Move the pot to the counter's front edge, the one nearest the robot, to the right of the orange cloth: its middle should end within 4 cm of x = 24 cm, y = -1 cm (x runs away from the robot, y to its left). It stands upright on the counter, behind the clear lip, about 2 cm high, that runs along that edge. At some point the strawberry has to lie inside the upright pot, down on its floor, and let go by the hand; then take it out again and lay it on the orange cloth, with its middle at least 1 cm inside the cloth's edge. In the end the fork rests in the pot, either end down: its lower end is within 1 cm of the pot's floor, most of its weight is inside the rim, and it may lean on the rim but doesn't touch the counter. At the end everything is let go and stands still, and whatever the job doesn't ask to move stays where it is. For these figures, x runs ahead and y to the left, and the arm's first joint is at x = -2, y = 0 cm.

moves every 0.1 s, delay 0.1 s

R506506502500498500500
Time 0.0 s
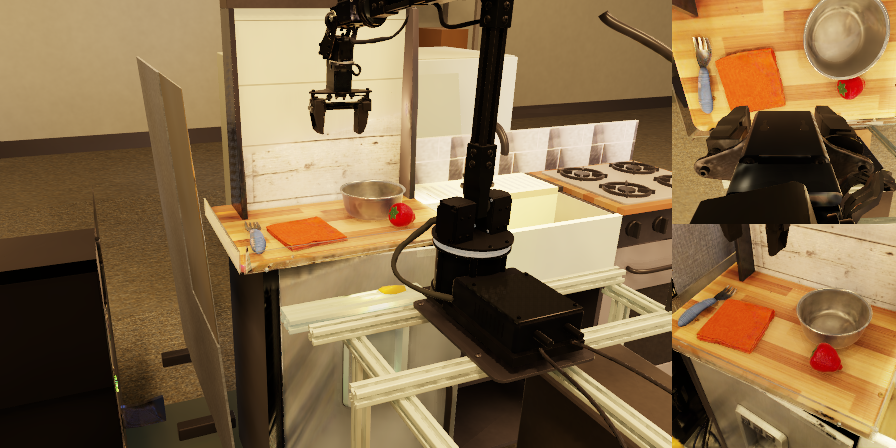C520 R504549488497600503405499470056

R515511503500496499500
R523520504499495499500
R529525505498495499500
R523518504499498499500
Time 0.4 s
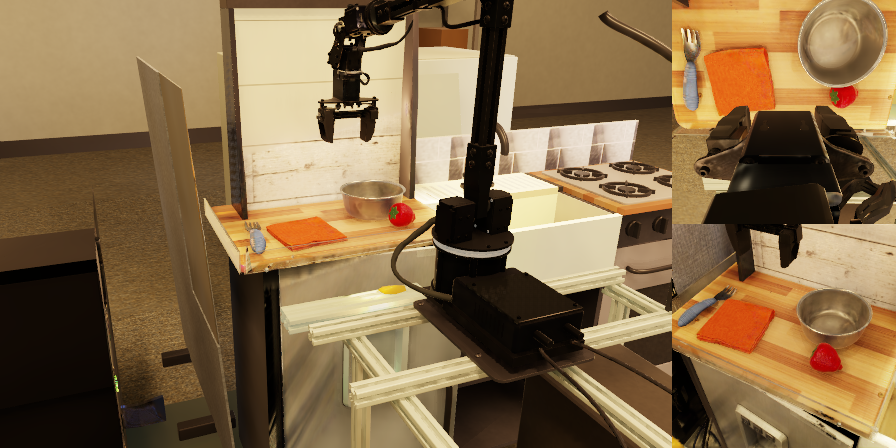C520 R508554489498600504408499460056

R523518504499498499500
R526523504499494499500
R527525504498495498500
R527524504497496498500
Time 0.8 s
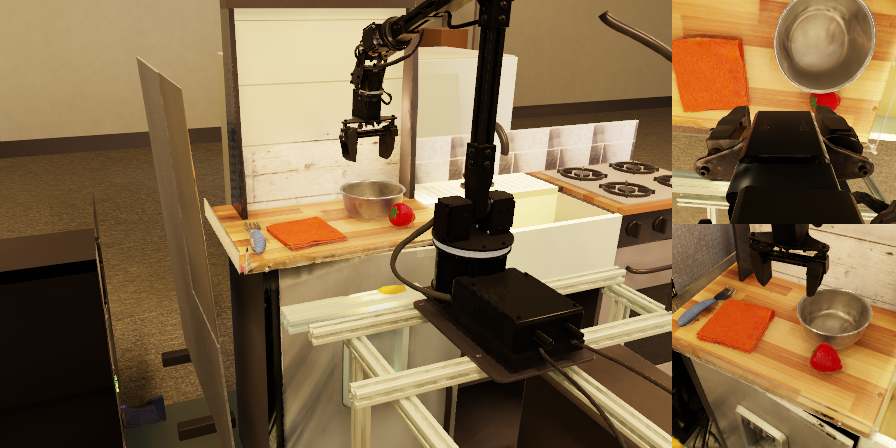C520 R517562492498600503412500452056

R525523503498496499500
R523520503498497499500
R518515501
R514514501499500499500
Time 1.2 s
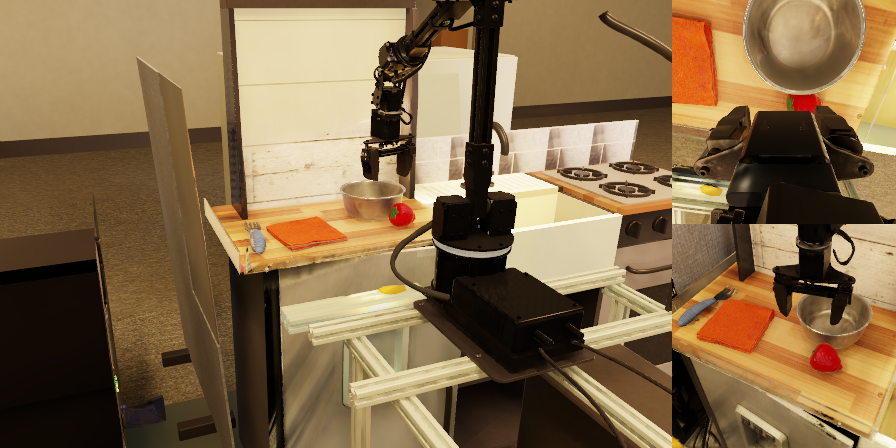C520 R524569494499600501417500445056

R512513500499499499500
R510511499
R509509498
R508508499499500500500
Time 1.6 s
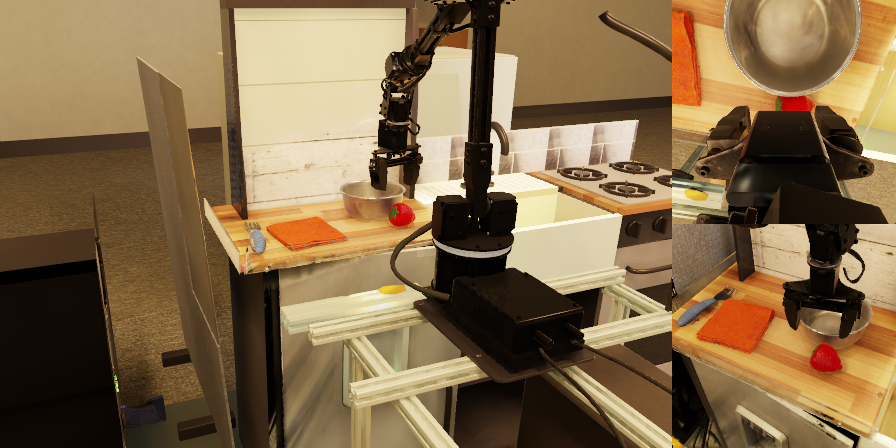C520 R527574494500600501418500443056

R508507499
R508508499
R507507499500501499500
R505505498
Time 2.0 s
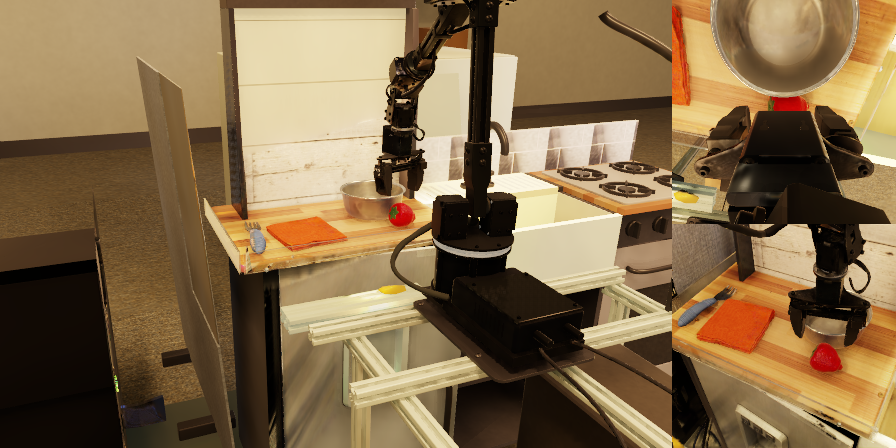C520 R529576495500600501419500442056

R504503497
R503501498
R504502498
R503501498
R504501498
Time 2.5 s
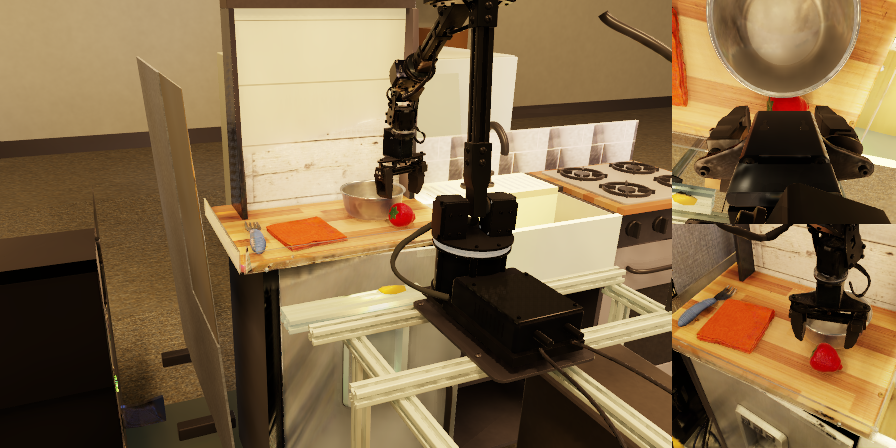C520 R529577495500600500419500442056

R502500499
hold
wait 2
R500509500
R500517499
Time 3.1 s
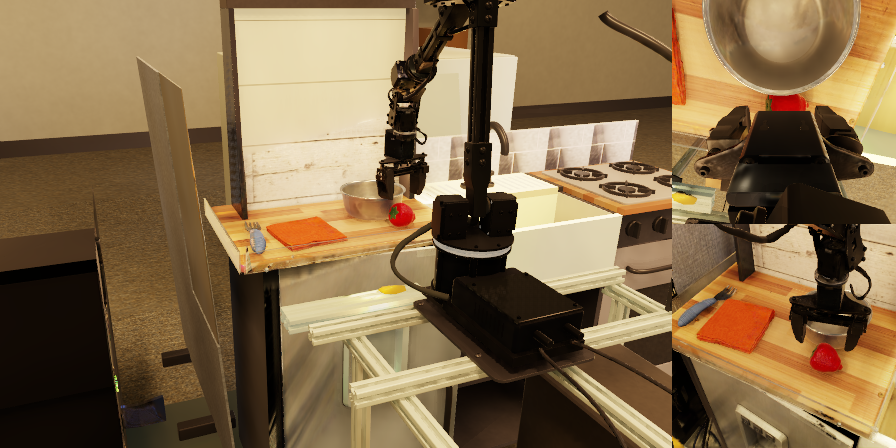C520 R530577495500600501418500442056

R501523498
R501524498
R500519498
R500515498
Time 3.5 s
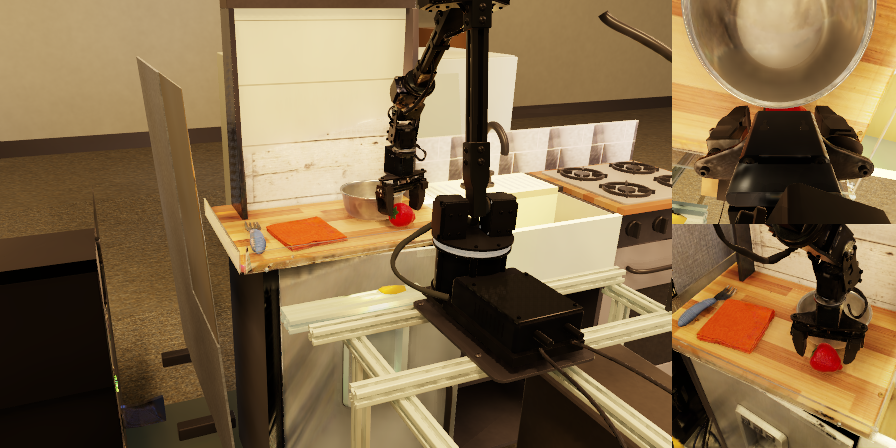C520 R530585495500600501418501442056

R500510499
R500507499
R500504499499499500471
R500502499499500500471
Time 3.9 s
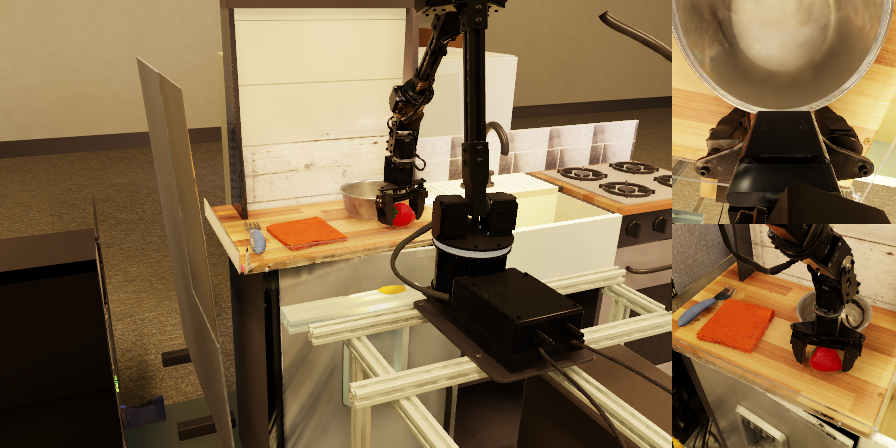C520 R530588494500600501418500442051

R500501499499500500482
R499501500500500500484
R500501499499500500484
R500501499499500500485
R500494500
R500488499
R500478500
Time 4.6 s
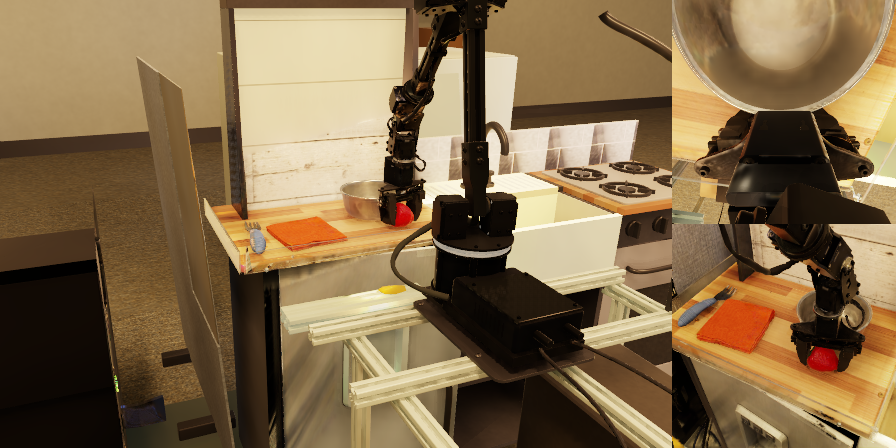C520 R530589494500600499418500442044

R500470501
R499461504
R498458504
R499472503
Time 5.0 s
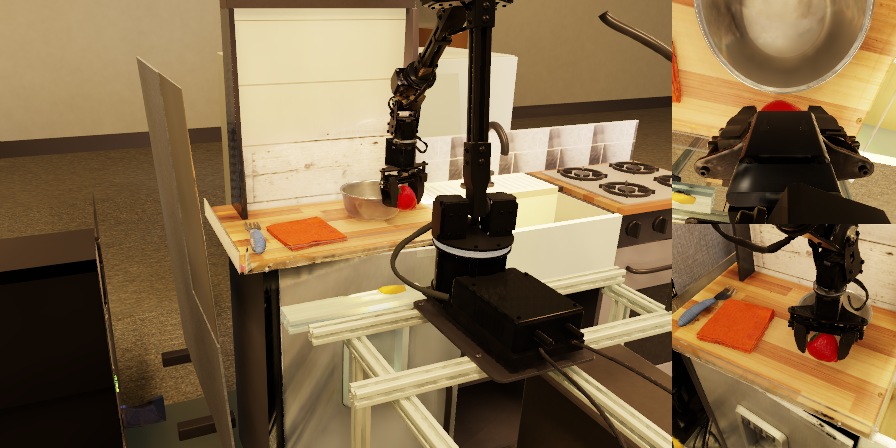C520 R530579493501600497418499443037

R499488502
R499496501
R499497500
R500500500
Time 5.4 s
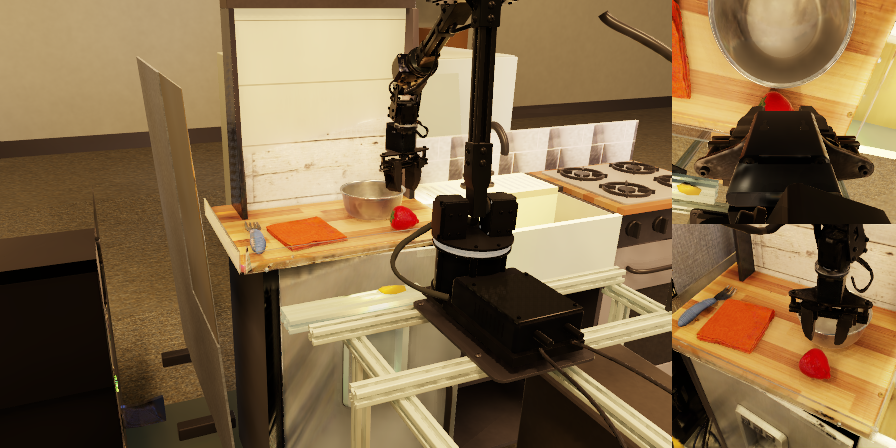C520 R530574494500600499418499443029

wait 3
R500500498502493499525
R500501496504485498525
R500501495505483498515
R499501496506483498500
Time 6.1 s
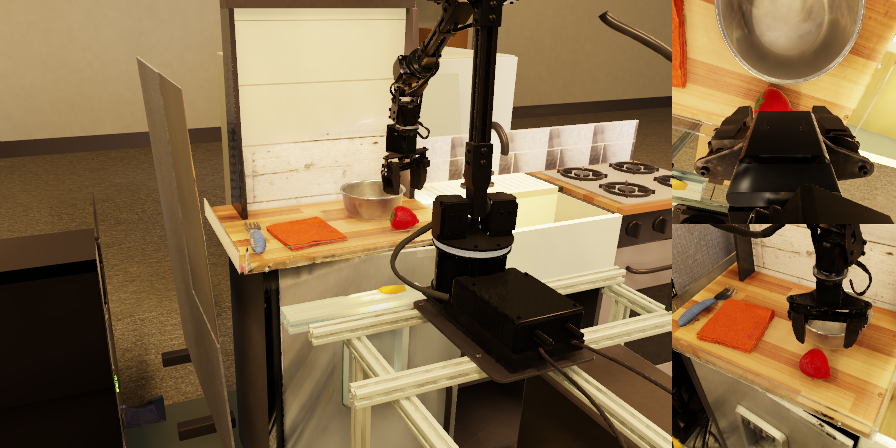C520 R531575493501600500424501435051

R498501496506482498500
R498500495506482497500
R499500495506483498500
R498501495506482498500
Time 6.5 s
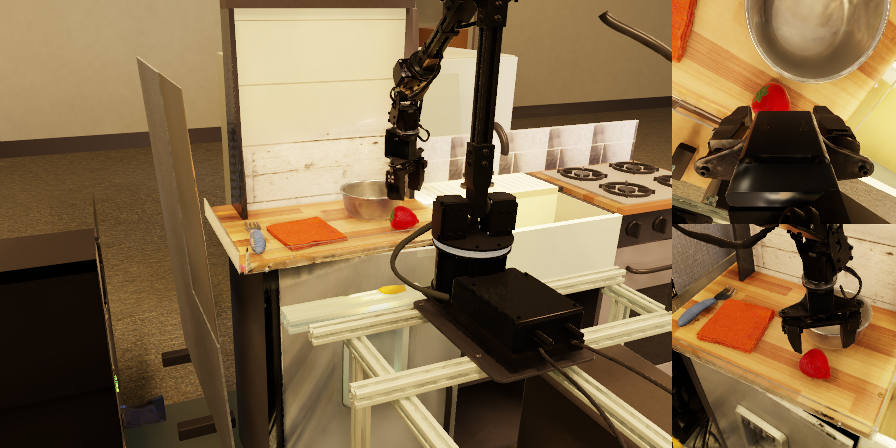C520 R531576491503600509444509418053

R499501495506482498500
R498501495506482498500
R498500495506482498500
R498500495506482498500
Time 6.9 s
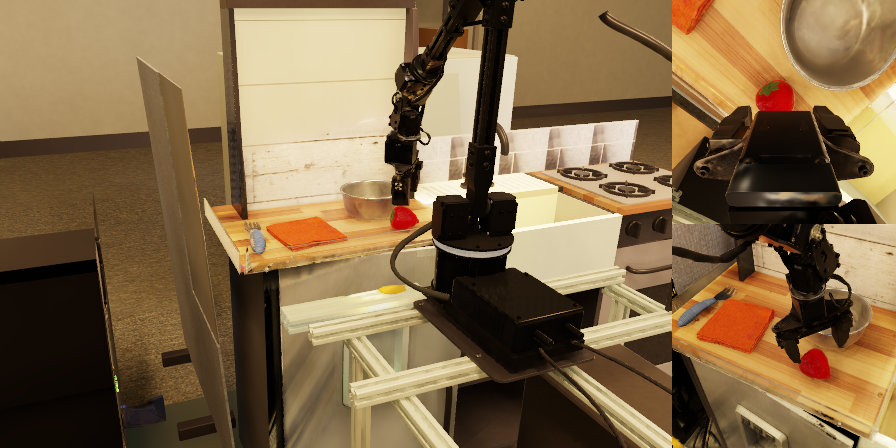C520 R531576489503599516464516408053

R498501496506483498500
R499501496506483498500
R499501495506482498500
R499501495506482498500
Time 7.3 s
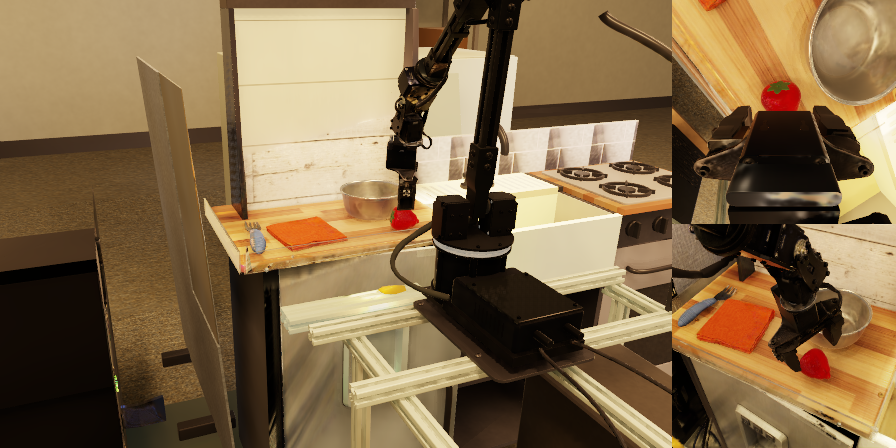C520 R531577487500597525492525404053

R499501495506483498500
R499501495506484498500
R498500497504491500500
R499499499
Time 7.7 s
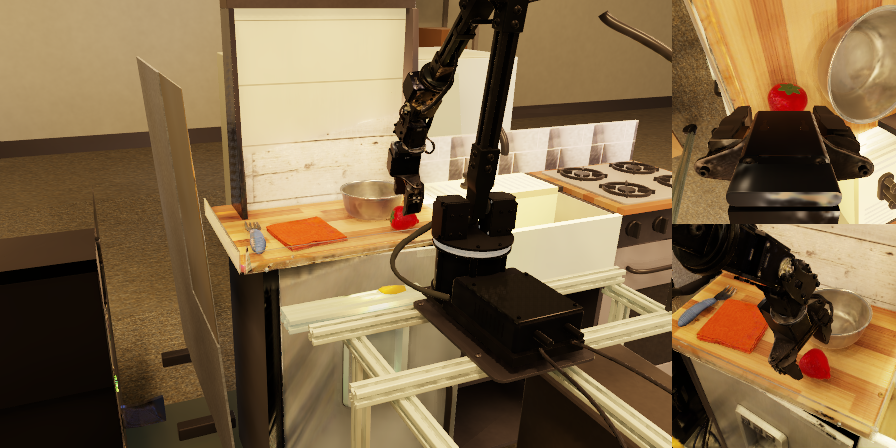C520 R531578485497595532516532407053

hold
hold
hold
R499507503
R499514505
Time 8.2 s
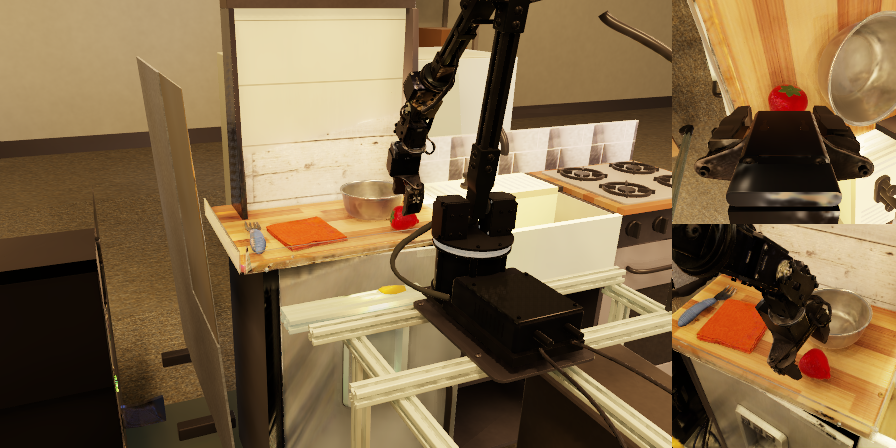C520 R530577485495594534518534408053

R500512503
R501514501
R500513503
R500513502
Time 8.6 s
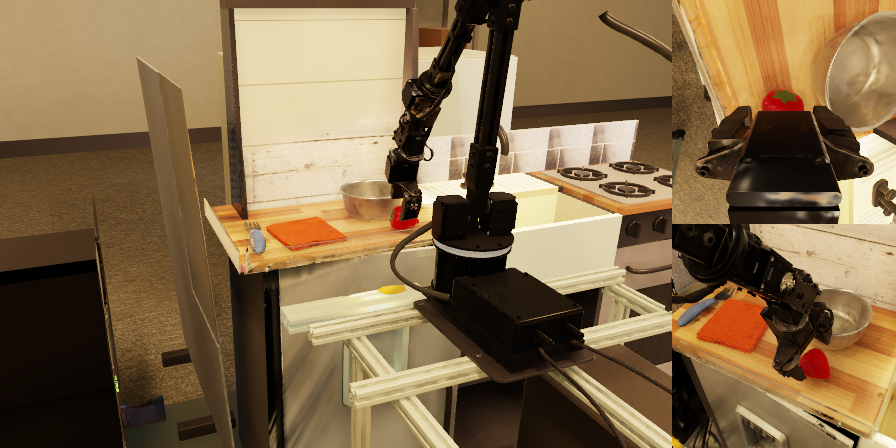C520 R530581487495593536518536408053

R500510501
R501509502
R500509502
R501509502
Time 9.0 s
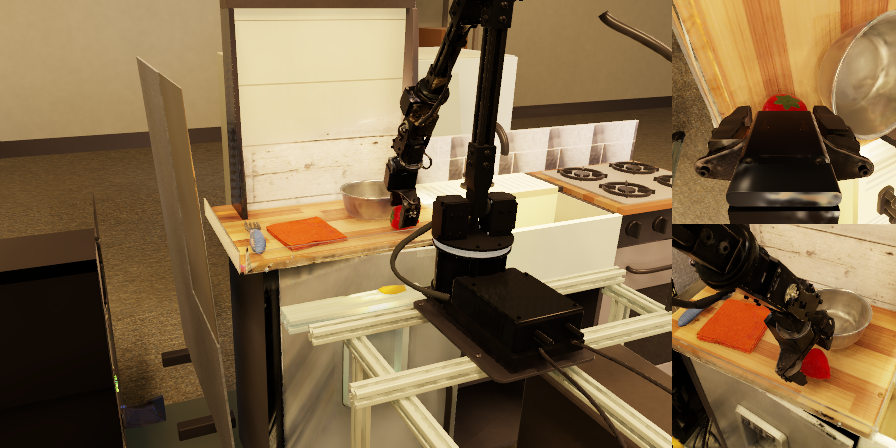C520 R530584488494593535518535408053

R500507502
R500506502
R500504501
R501503500
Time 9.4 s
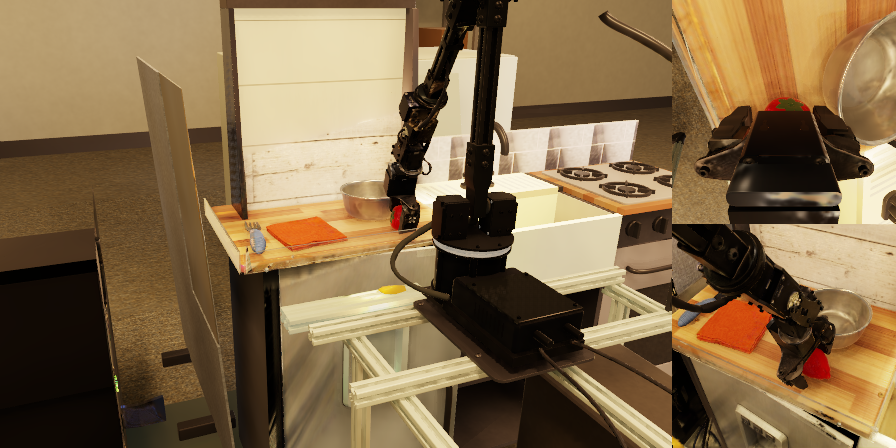C520 R530587488495594534518535408053

R501501501
hold
hold
hold
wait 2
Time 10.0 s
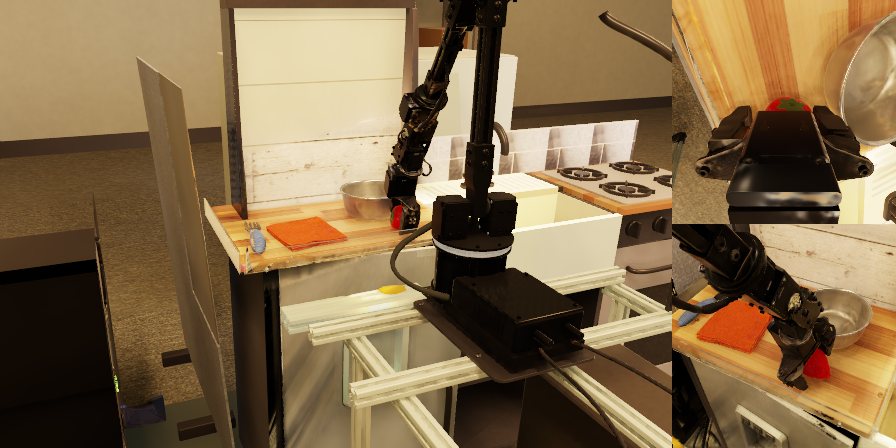C520 R530587488495594534517534408053

hold
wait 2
R499500500500500500475
R499500500500500500475
R500500500500500500485
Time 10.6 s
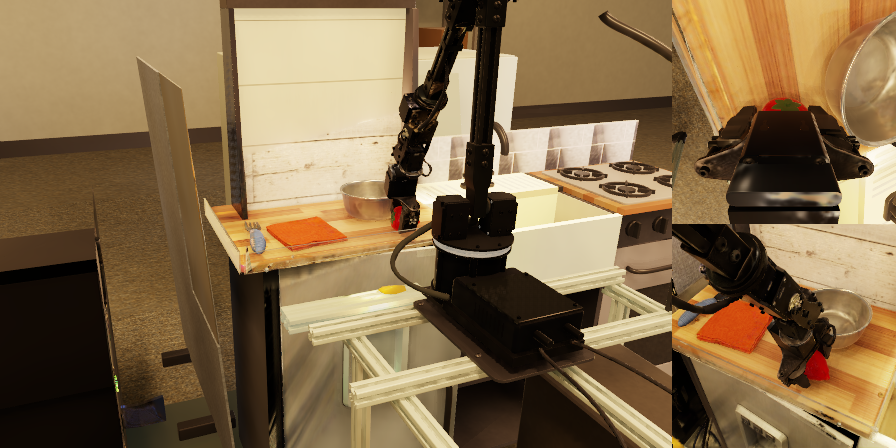C520 R530587488495594534518534408041

R500500500500500500489
R500500500500500500490
R500500500500500500490
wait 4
R500490500
R499479500
R499475502498504500490
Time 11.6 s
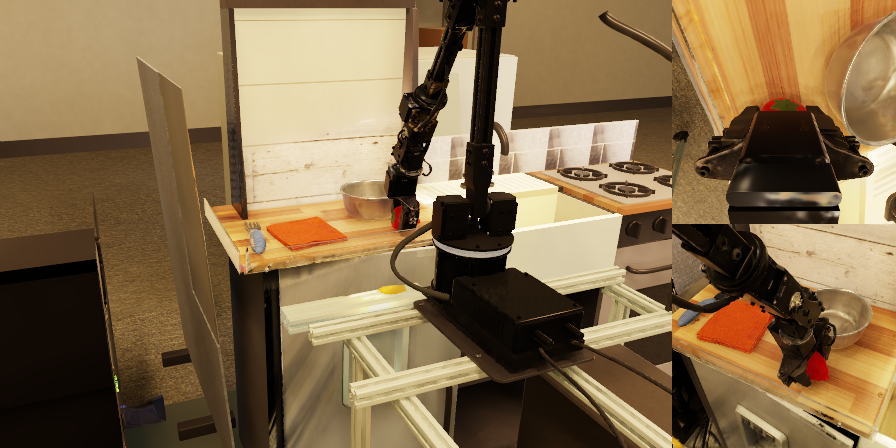C520 R530587488495594533518533407038

R498474504498507500490
R498477504495512500490
R497479504493515500490
R496480505492516500490
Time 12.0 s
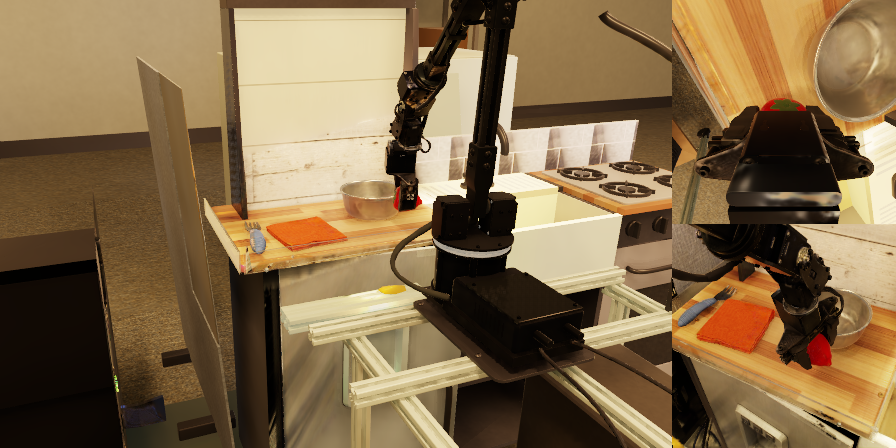C520 R530578489500597525503525403038

R496480505491516500490
R497488503495508500490
R498495501
R499500498
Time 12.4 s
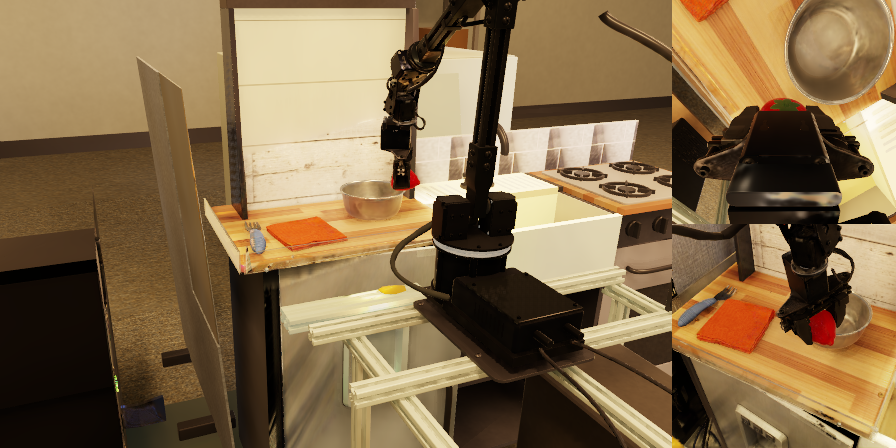C520 R530571491503598518487518403038

R499500498
R499500498
R499500498
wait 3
R497500504499508501490
R495500508498516502490
R494500512498518502490
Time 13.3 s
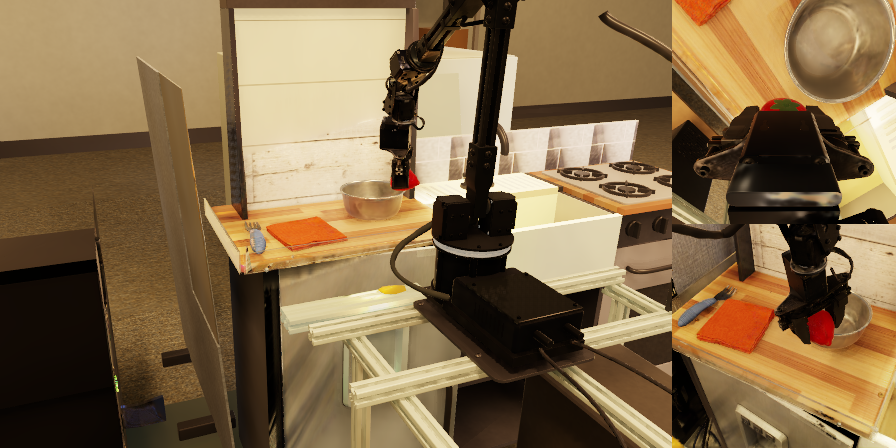C520 R529571492504599516480517404038

R494501511497518502490
R494501512497518502490
R493502512498518502490
R493502512498518502490
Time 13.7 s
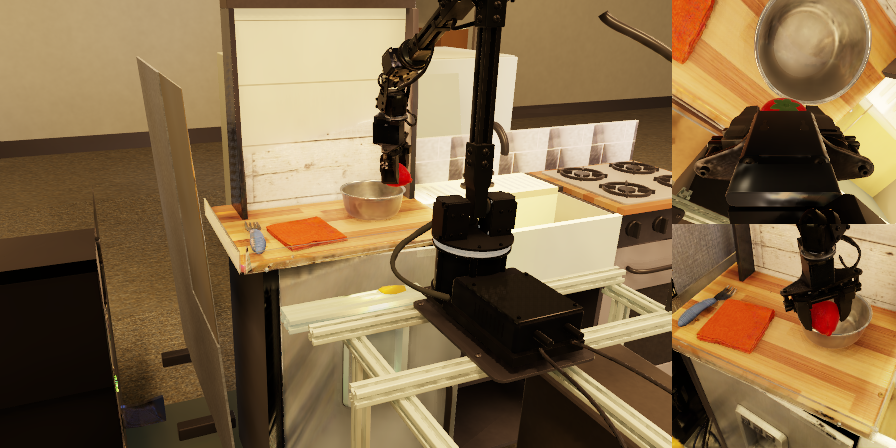C520 R527570496505599512454513412038

R493501511497518502490
R493501511497518502490
R494502511498518502490
R494502511498518502490
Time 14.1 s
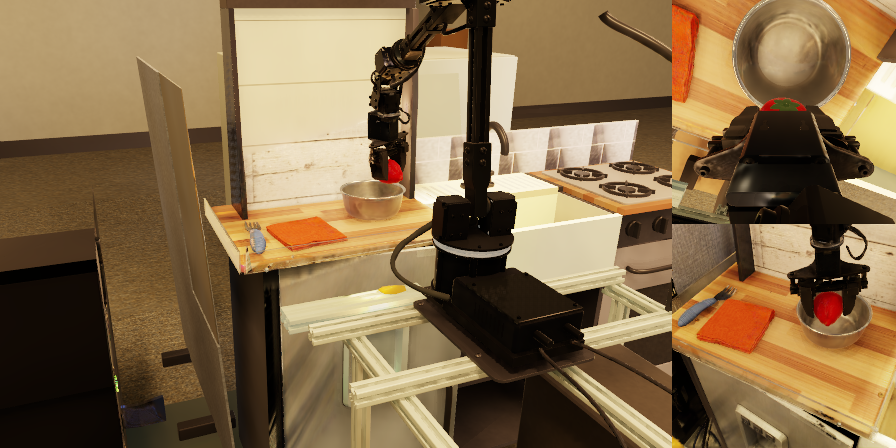C520 R525570500505600508435509425038

R493501511497518503490
R493502512497518503490
R494503512498518502490
R495505511497518502490
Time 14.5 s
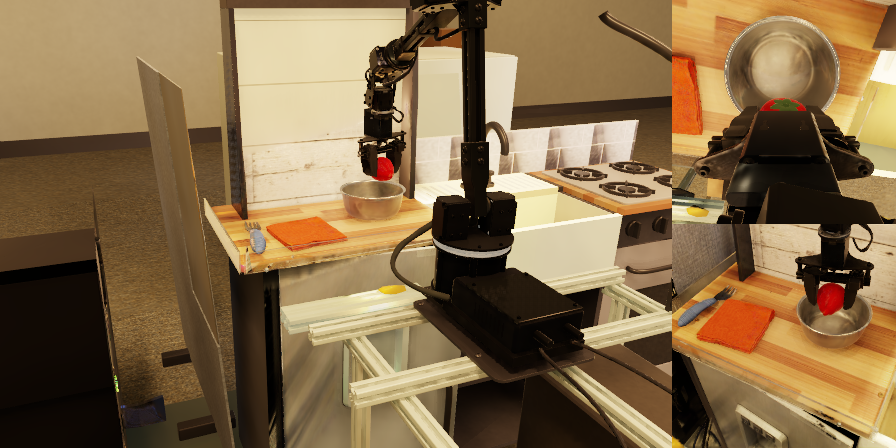C520 R522570505503600503416504446038

R494506510497518502490
R496513510498512501490
R496520509499505501490
R498523506
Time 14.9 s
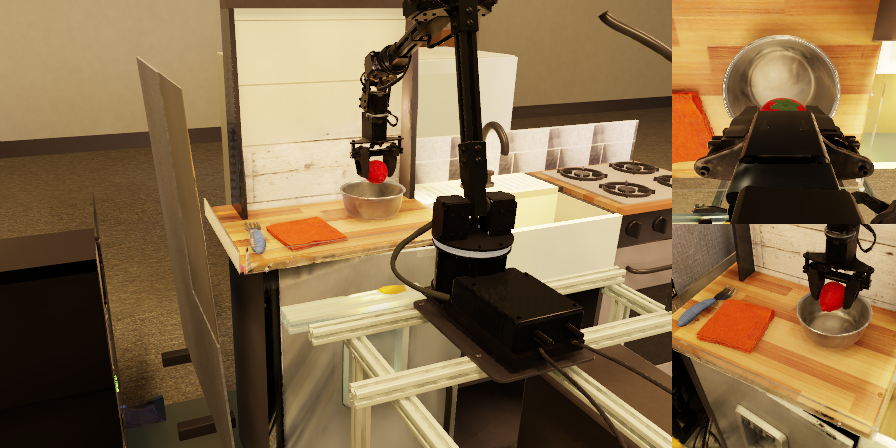C520 R520574508501600499407501463038

R499522504
R500519502
R500516501
R500513500
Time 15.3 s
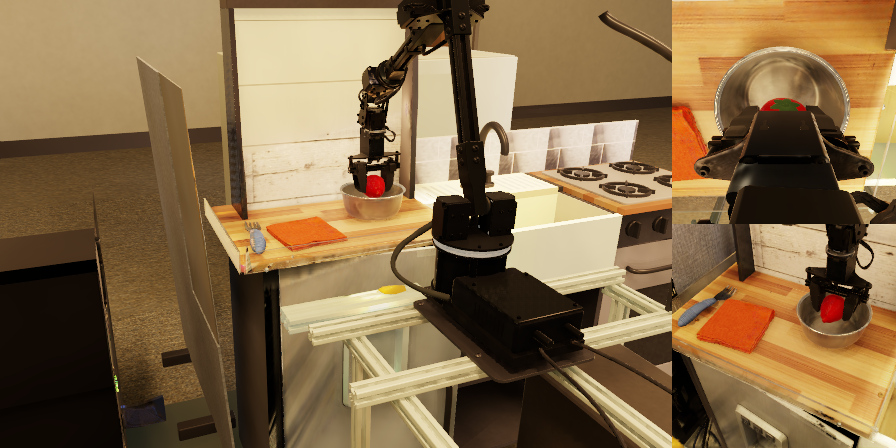C520 R519580510501600499407501464038

R500510500
R500510500
R501510501
R501510501
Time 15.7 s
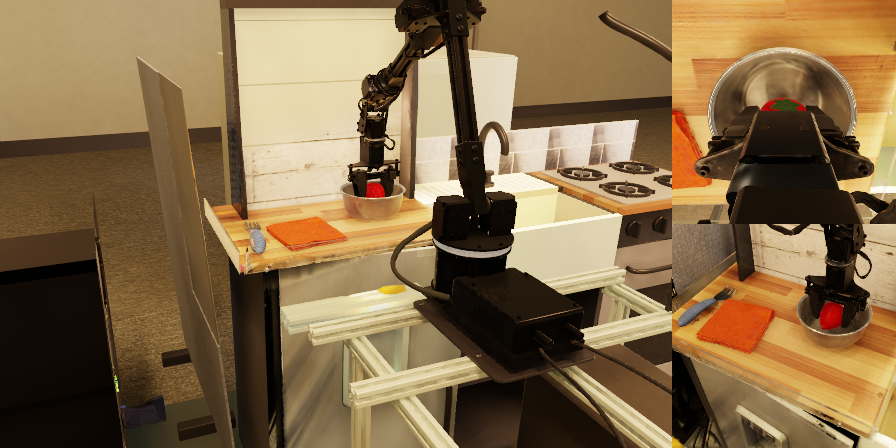C520 R519584510501600499407501464038

R500510500
R500507500500501501518
R501504500500501500518
R501502502501501500513
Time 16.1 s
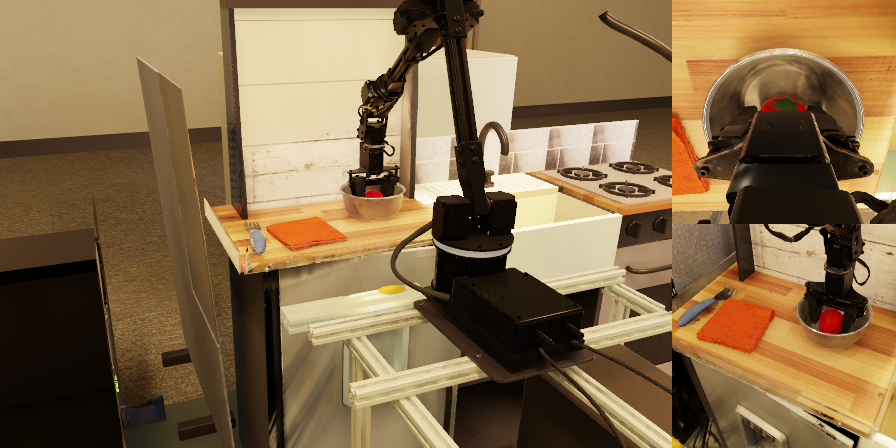C520 R519586509501600499407500464042

R500503501
R500503501
R500502501
R501502500
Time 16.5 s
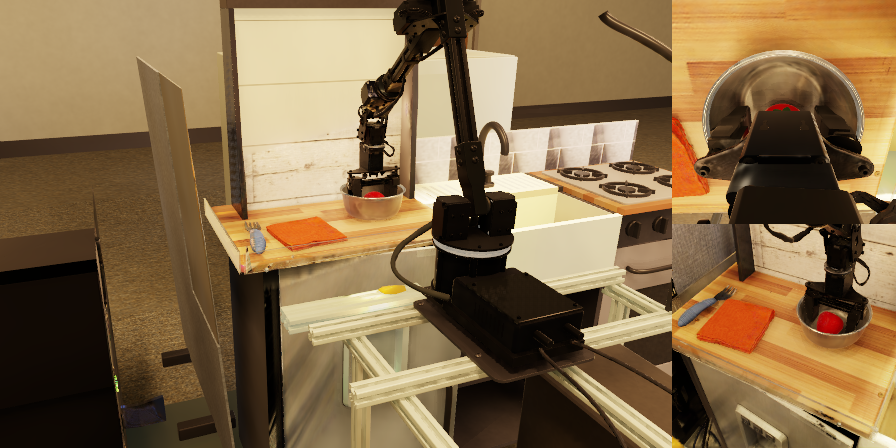C520 R519586510500600499407500464055

hold
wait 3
R500488500
R500477501
R489469499502500497472
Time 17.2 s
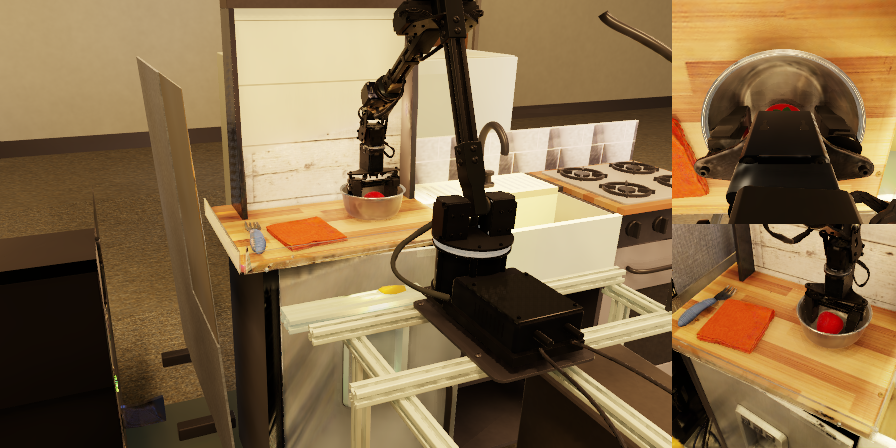C520 R519587510500600499407500464055

R477464498504500494472
R474475497504498493482
R476488496504497495500
R485496495502498496500
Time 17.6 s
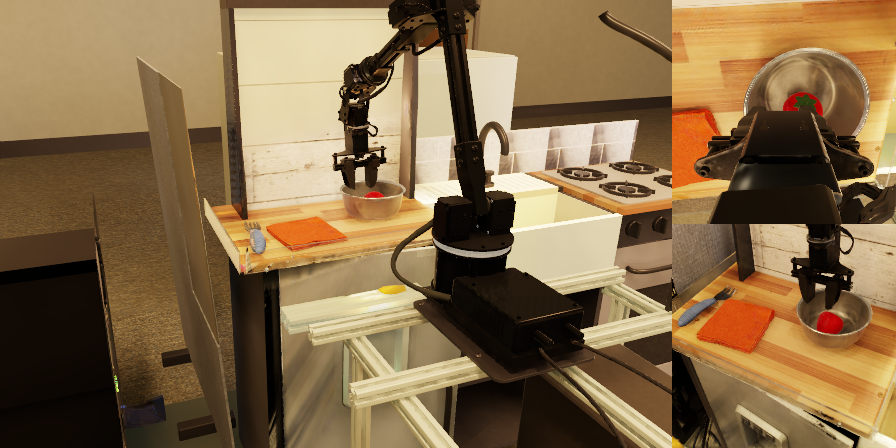C520 R513577508508600501406507467027

R489497497501499496500
R490497498501499496500
R491497498501499497500
R492497498
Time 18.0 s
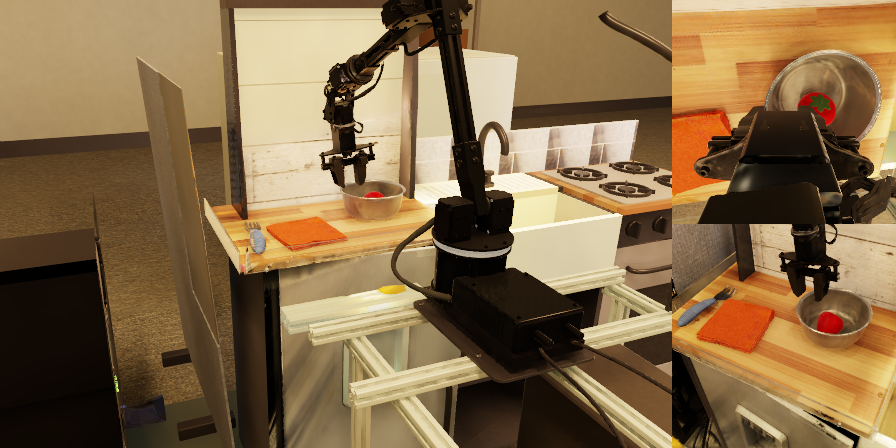C520 R509576507512599504406512467027

R492497498501499497500
R492498498501499497500
R494499498
R498499500
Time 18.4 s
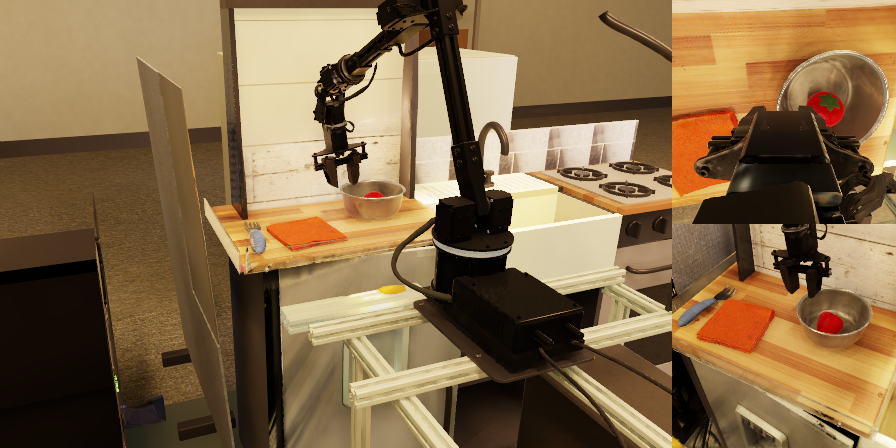C520 R506576506514599505407515467027

hold
hold
hold
hold
hold
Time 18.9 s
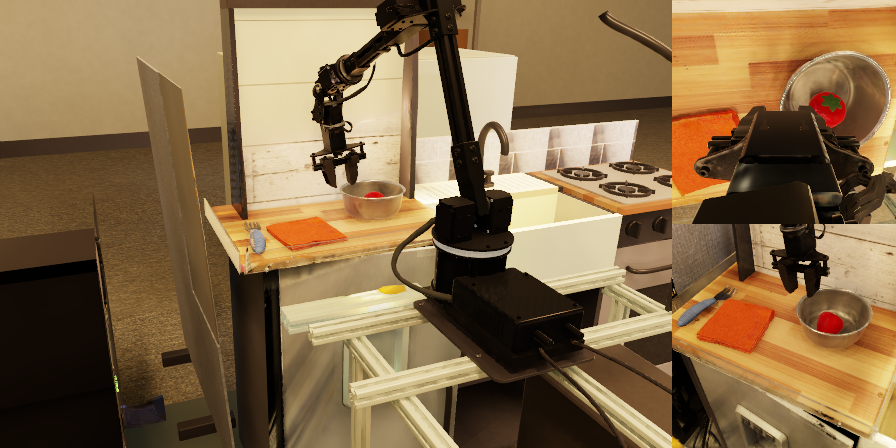C520 R505576506515599505407516466027

hold
hold
R502507498
R504514496
R504517497
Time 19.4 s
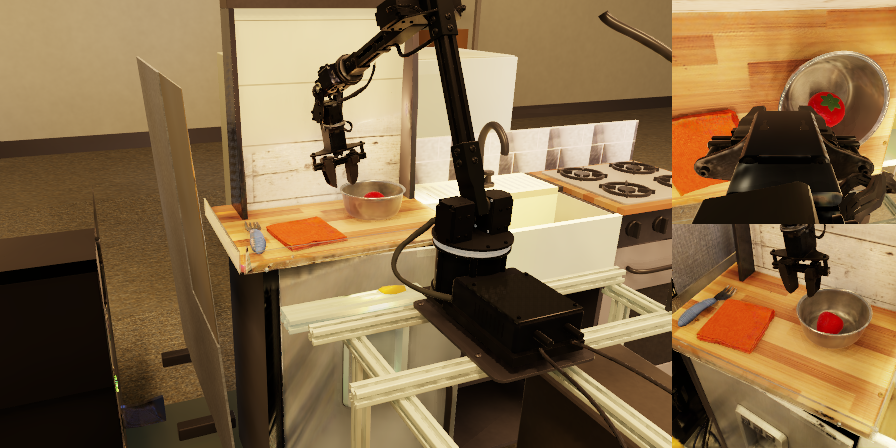C520 R506576506515599505407516466027

R504519498
R503516500
R503513500
R502509500
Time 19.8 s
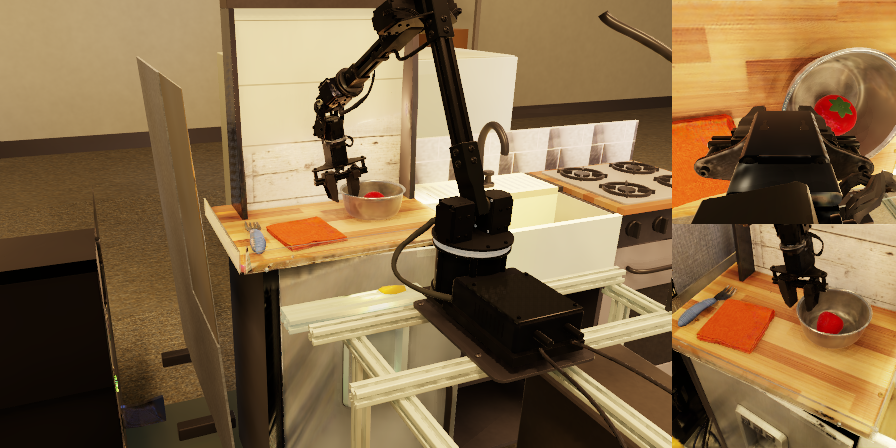C520 R506583505516599504408516465027

R502507500
R501504500500501500473
R501502500500501500473
R502501500500500500486
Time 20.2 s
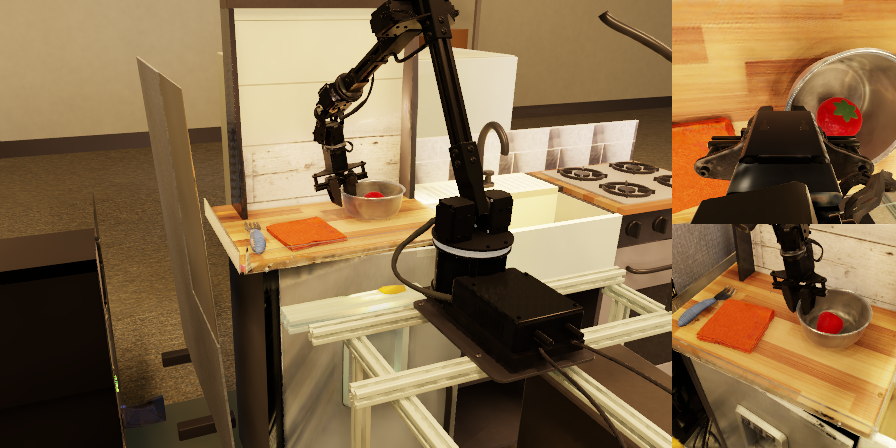C520 R507584505516599504408517465009

hold
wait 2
R501494500
R501486499
R501478497
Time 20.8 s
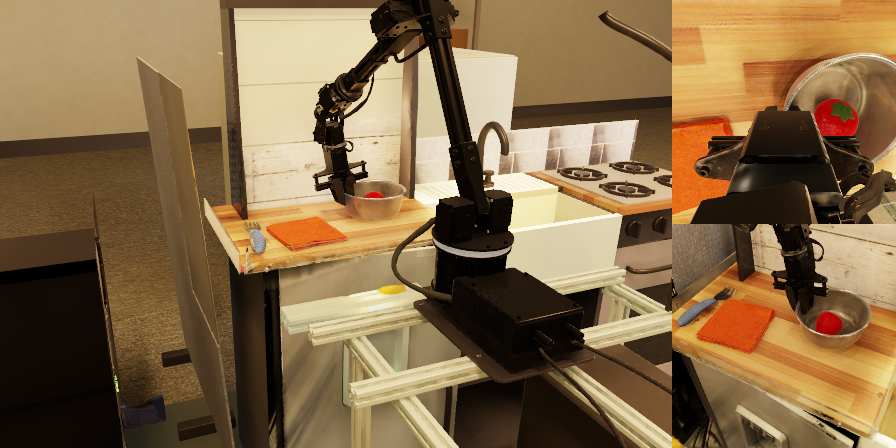C520 R507584505517598505408517465004

R501472495
R499477498
R498488499
R499494499
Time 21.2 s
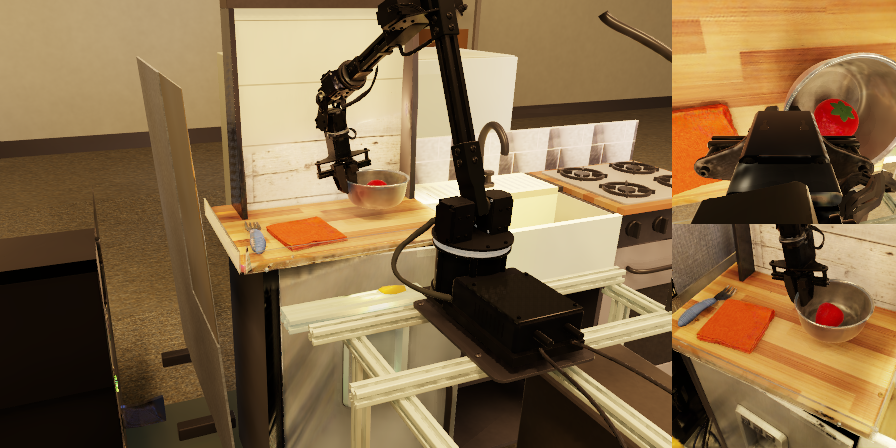C520 R508578504517598504408518466004

R498495499
R498495500
R499495500
R499497500
R499497500
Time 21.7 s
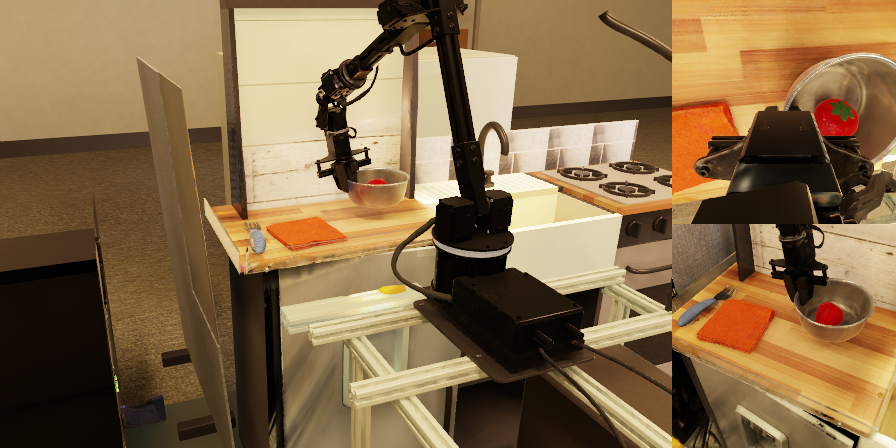C520 R508578504517598504408517466004

R499498501
hold
hold
R500499489
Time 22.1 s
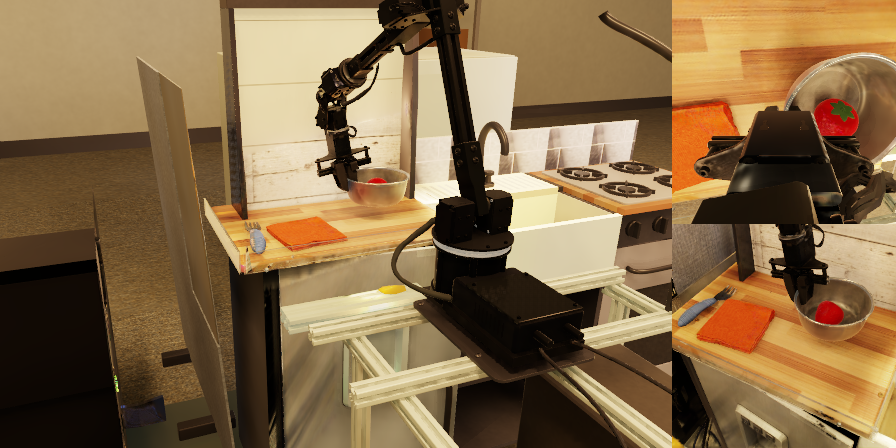C520 R508578504517598504408517466004

R502500476
R503500467
R501500464
R500499466
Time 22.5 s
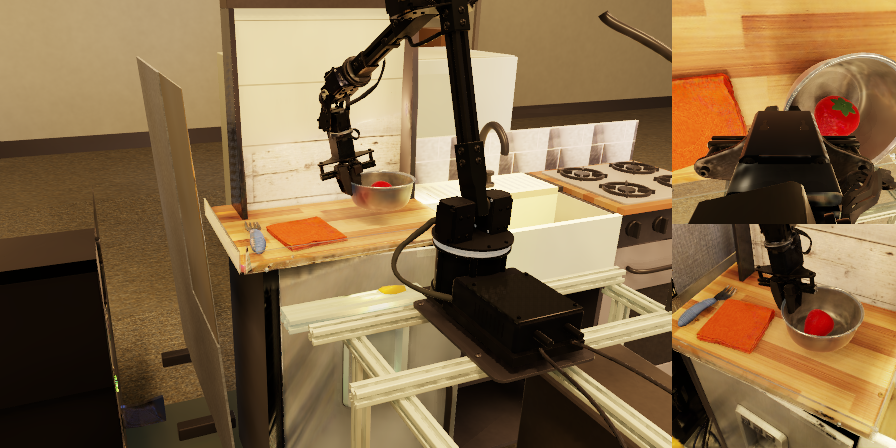C520 R510577494518598502408517466004

R499499480
R500506487
R501512487
R501513485
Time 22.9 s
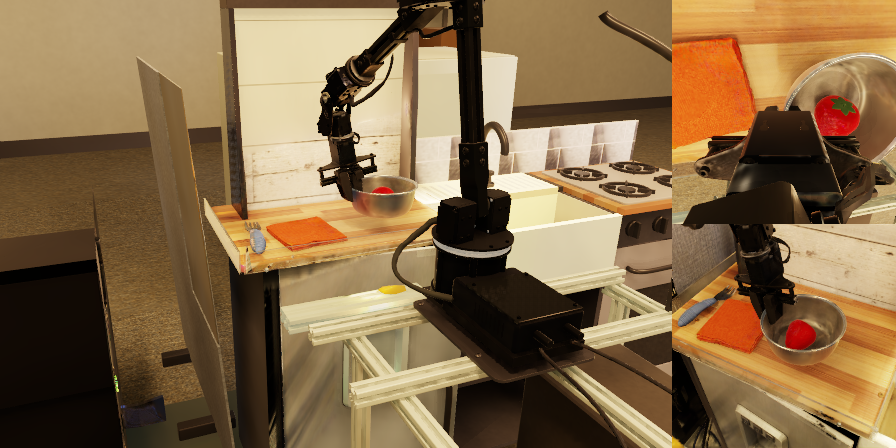C520 R510578486517598503408517466004

R500510488
R500508492
R500508495
R500509497
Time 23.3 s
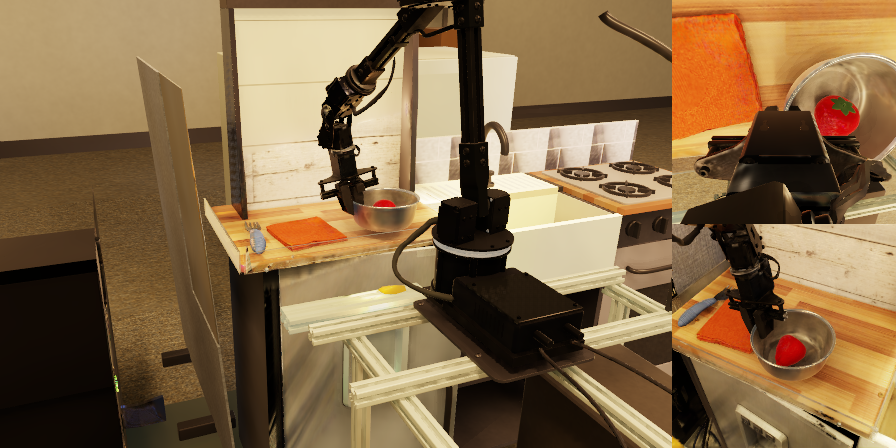C520 R510581482517599503408517466004

R500510498
R500511498
R500511499
R501510499
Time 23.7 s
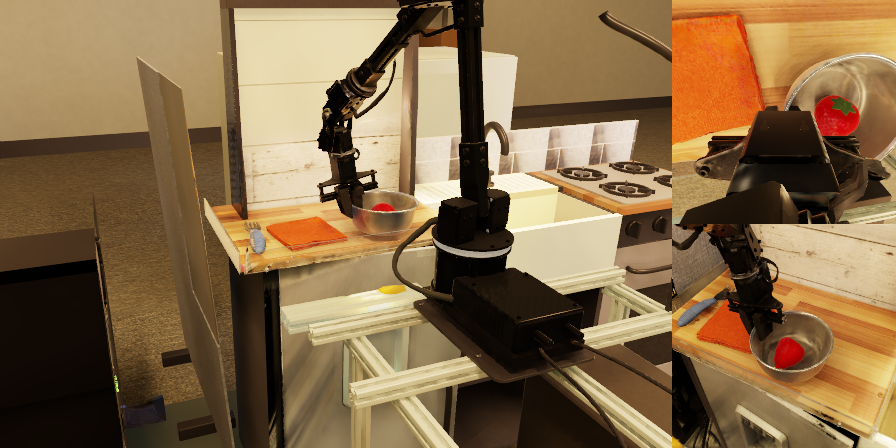C520 R509582482515599504407516466004

R501507498500500499523
R501505498500501499523
R501504498500500499517
R501504499
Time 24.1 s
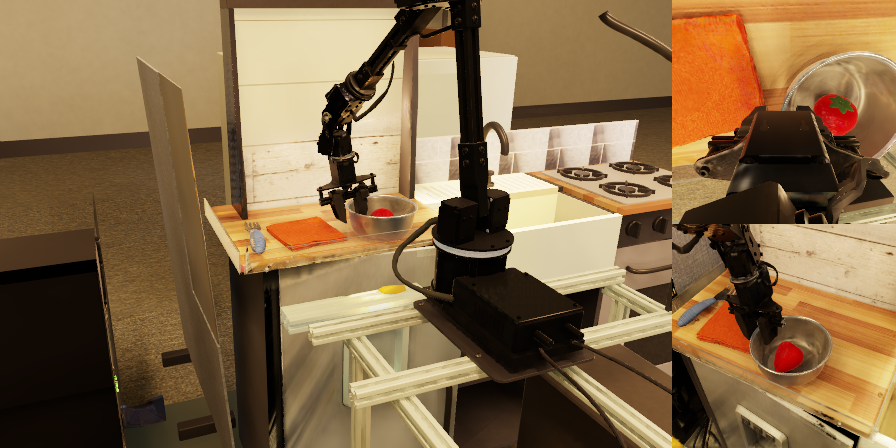C520 R509583482515599504407516467024

R502504499
R501503499
R500502499
hold
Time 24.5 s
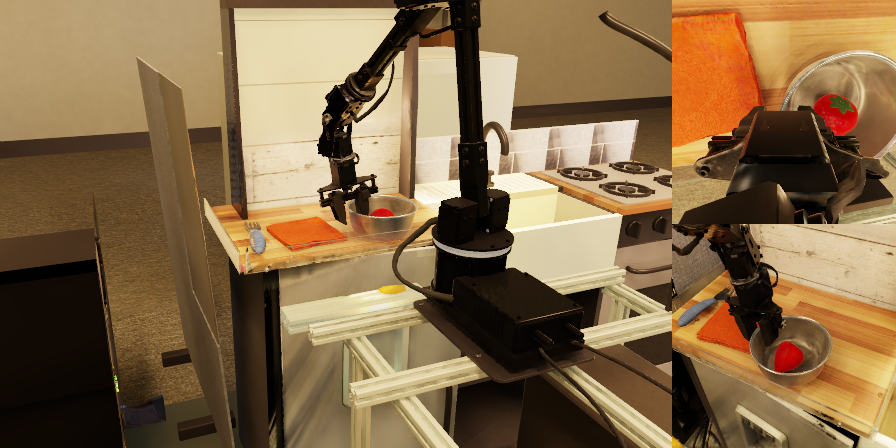C520 R509584482516599504407516467026

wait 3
R499491499
R497481499
R507476503499500504529
R518474508498500509529
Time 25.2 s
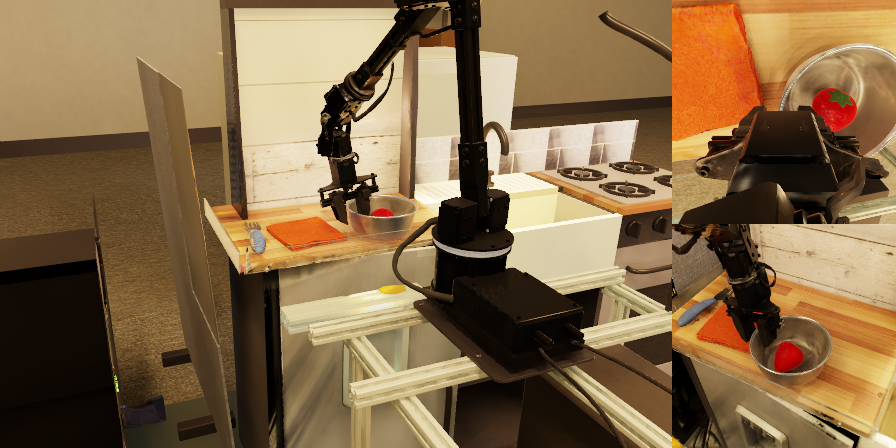C520 R510582481517598503408517465032

R522482508498502509518
R520492507499504507500
R514497504499502505500
R512498503499502504500
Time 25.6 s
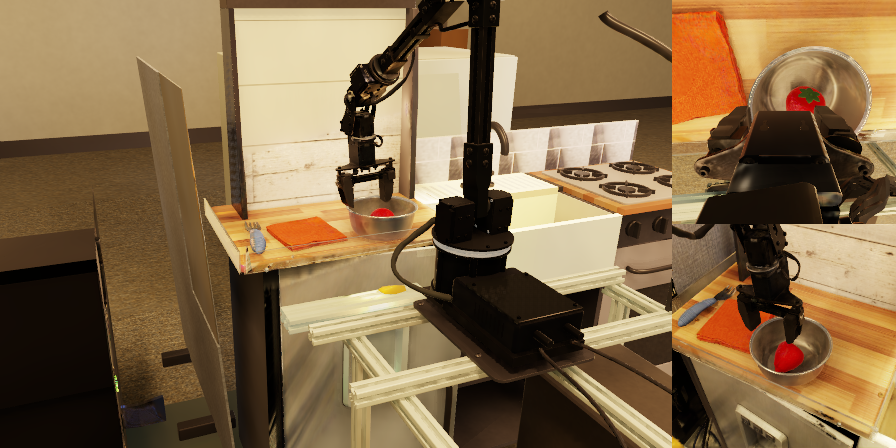C520 R516577484508600500407507464055

R509497504500501504500
R508497503500501504500
R508497503500501504500
R508498503500501503500
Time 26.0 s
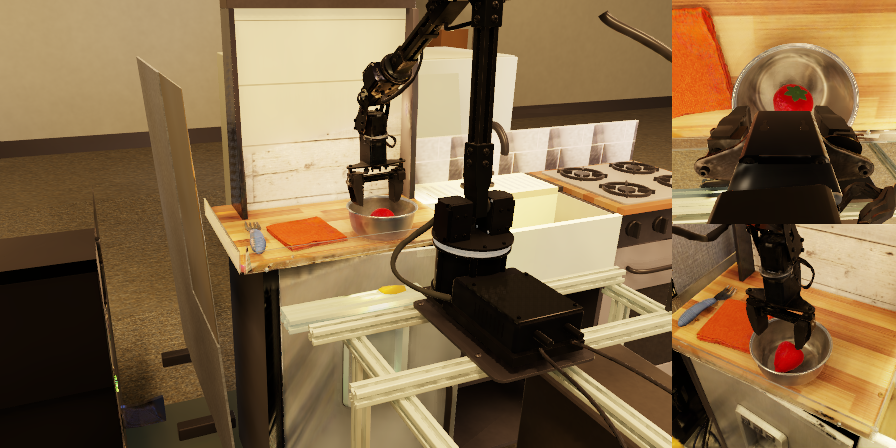C520 R519577484504600498407503464055

R506498503500502503500
R503498502
R502498501
R500497501
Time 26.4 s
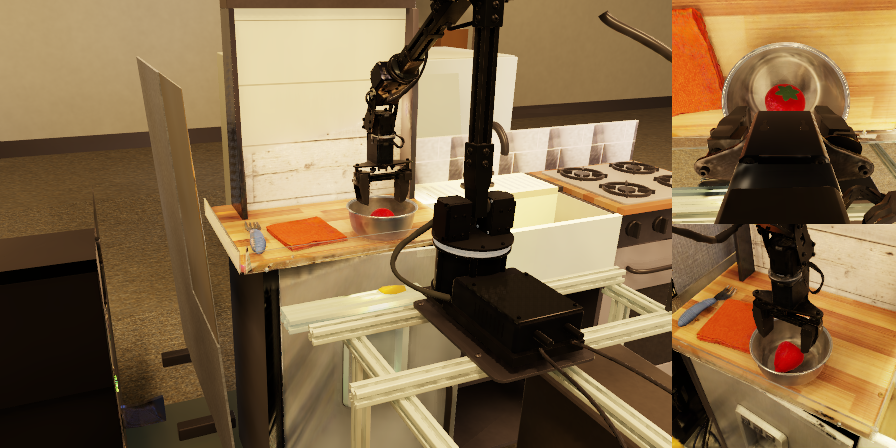C520 R521577485502600497406501465055

R500497501
R500497501
R500498501
R501498501
hold
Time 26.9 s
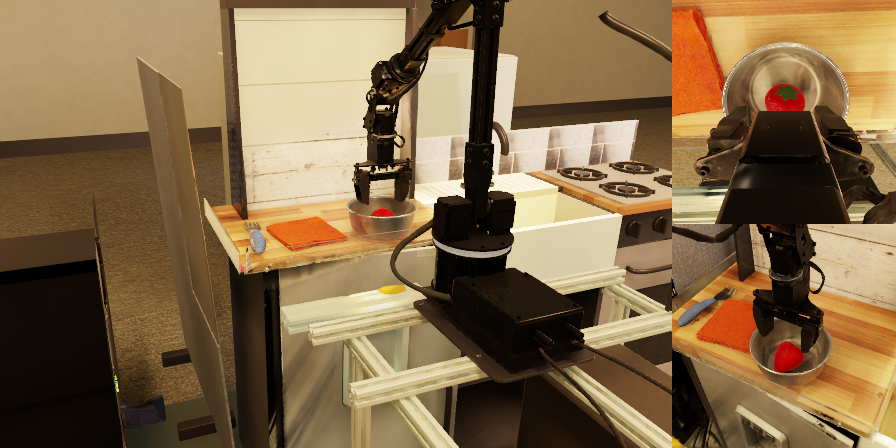C520 R521577485501600498406500465055

hold
hold
hold
R500509499
R501518497
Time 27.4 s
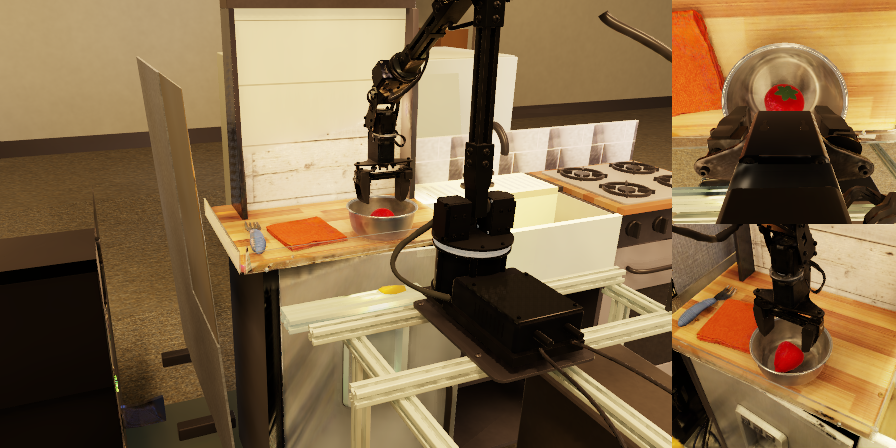C520 R521577485500600499406500465055

R502523496
R502524497
R501522497
R501518498
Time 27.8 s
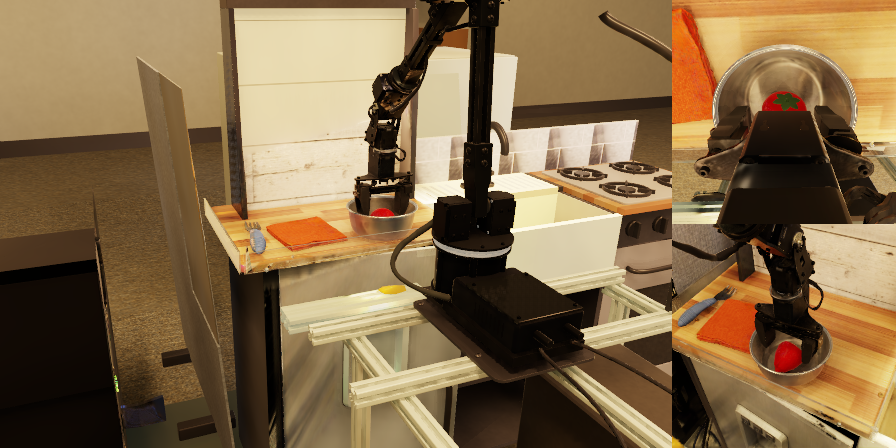C520 R521583485500600501406500465055

R500513498
R501509498
R501505498499500499472
R501504498499500499472
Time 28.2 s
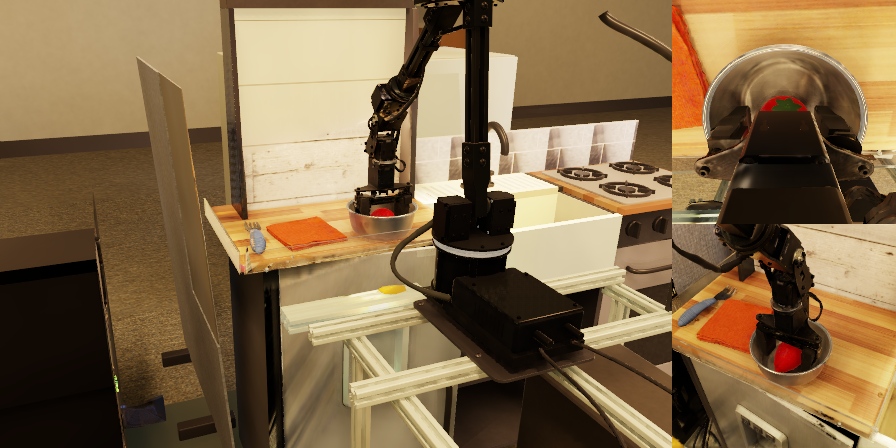C520 R522587485500600500406500465050

R501503499499500499483
R500503499499500500490
R500503499499500500490
R500503499499500499490
R501491499
R500479500
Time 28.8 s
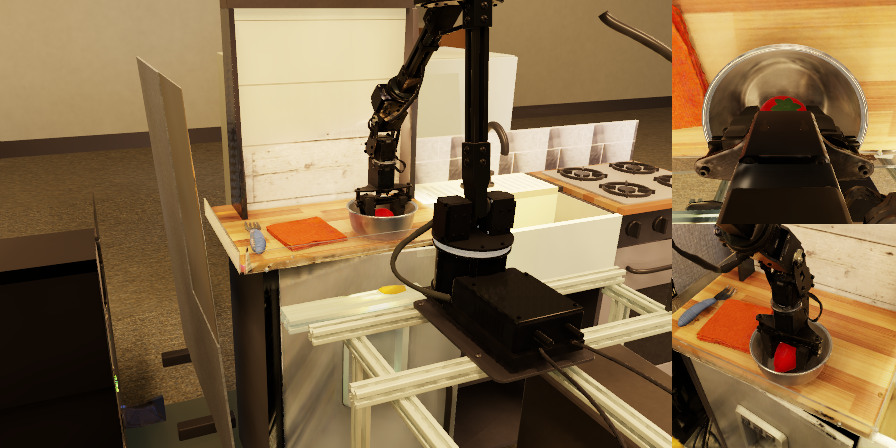C520 R522587485500600500406500465038

R495461500
R490447502
R493463504504500502490
R495484503503499502490
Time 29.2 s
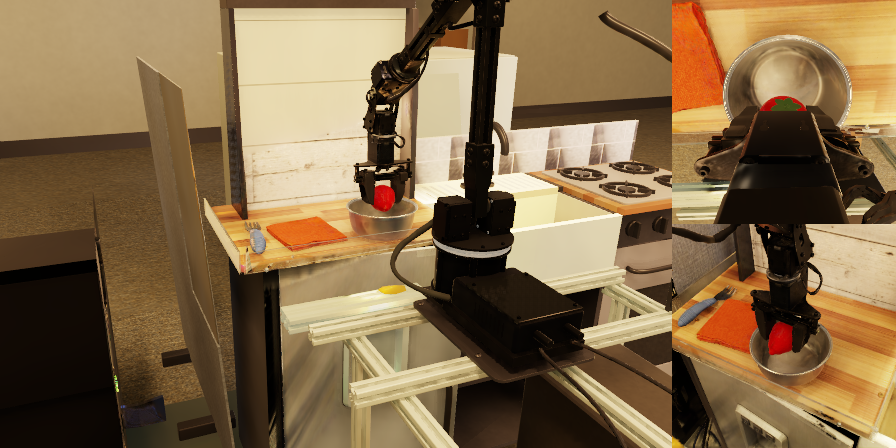C520 R521575484501600497406500466038

R499495500
R499497500
R499497500
R499497500
R500498500
hold
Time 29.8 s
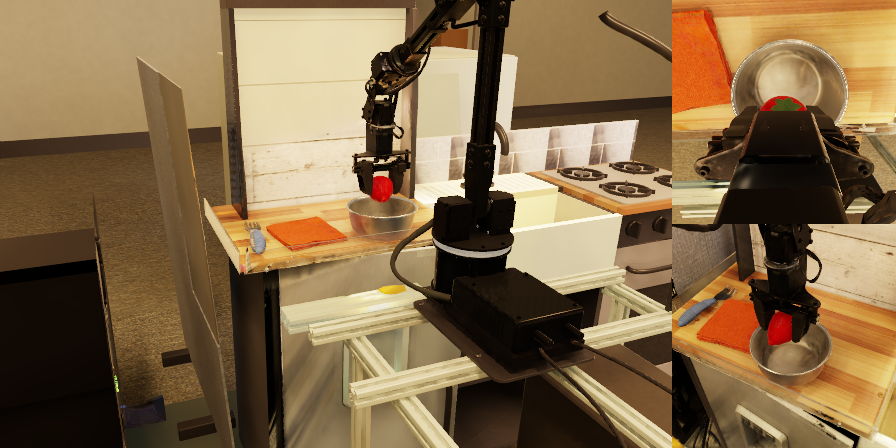C520 R521573484500600498406500466038

hold
R488499499500502500490
R477499499500503500490
R467500499500503500490
R463501498500504500490
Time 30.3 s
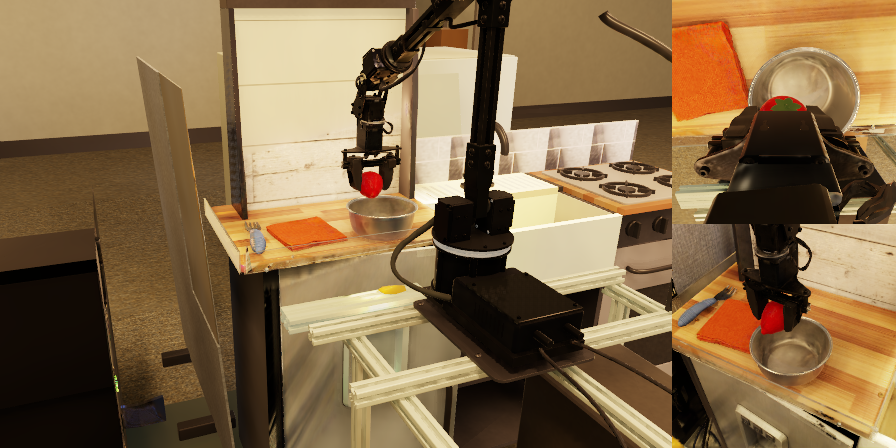C520 R516571485499600500405499468038

R465502498499503499490
R466508497499503499490
R465513498499503499490
R467516497499503499490
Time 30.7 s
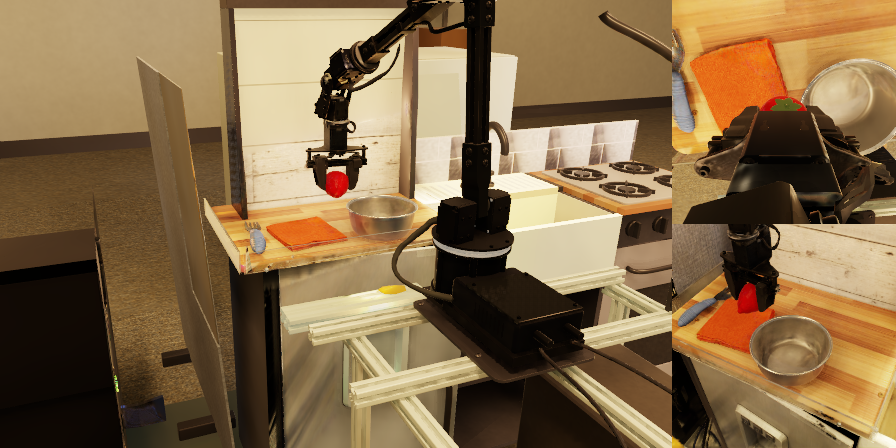C520 R501572484500600500403500476038

R480511498
R490515499
R494519501
R495521500
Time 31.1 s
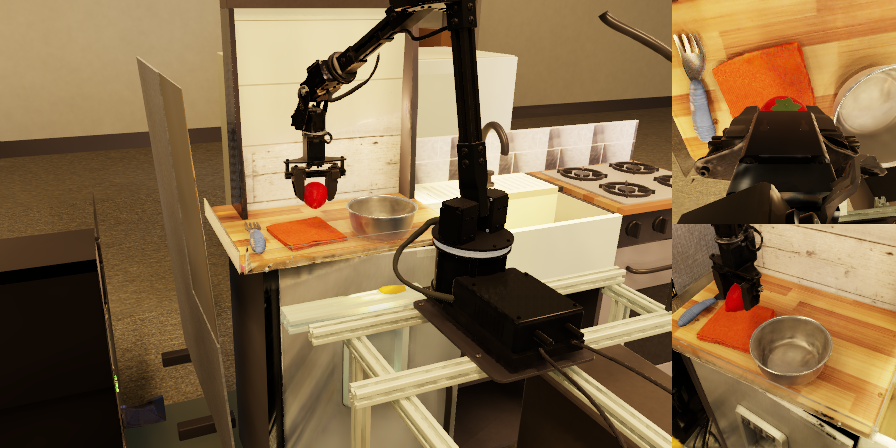C520 R494576484500600499403500477038

R497518499
R498515499
R499512499
R500512498
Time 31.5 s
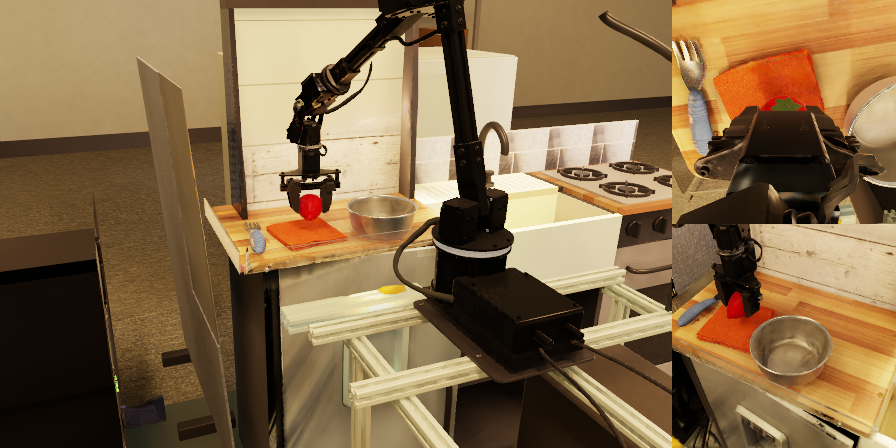C520 R492581484500600500403500477038

R501512499
R501512499
R501512498
R501509499
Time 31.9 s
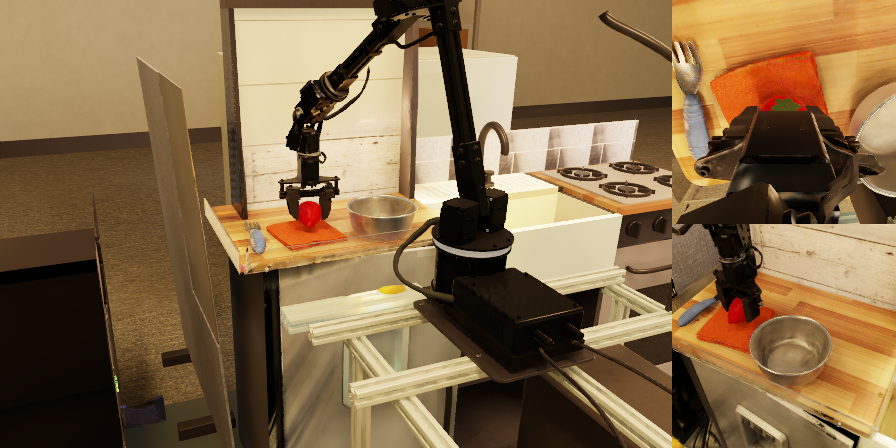C520 R492584484500600500403500477038

R501506498499500500518
R500504499500500500518
R501504499500501500513
R501504500
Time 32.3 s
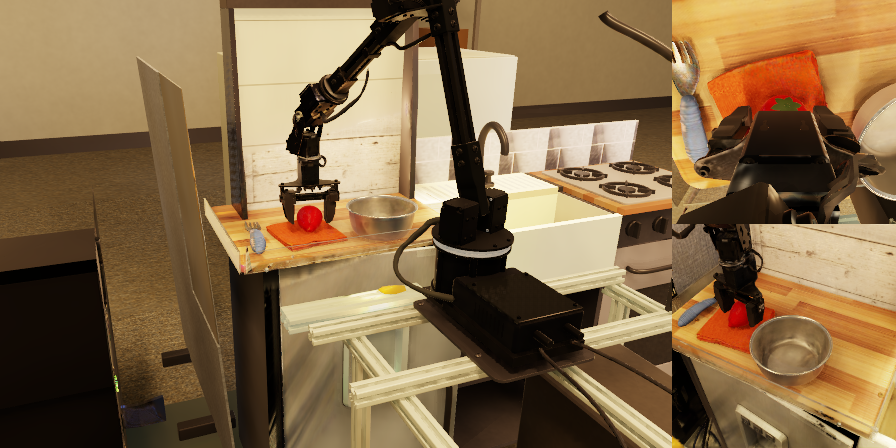C520 R492585484500600499403500477053

R501504499
R501503499
hold
hold
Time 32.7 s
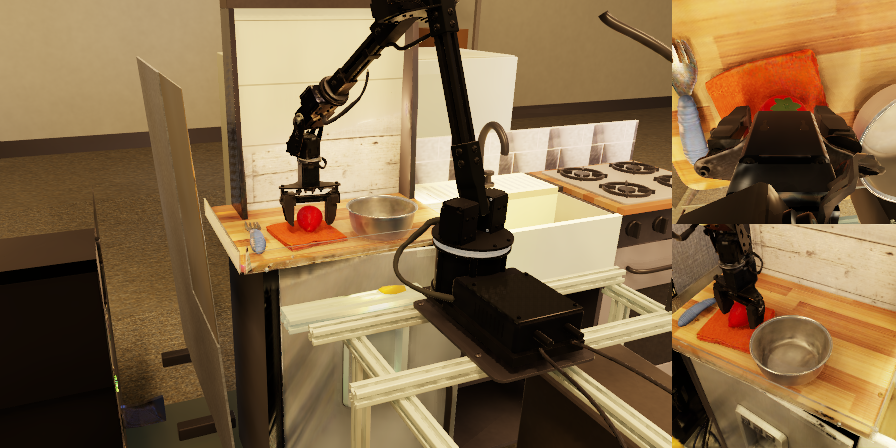C520 R492586484500600499403500477055

hold
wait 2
R500488500
R500477500
R490468496500500500476
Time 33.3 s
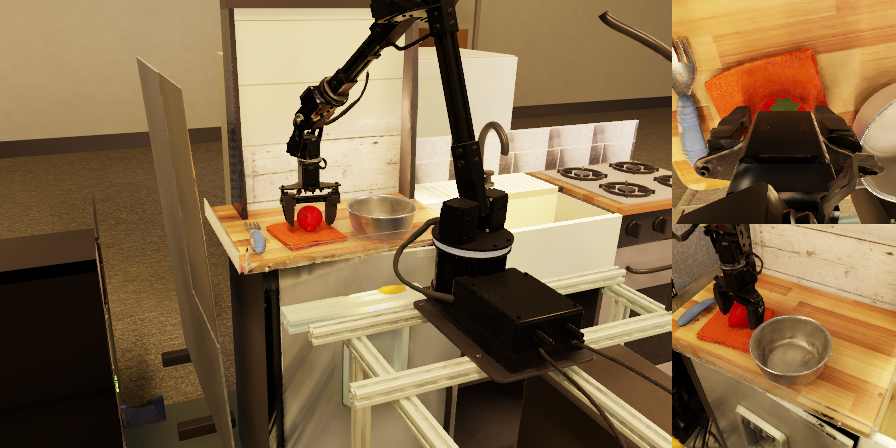C520 R492586484500600499403500478055

R478462493501500501476
R468474488501499502485
R466489486
R471497486
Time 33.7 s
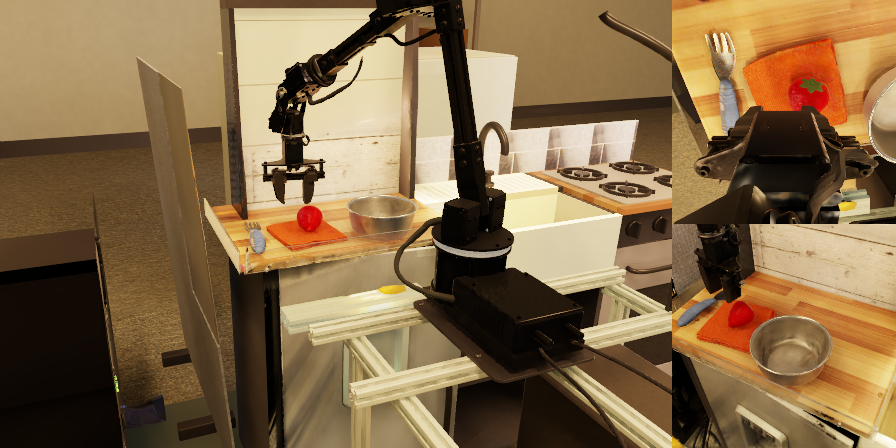C520 R484575480500600499402500479031

R476498488
R487500492
R491504495
R492507496
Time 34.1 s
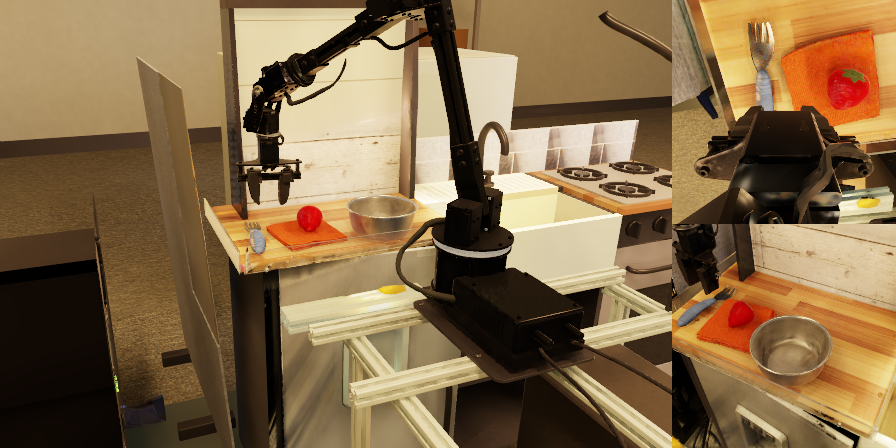C520 R477575476499600499402499478031

R491508496
R492508496
R492505498
R493504499
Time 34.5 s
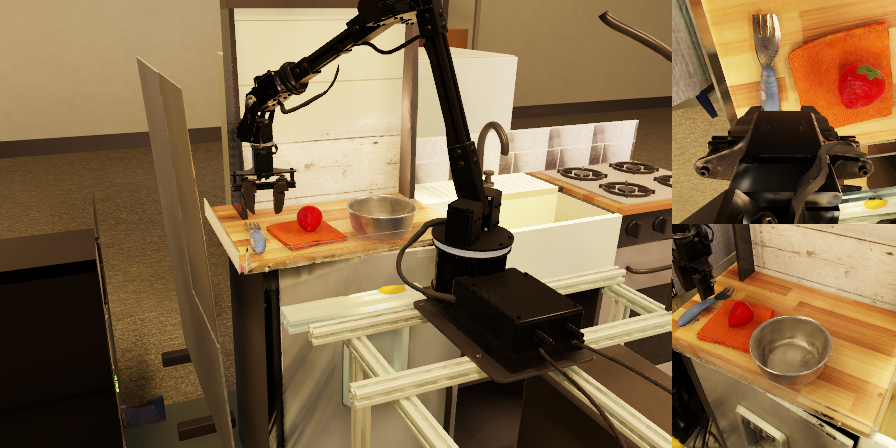C520 R475578475501600498402500478031

R493504499
R494505498
R495504498
R496501499
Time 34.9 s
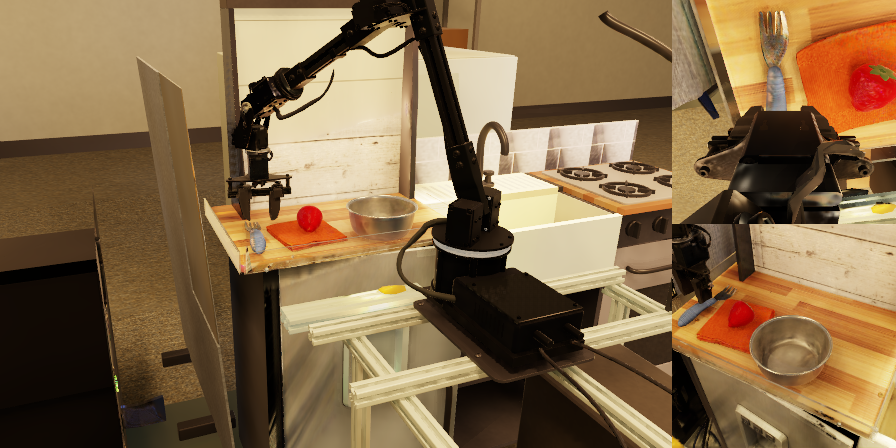C520 R473580474501600498402500478031

R497499501
R497499501
R497499500
R498499501
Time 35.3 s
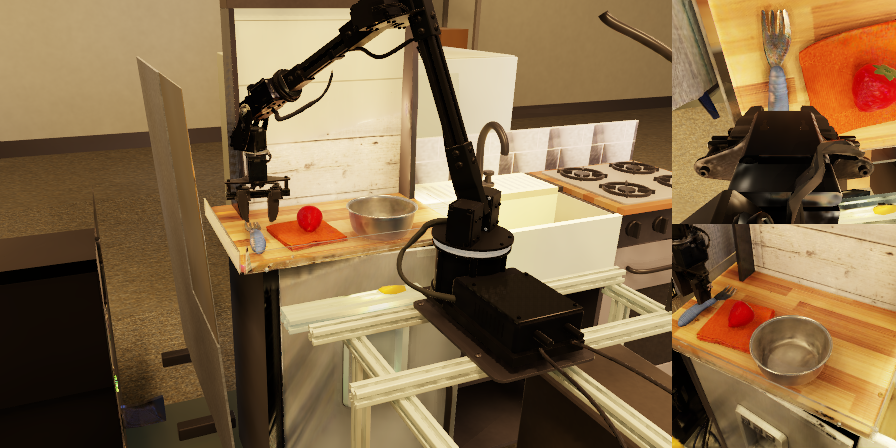C520 R473581474501600498402500478031

R498498501
hold
hold
hold
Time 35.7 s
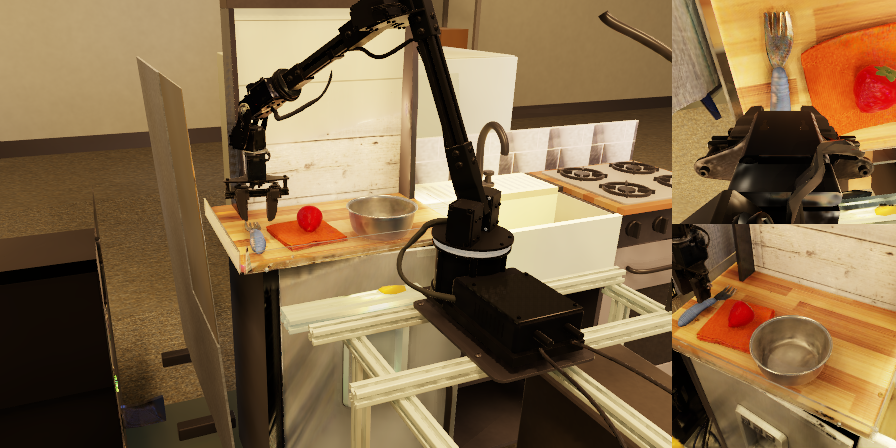C520 R472580474500600498402500478031

hold
R499507499
R499515498
R500518497
R501519497
R502516498
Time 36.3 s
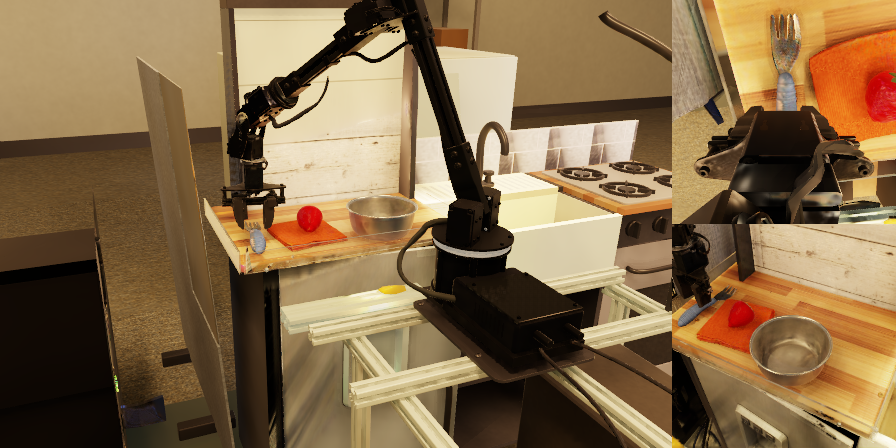C520 R471584474499600499403498478031

R502514498
R502509498
R503507499
R502503499500500499478
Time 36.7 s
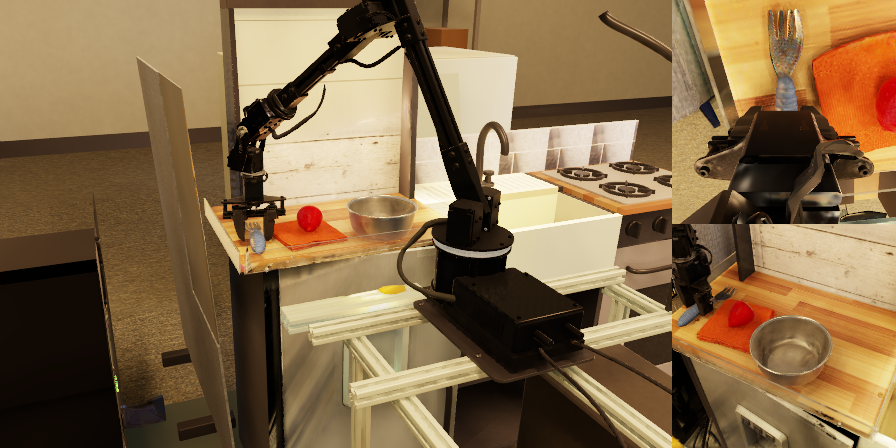C520 R471589474499600499402499478031

R502502499500499499478
R502502499500499499487
R502502499500500499488
R502501499500500500488
R502494499
R501486499
R502476499
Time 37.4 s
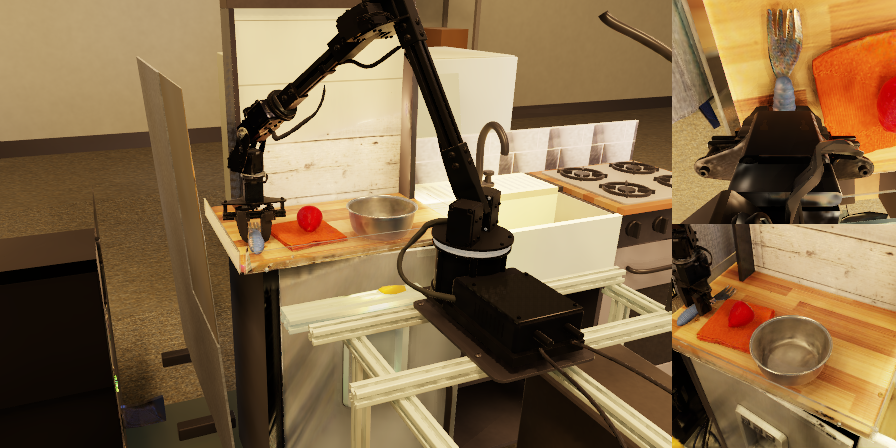C520 R471589474499600499402499478022

R501467500
R502459502
R503455504
R501469504
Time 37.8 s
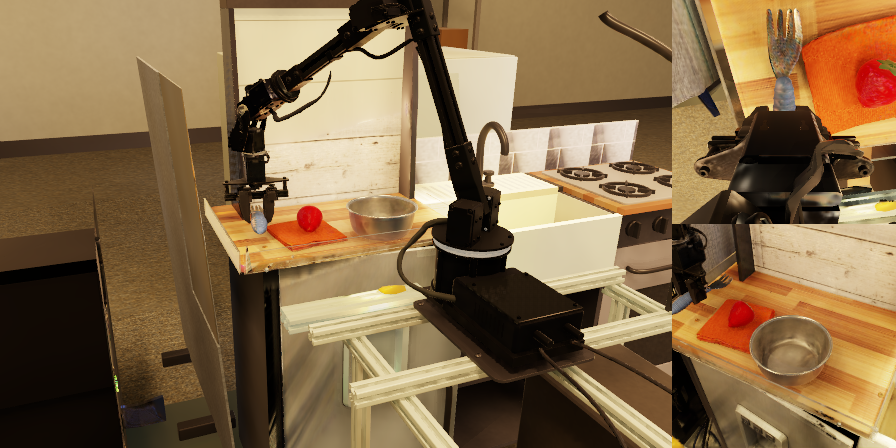C520 R473579472501600497402501478022

R500486503
R501495501
R501496501
R501496501
R501497501
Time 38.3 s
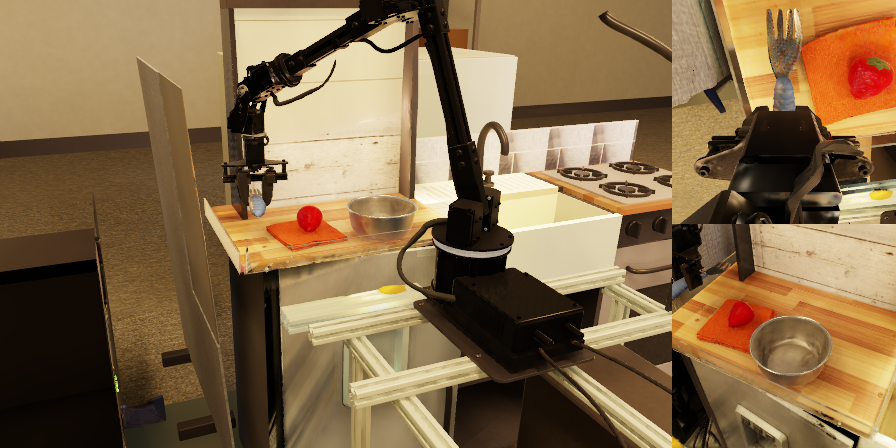C520 R472574473500600498402499478022

R500497502
R500498501
R500498501
hold
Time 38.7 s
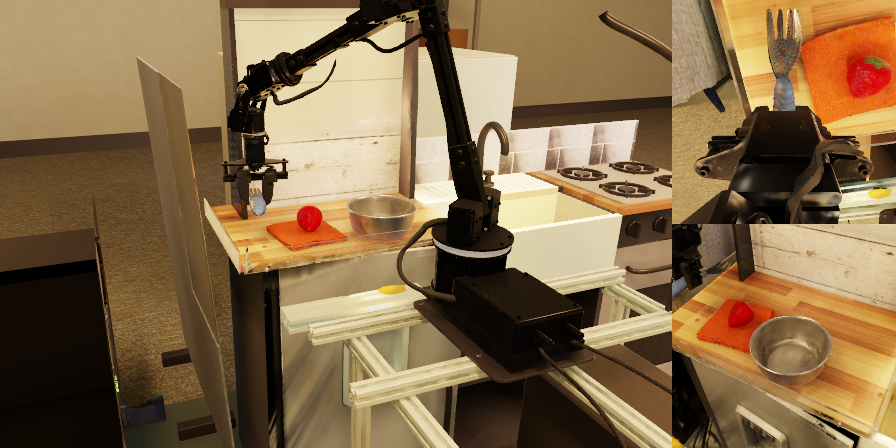C520 R472573473500600498402499478022

hold
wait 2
R511499503503500500490
R522497506506500501490
R532497509509500502490
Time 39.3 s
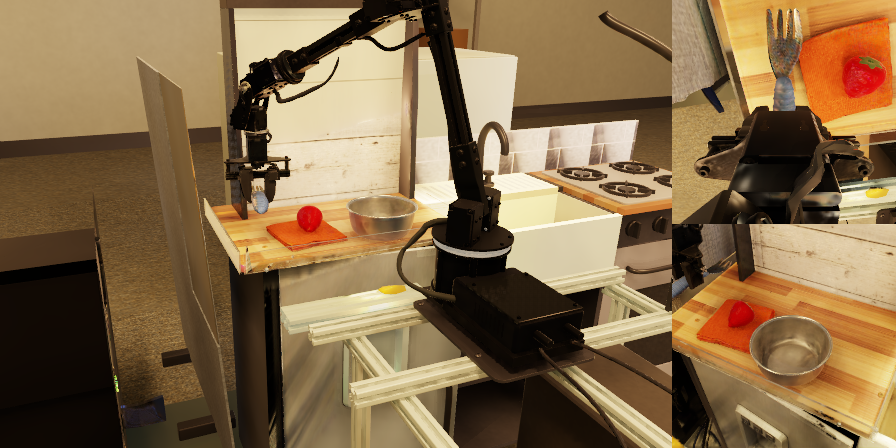C520 R473573473500600499402500478022

R535497511510500503490
R535497510510501502490
R535496510510501502490
R536496510510500503490
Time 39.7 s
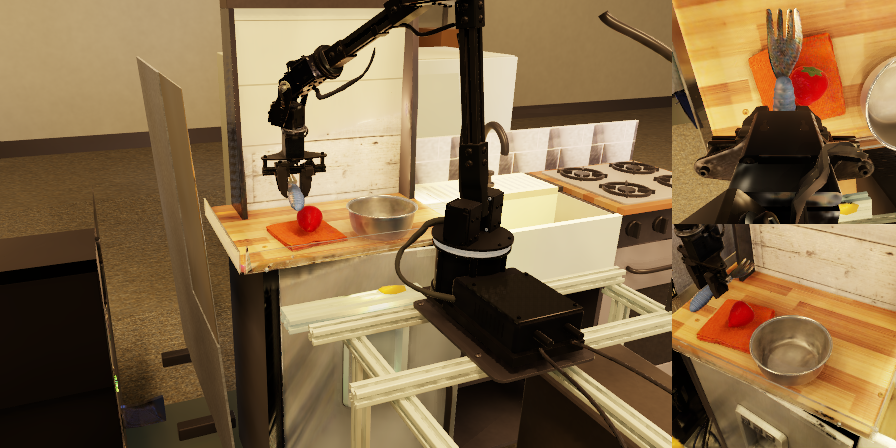C520 R486571477498599511403500478022

R537496510510500503490
R526497508507501502490
R525498508507501502490
R530498509509500502490
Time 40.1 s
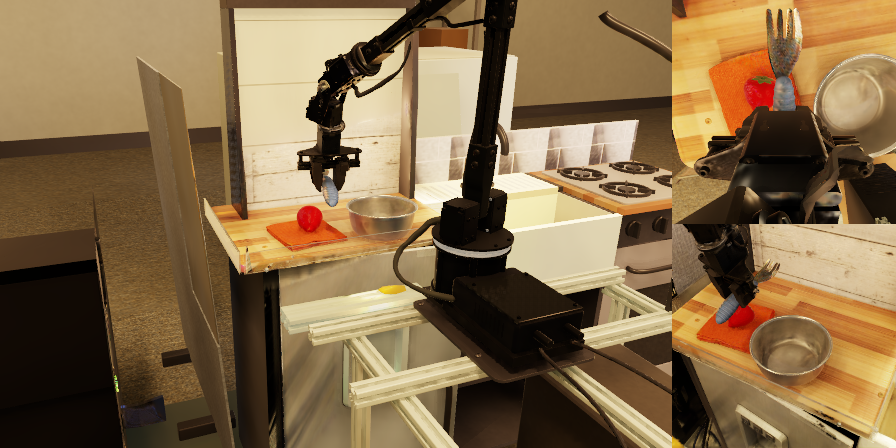C520 R500570481494597524403500478022

R537497510510501502490
R526497507507501502490
R526503507507502502490
R529509509508500502490
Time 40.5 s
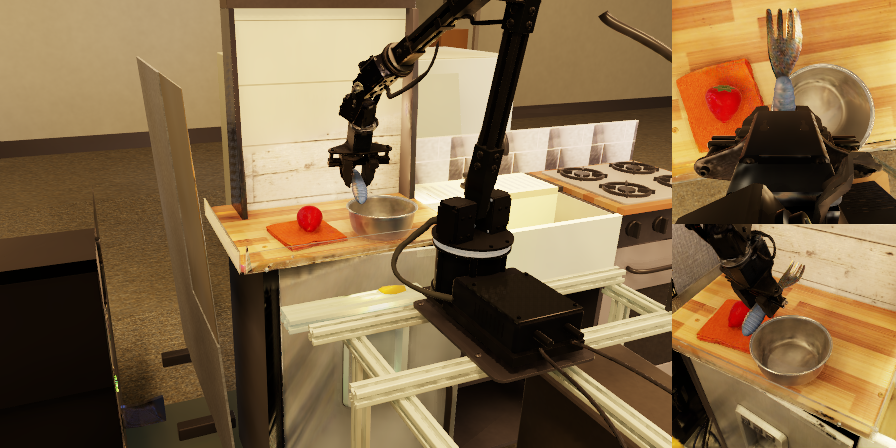C520 R511568484493594533402500478022

R533511508507501501490
R521515504504502501490
R508519501
R501520499
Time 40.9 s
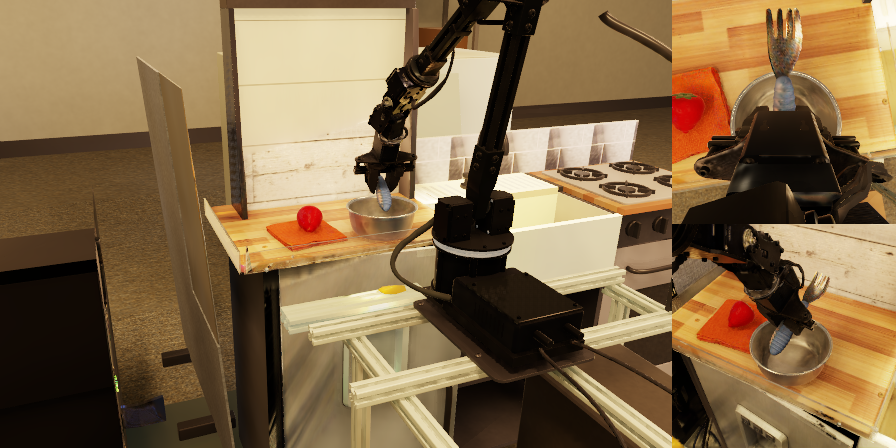C520 R520572488490589544403500477022

R501520498
R501517498
R501514498
R501512498
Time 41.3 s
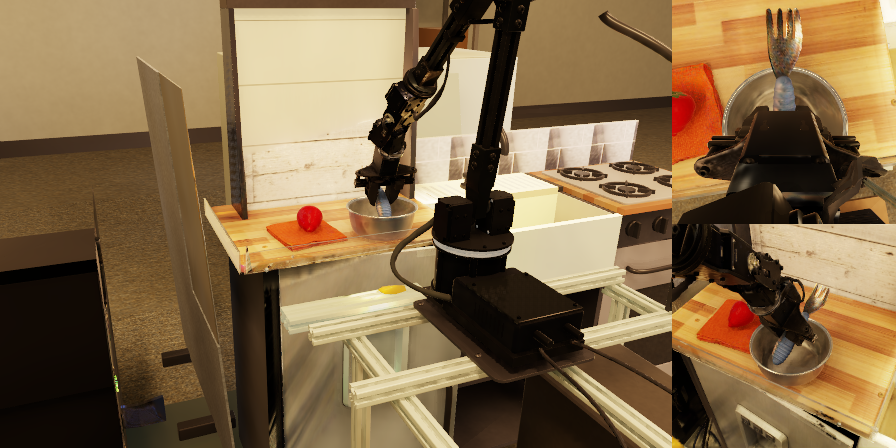C520 R521577488490589544403501477022

R500512498
R500512498
R500512497
R500509497
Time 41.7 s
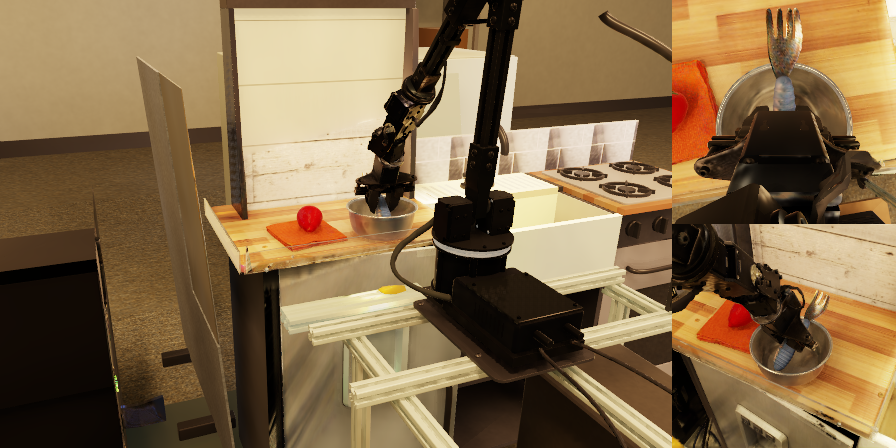C520 R521580489490589544403501477022

R500506498499500500514
R500504498499500501514
R500504498499500501510
R500504498
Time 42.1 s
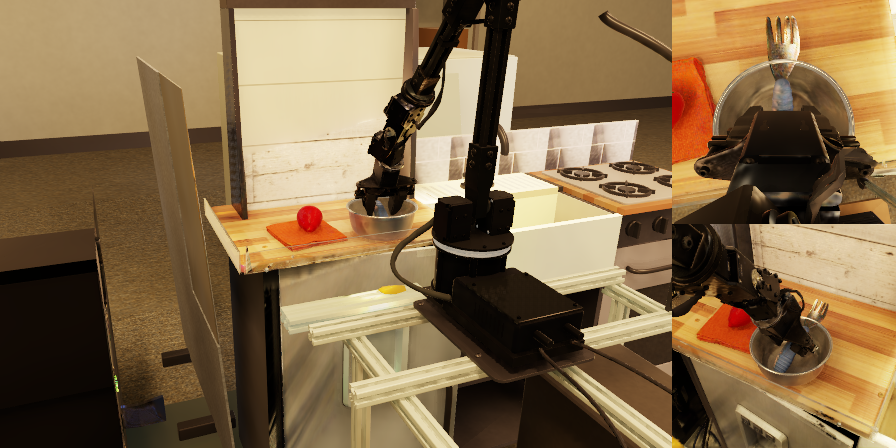C520 R521581489490589544403501477033

R500504498
R500502499
R500502499
hold
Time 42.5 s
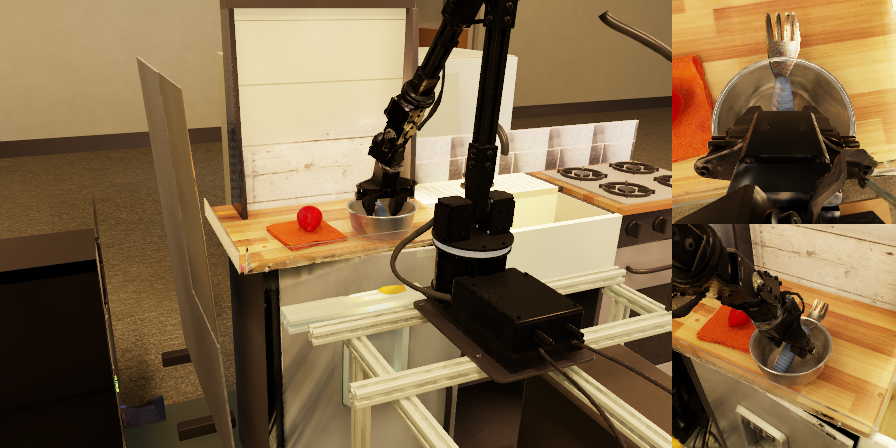C520 R521582488490589544403501477033

hold
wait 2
R501491495
R502481490
R502466490501500499522
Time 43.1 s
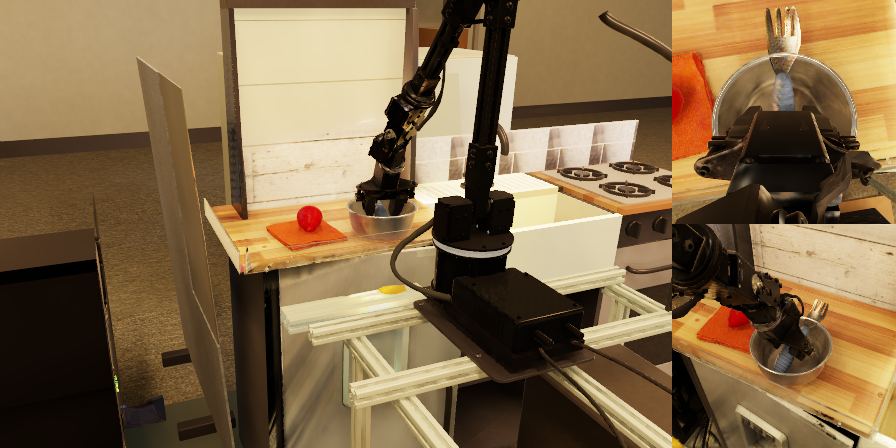C520 R521582487490590542402500478033

R500454492502500500522
R499451497503499501513
R496451502504499502500
R497469503503499501500
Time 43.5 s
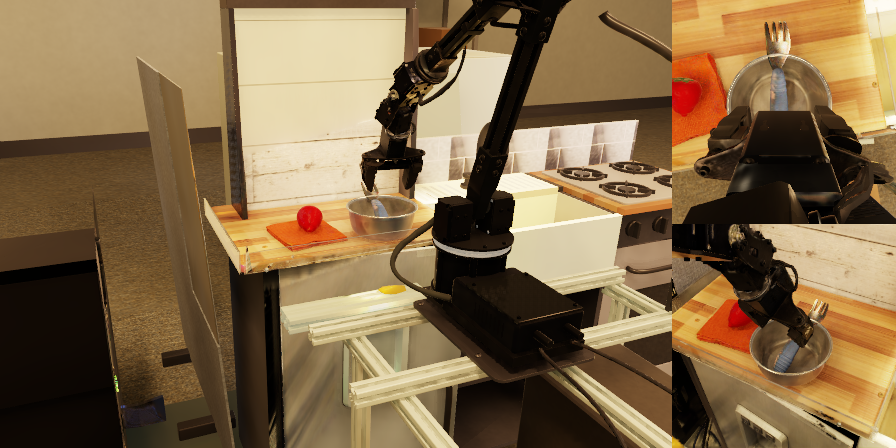C520 R523567483492591541402501479055

R498486502
R499496499
R499496499
R499497500
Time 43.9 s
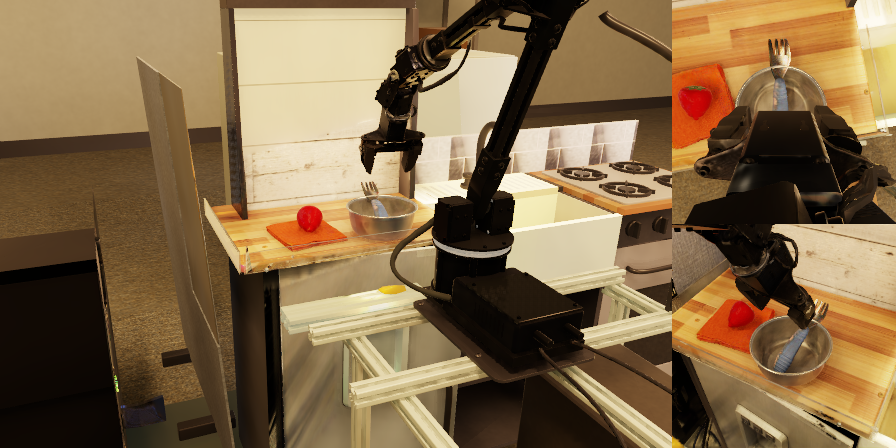C520 R523562484491590543402501479055

R499497500
R499497500
R499498500
hold
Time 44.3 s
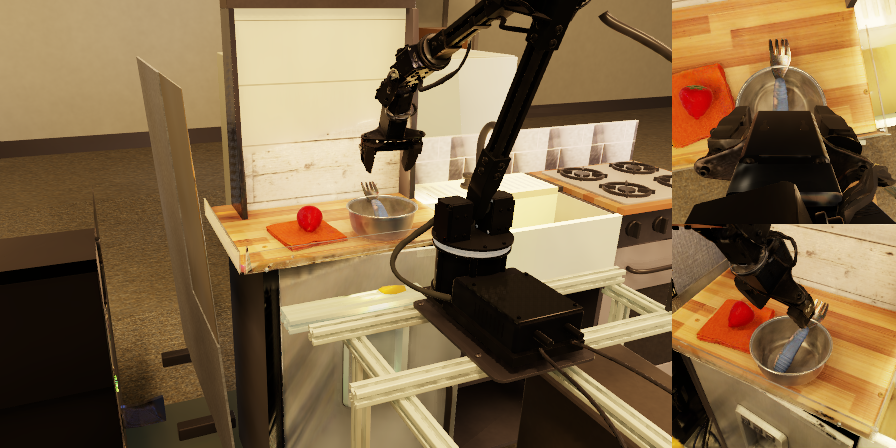C520 R523562484491590543402501478055

hold
hold
hold
hold
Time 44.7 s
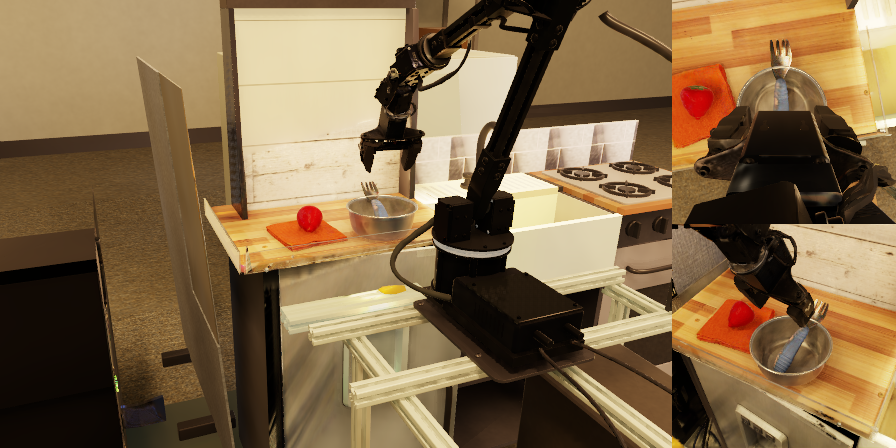C520 R522562484491590543402501478055

hold
hold
hold
hold
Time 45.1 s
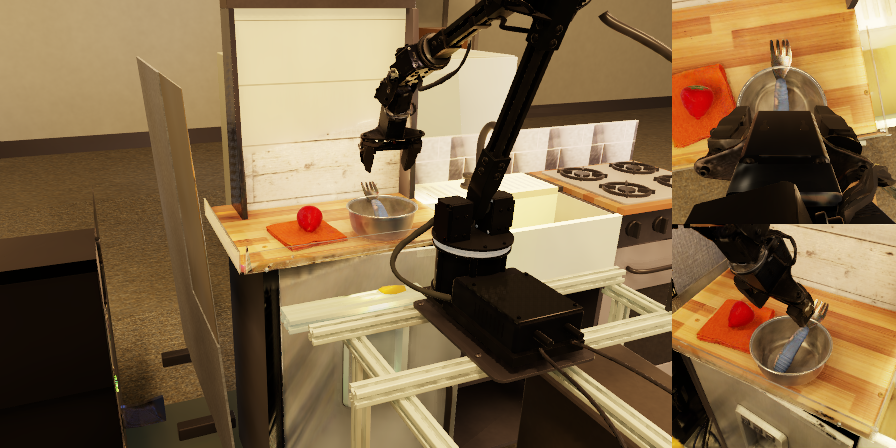C520 R522561484491590543402501478055

hold
hold
hold
hold
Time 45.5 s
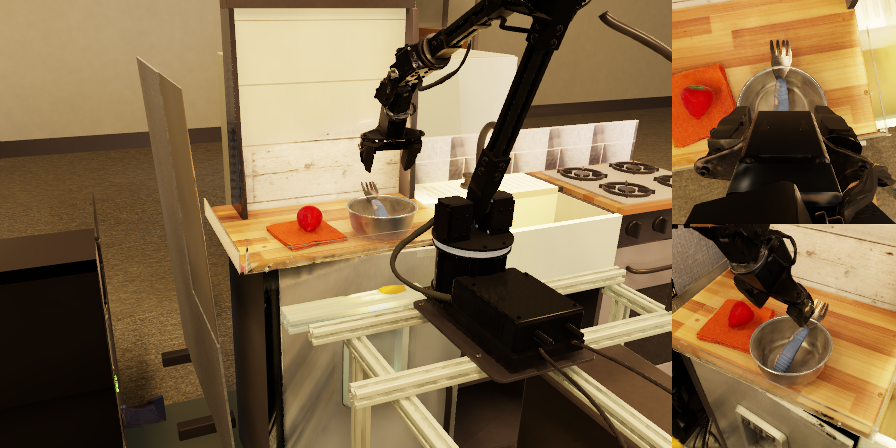C520 R522561484491590543402501478055

done
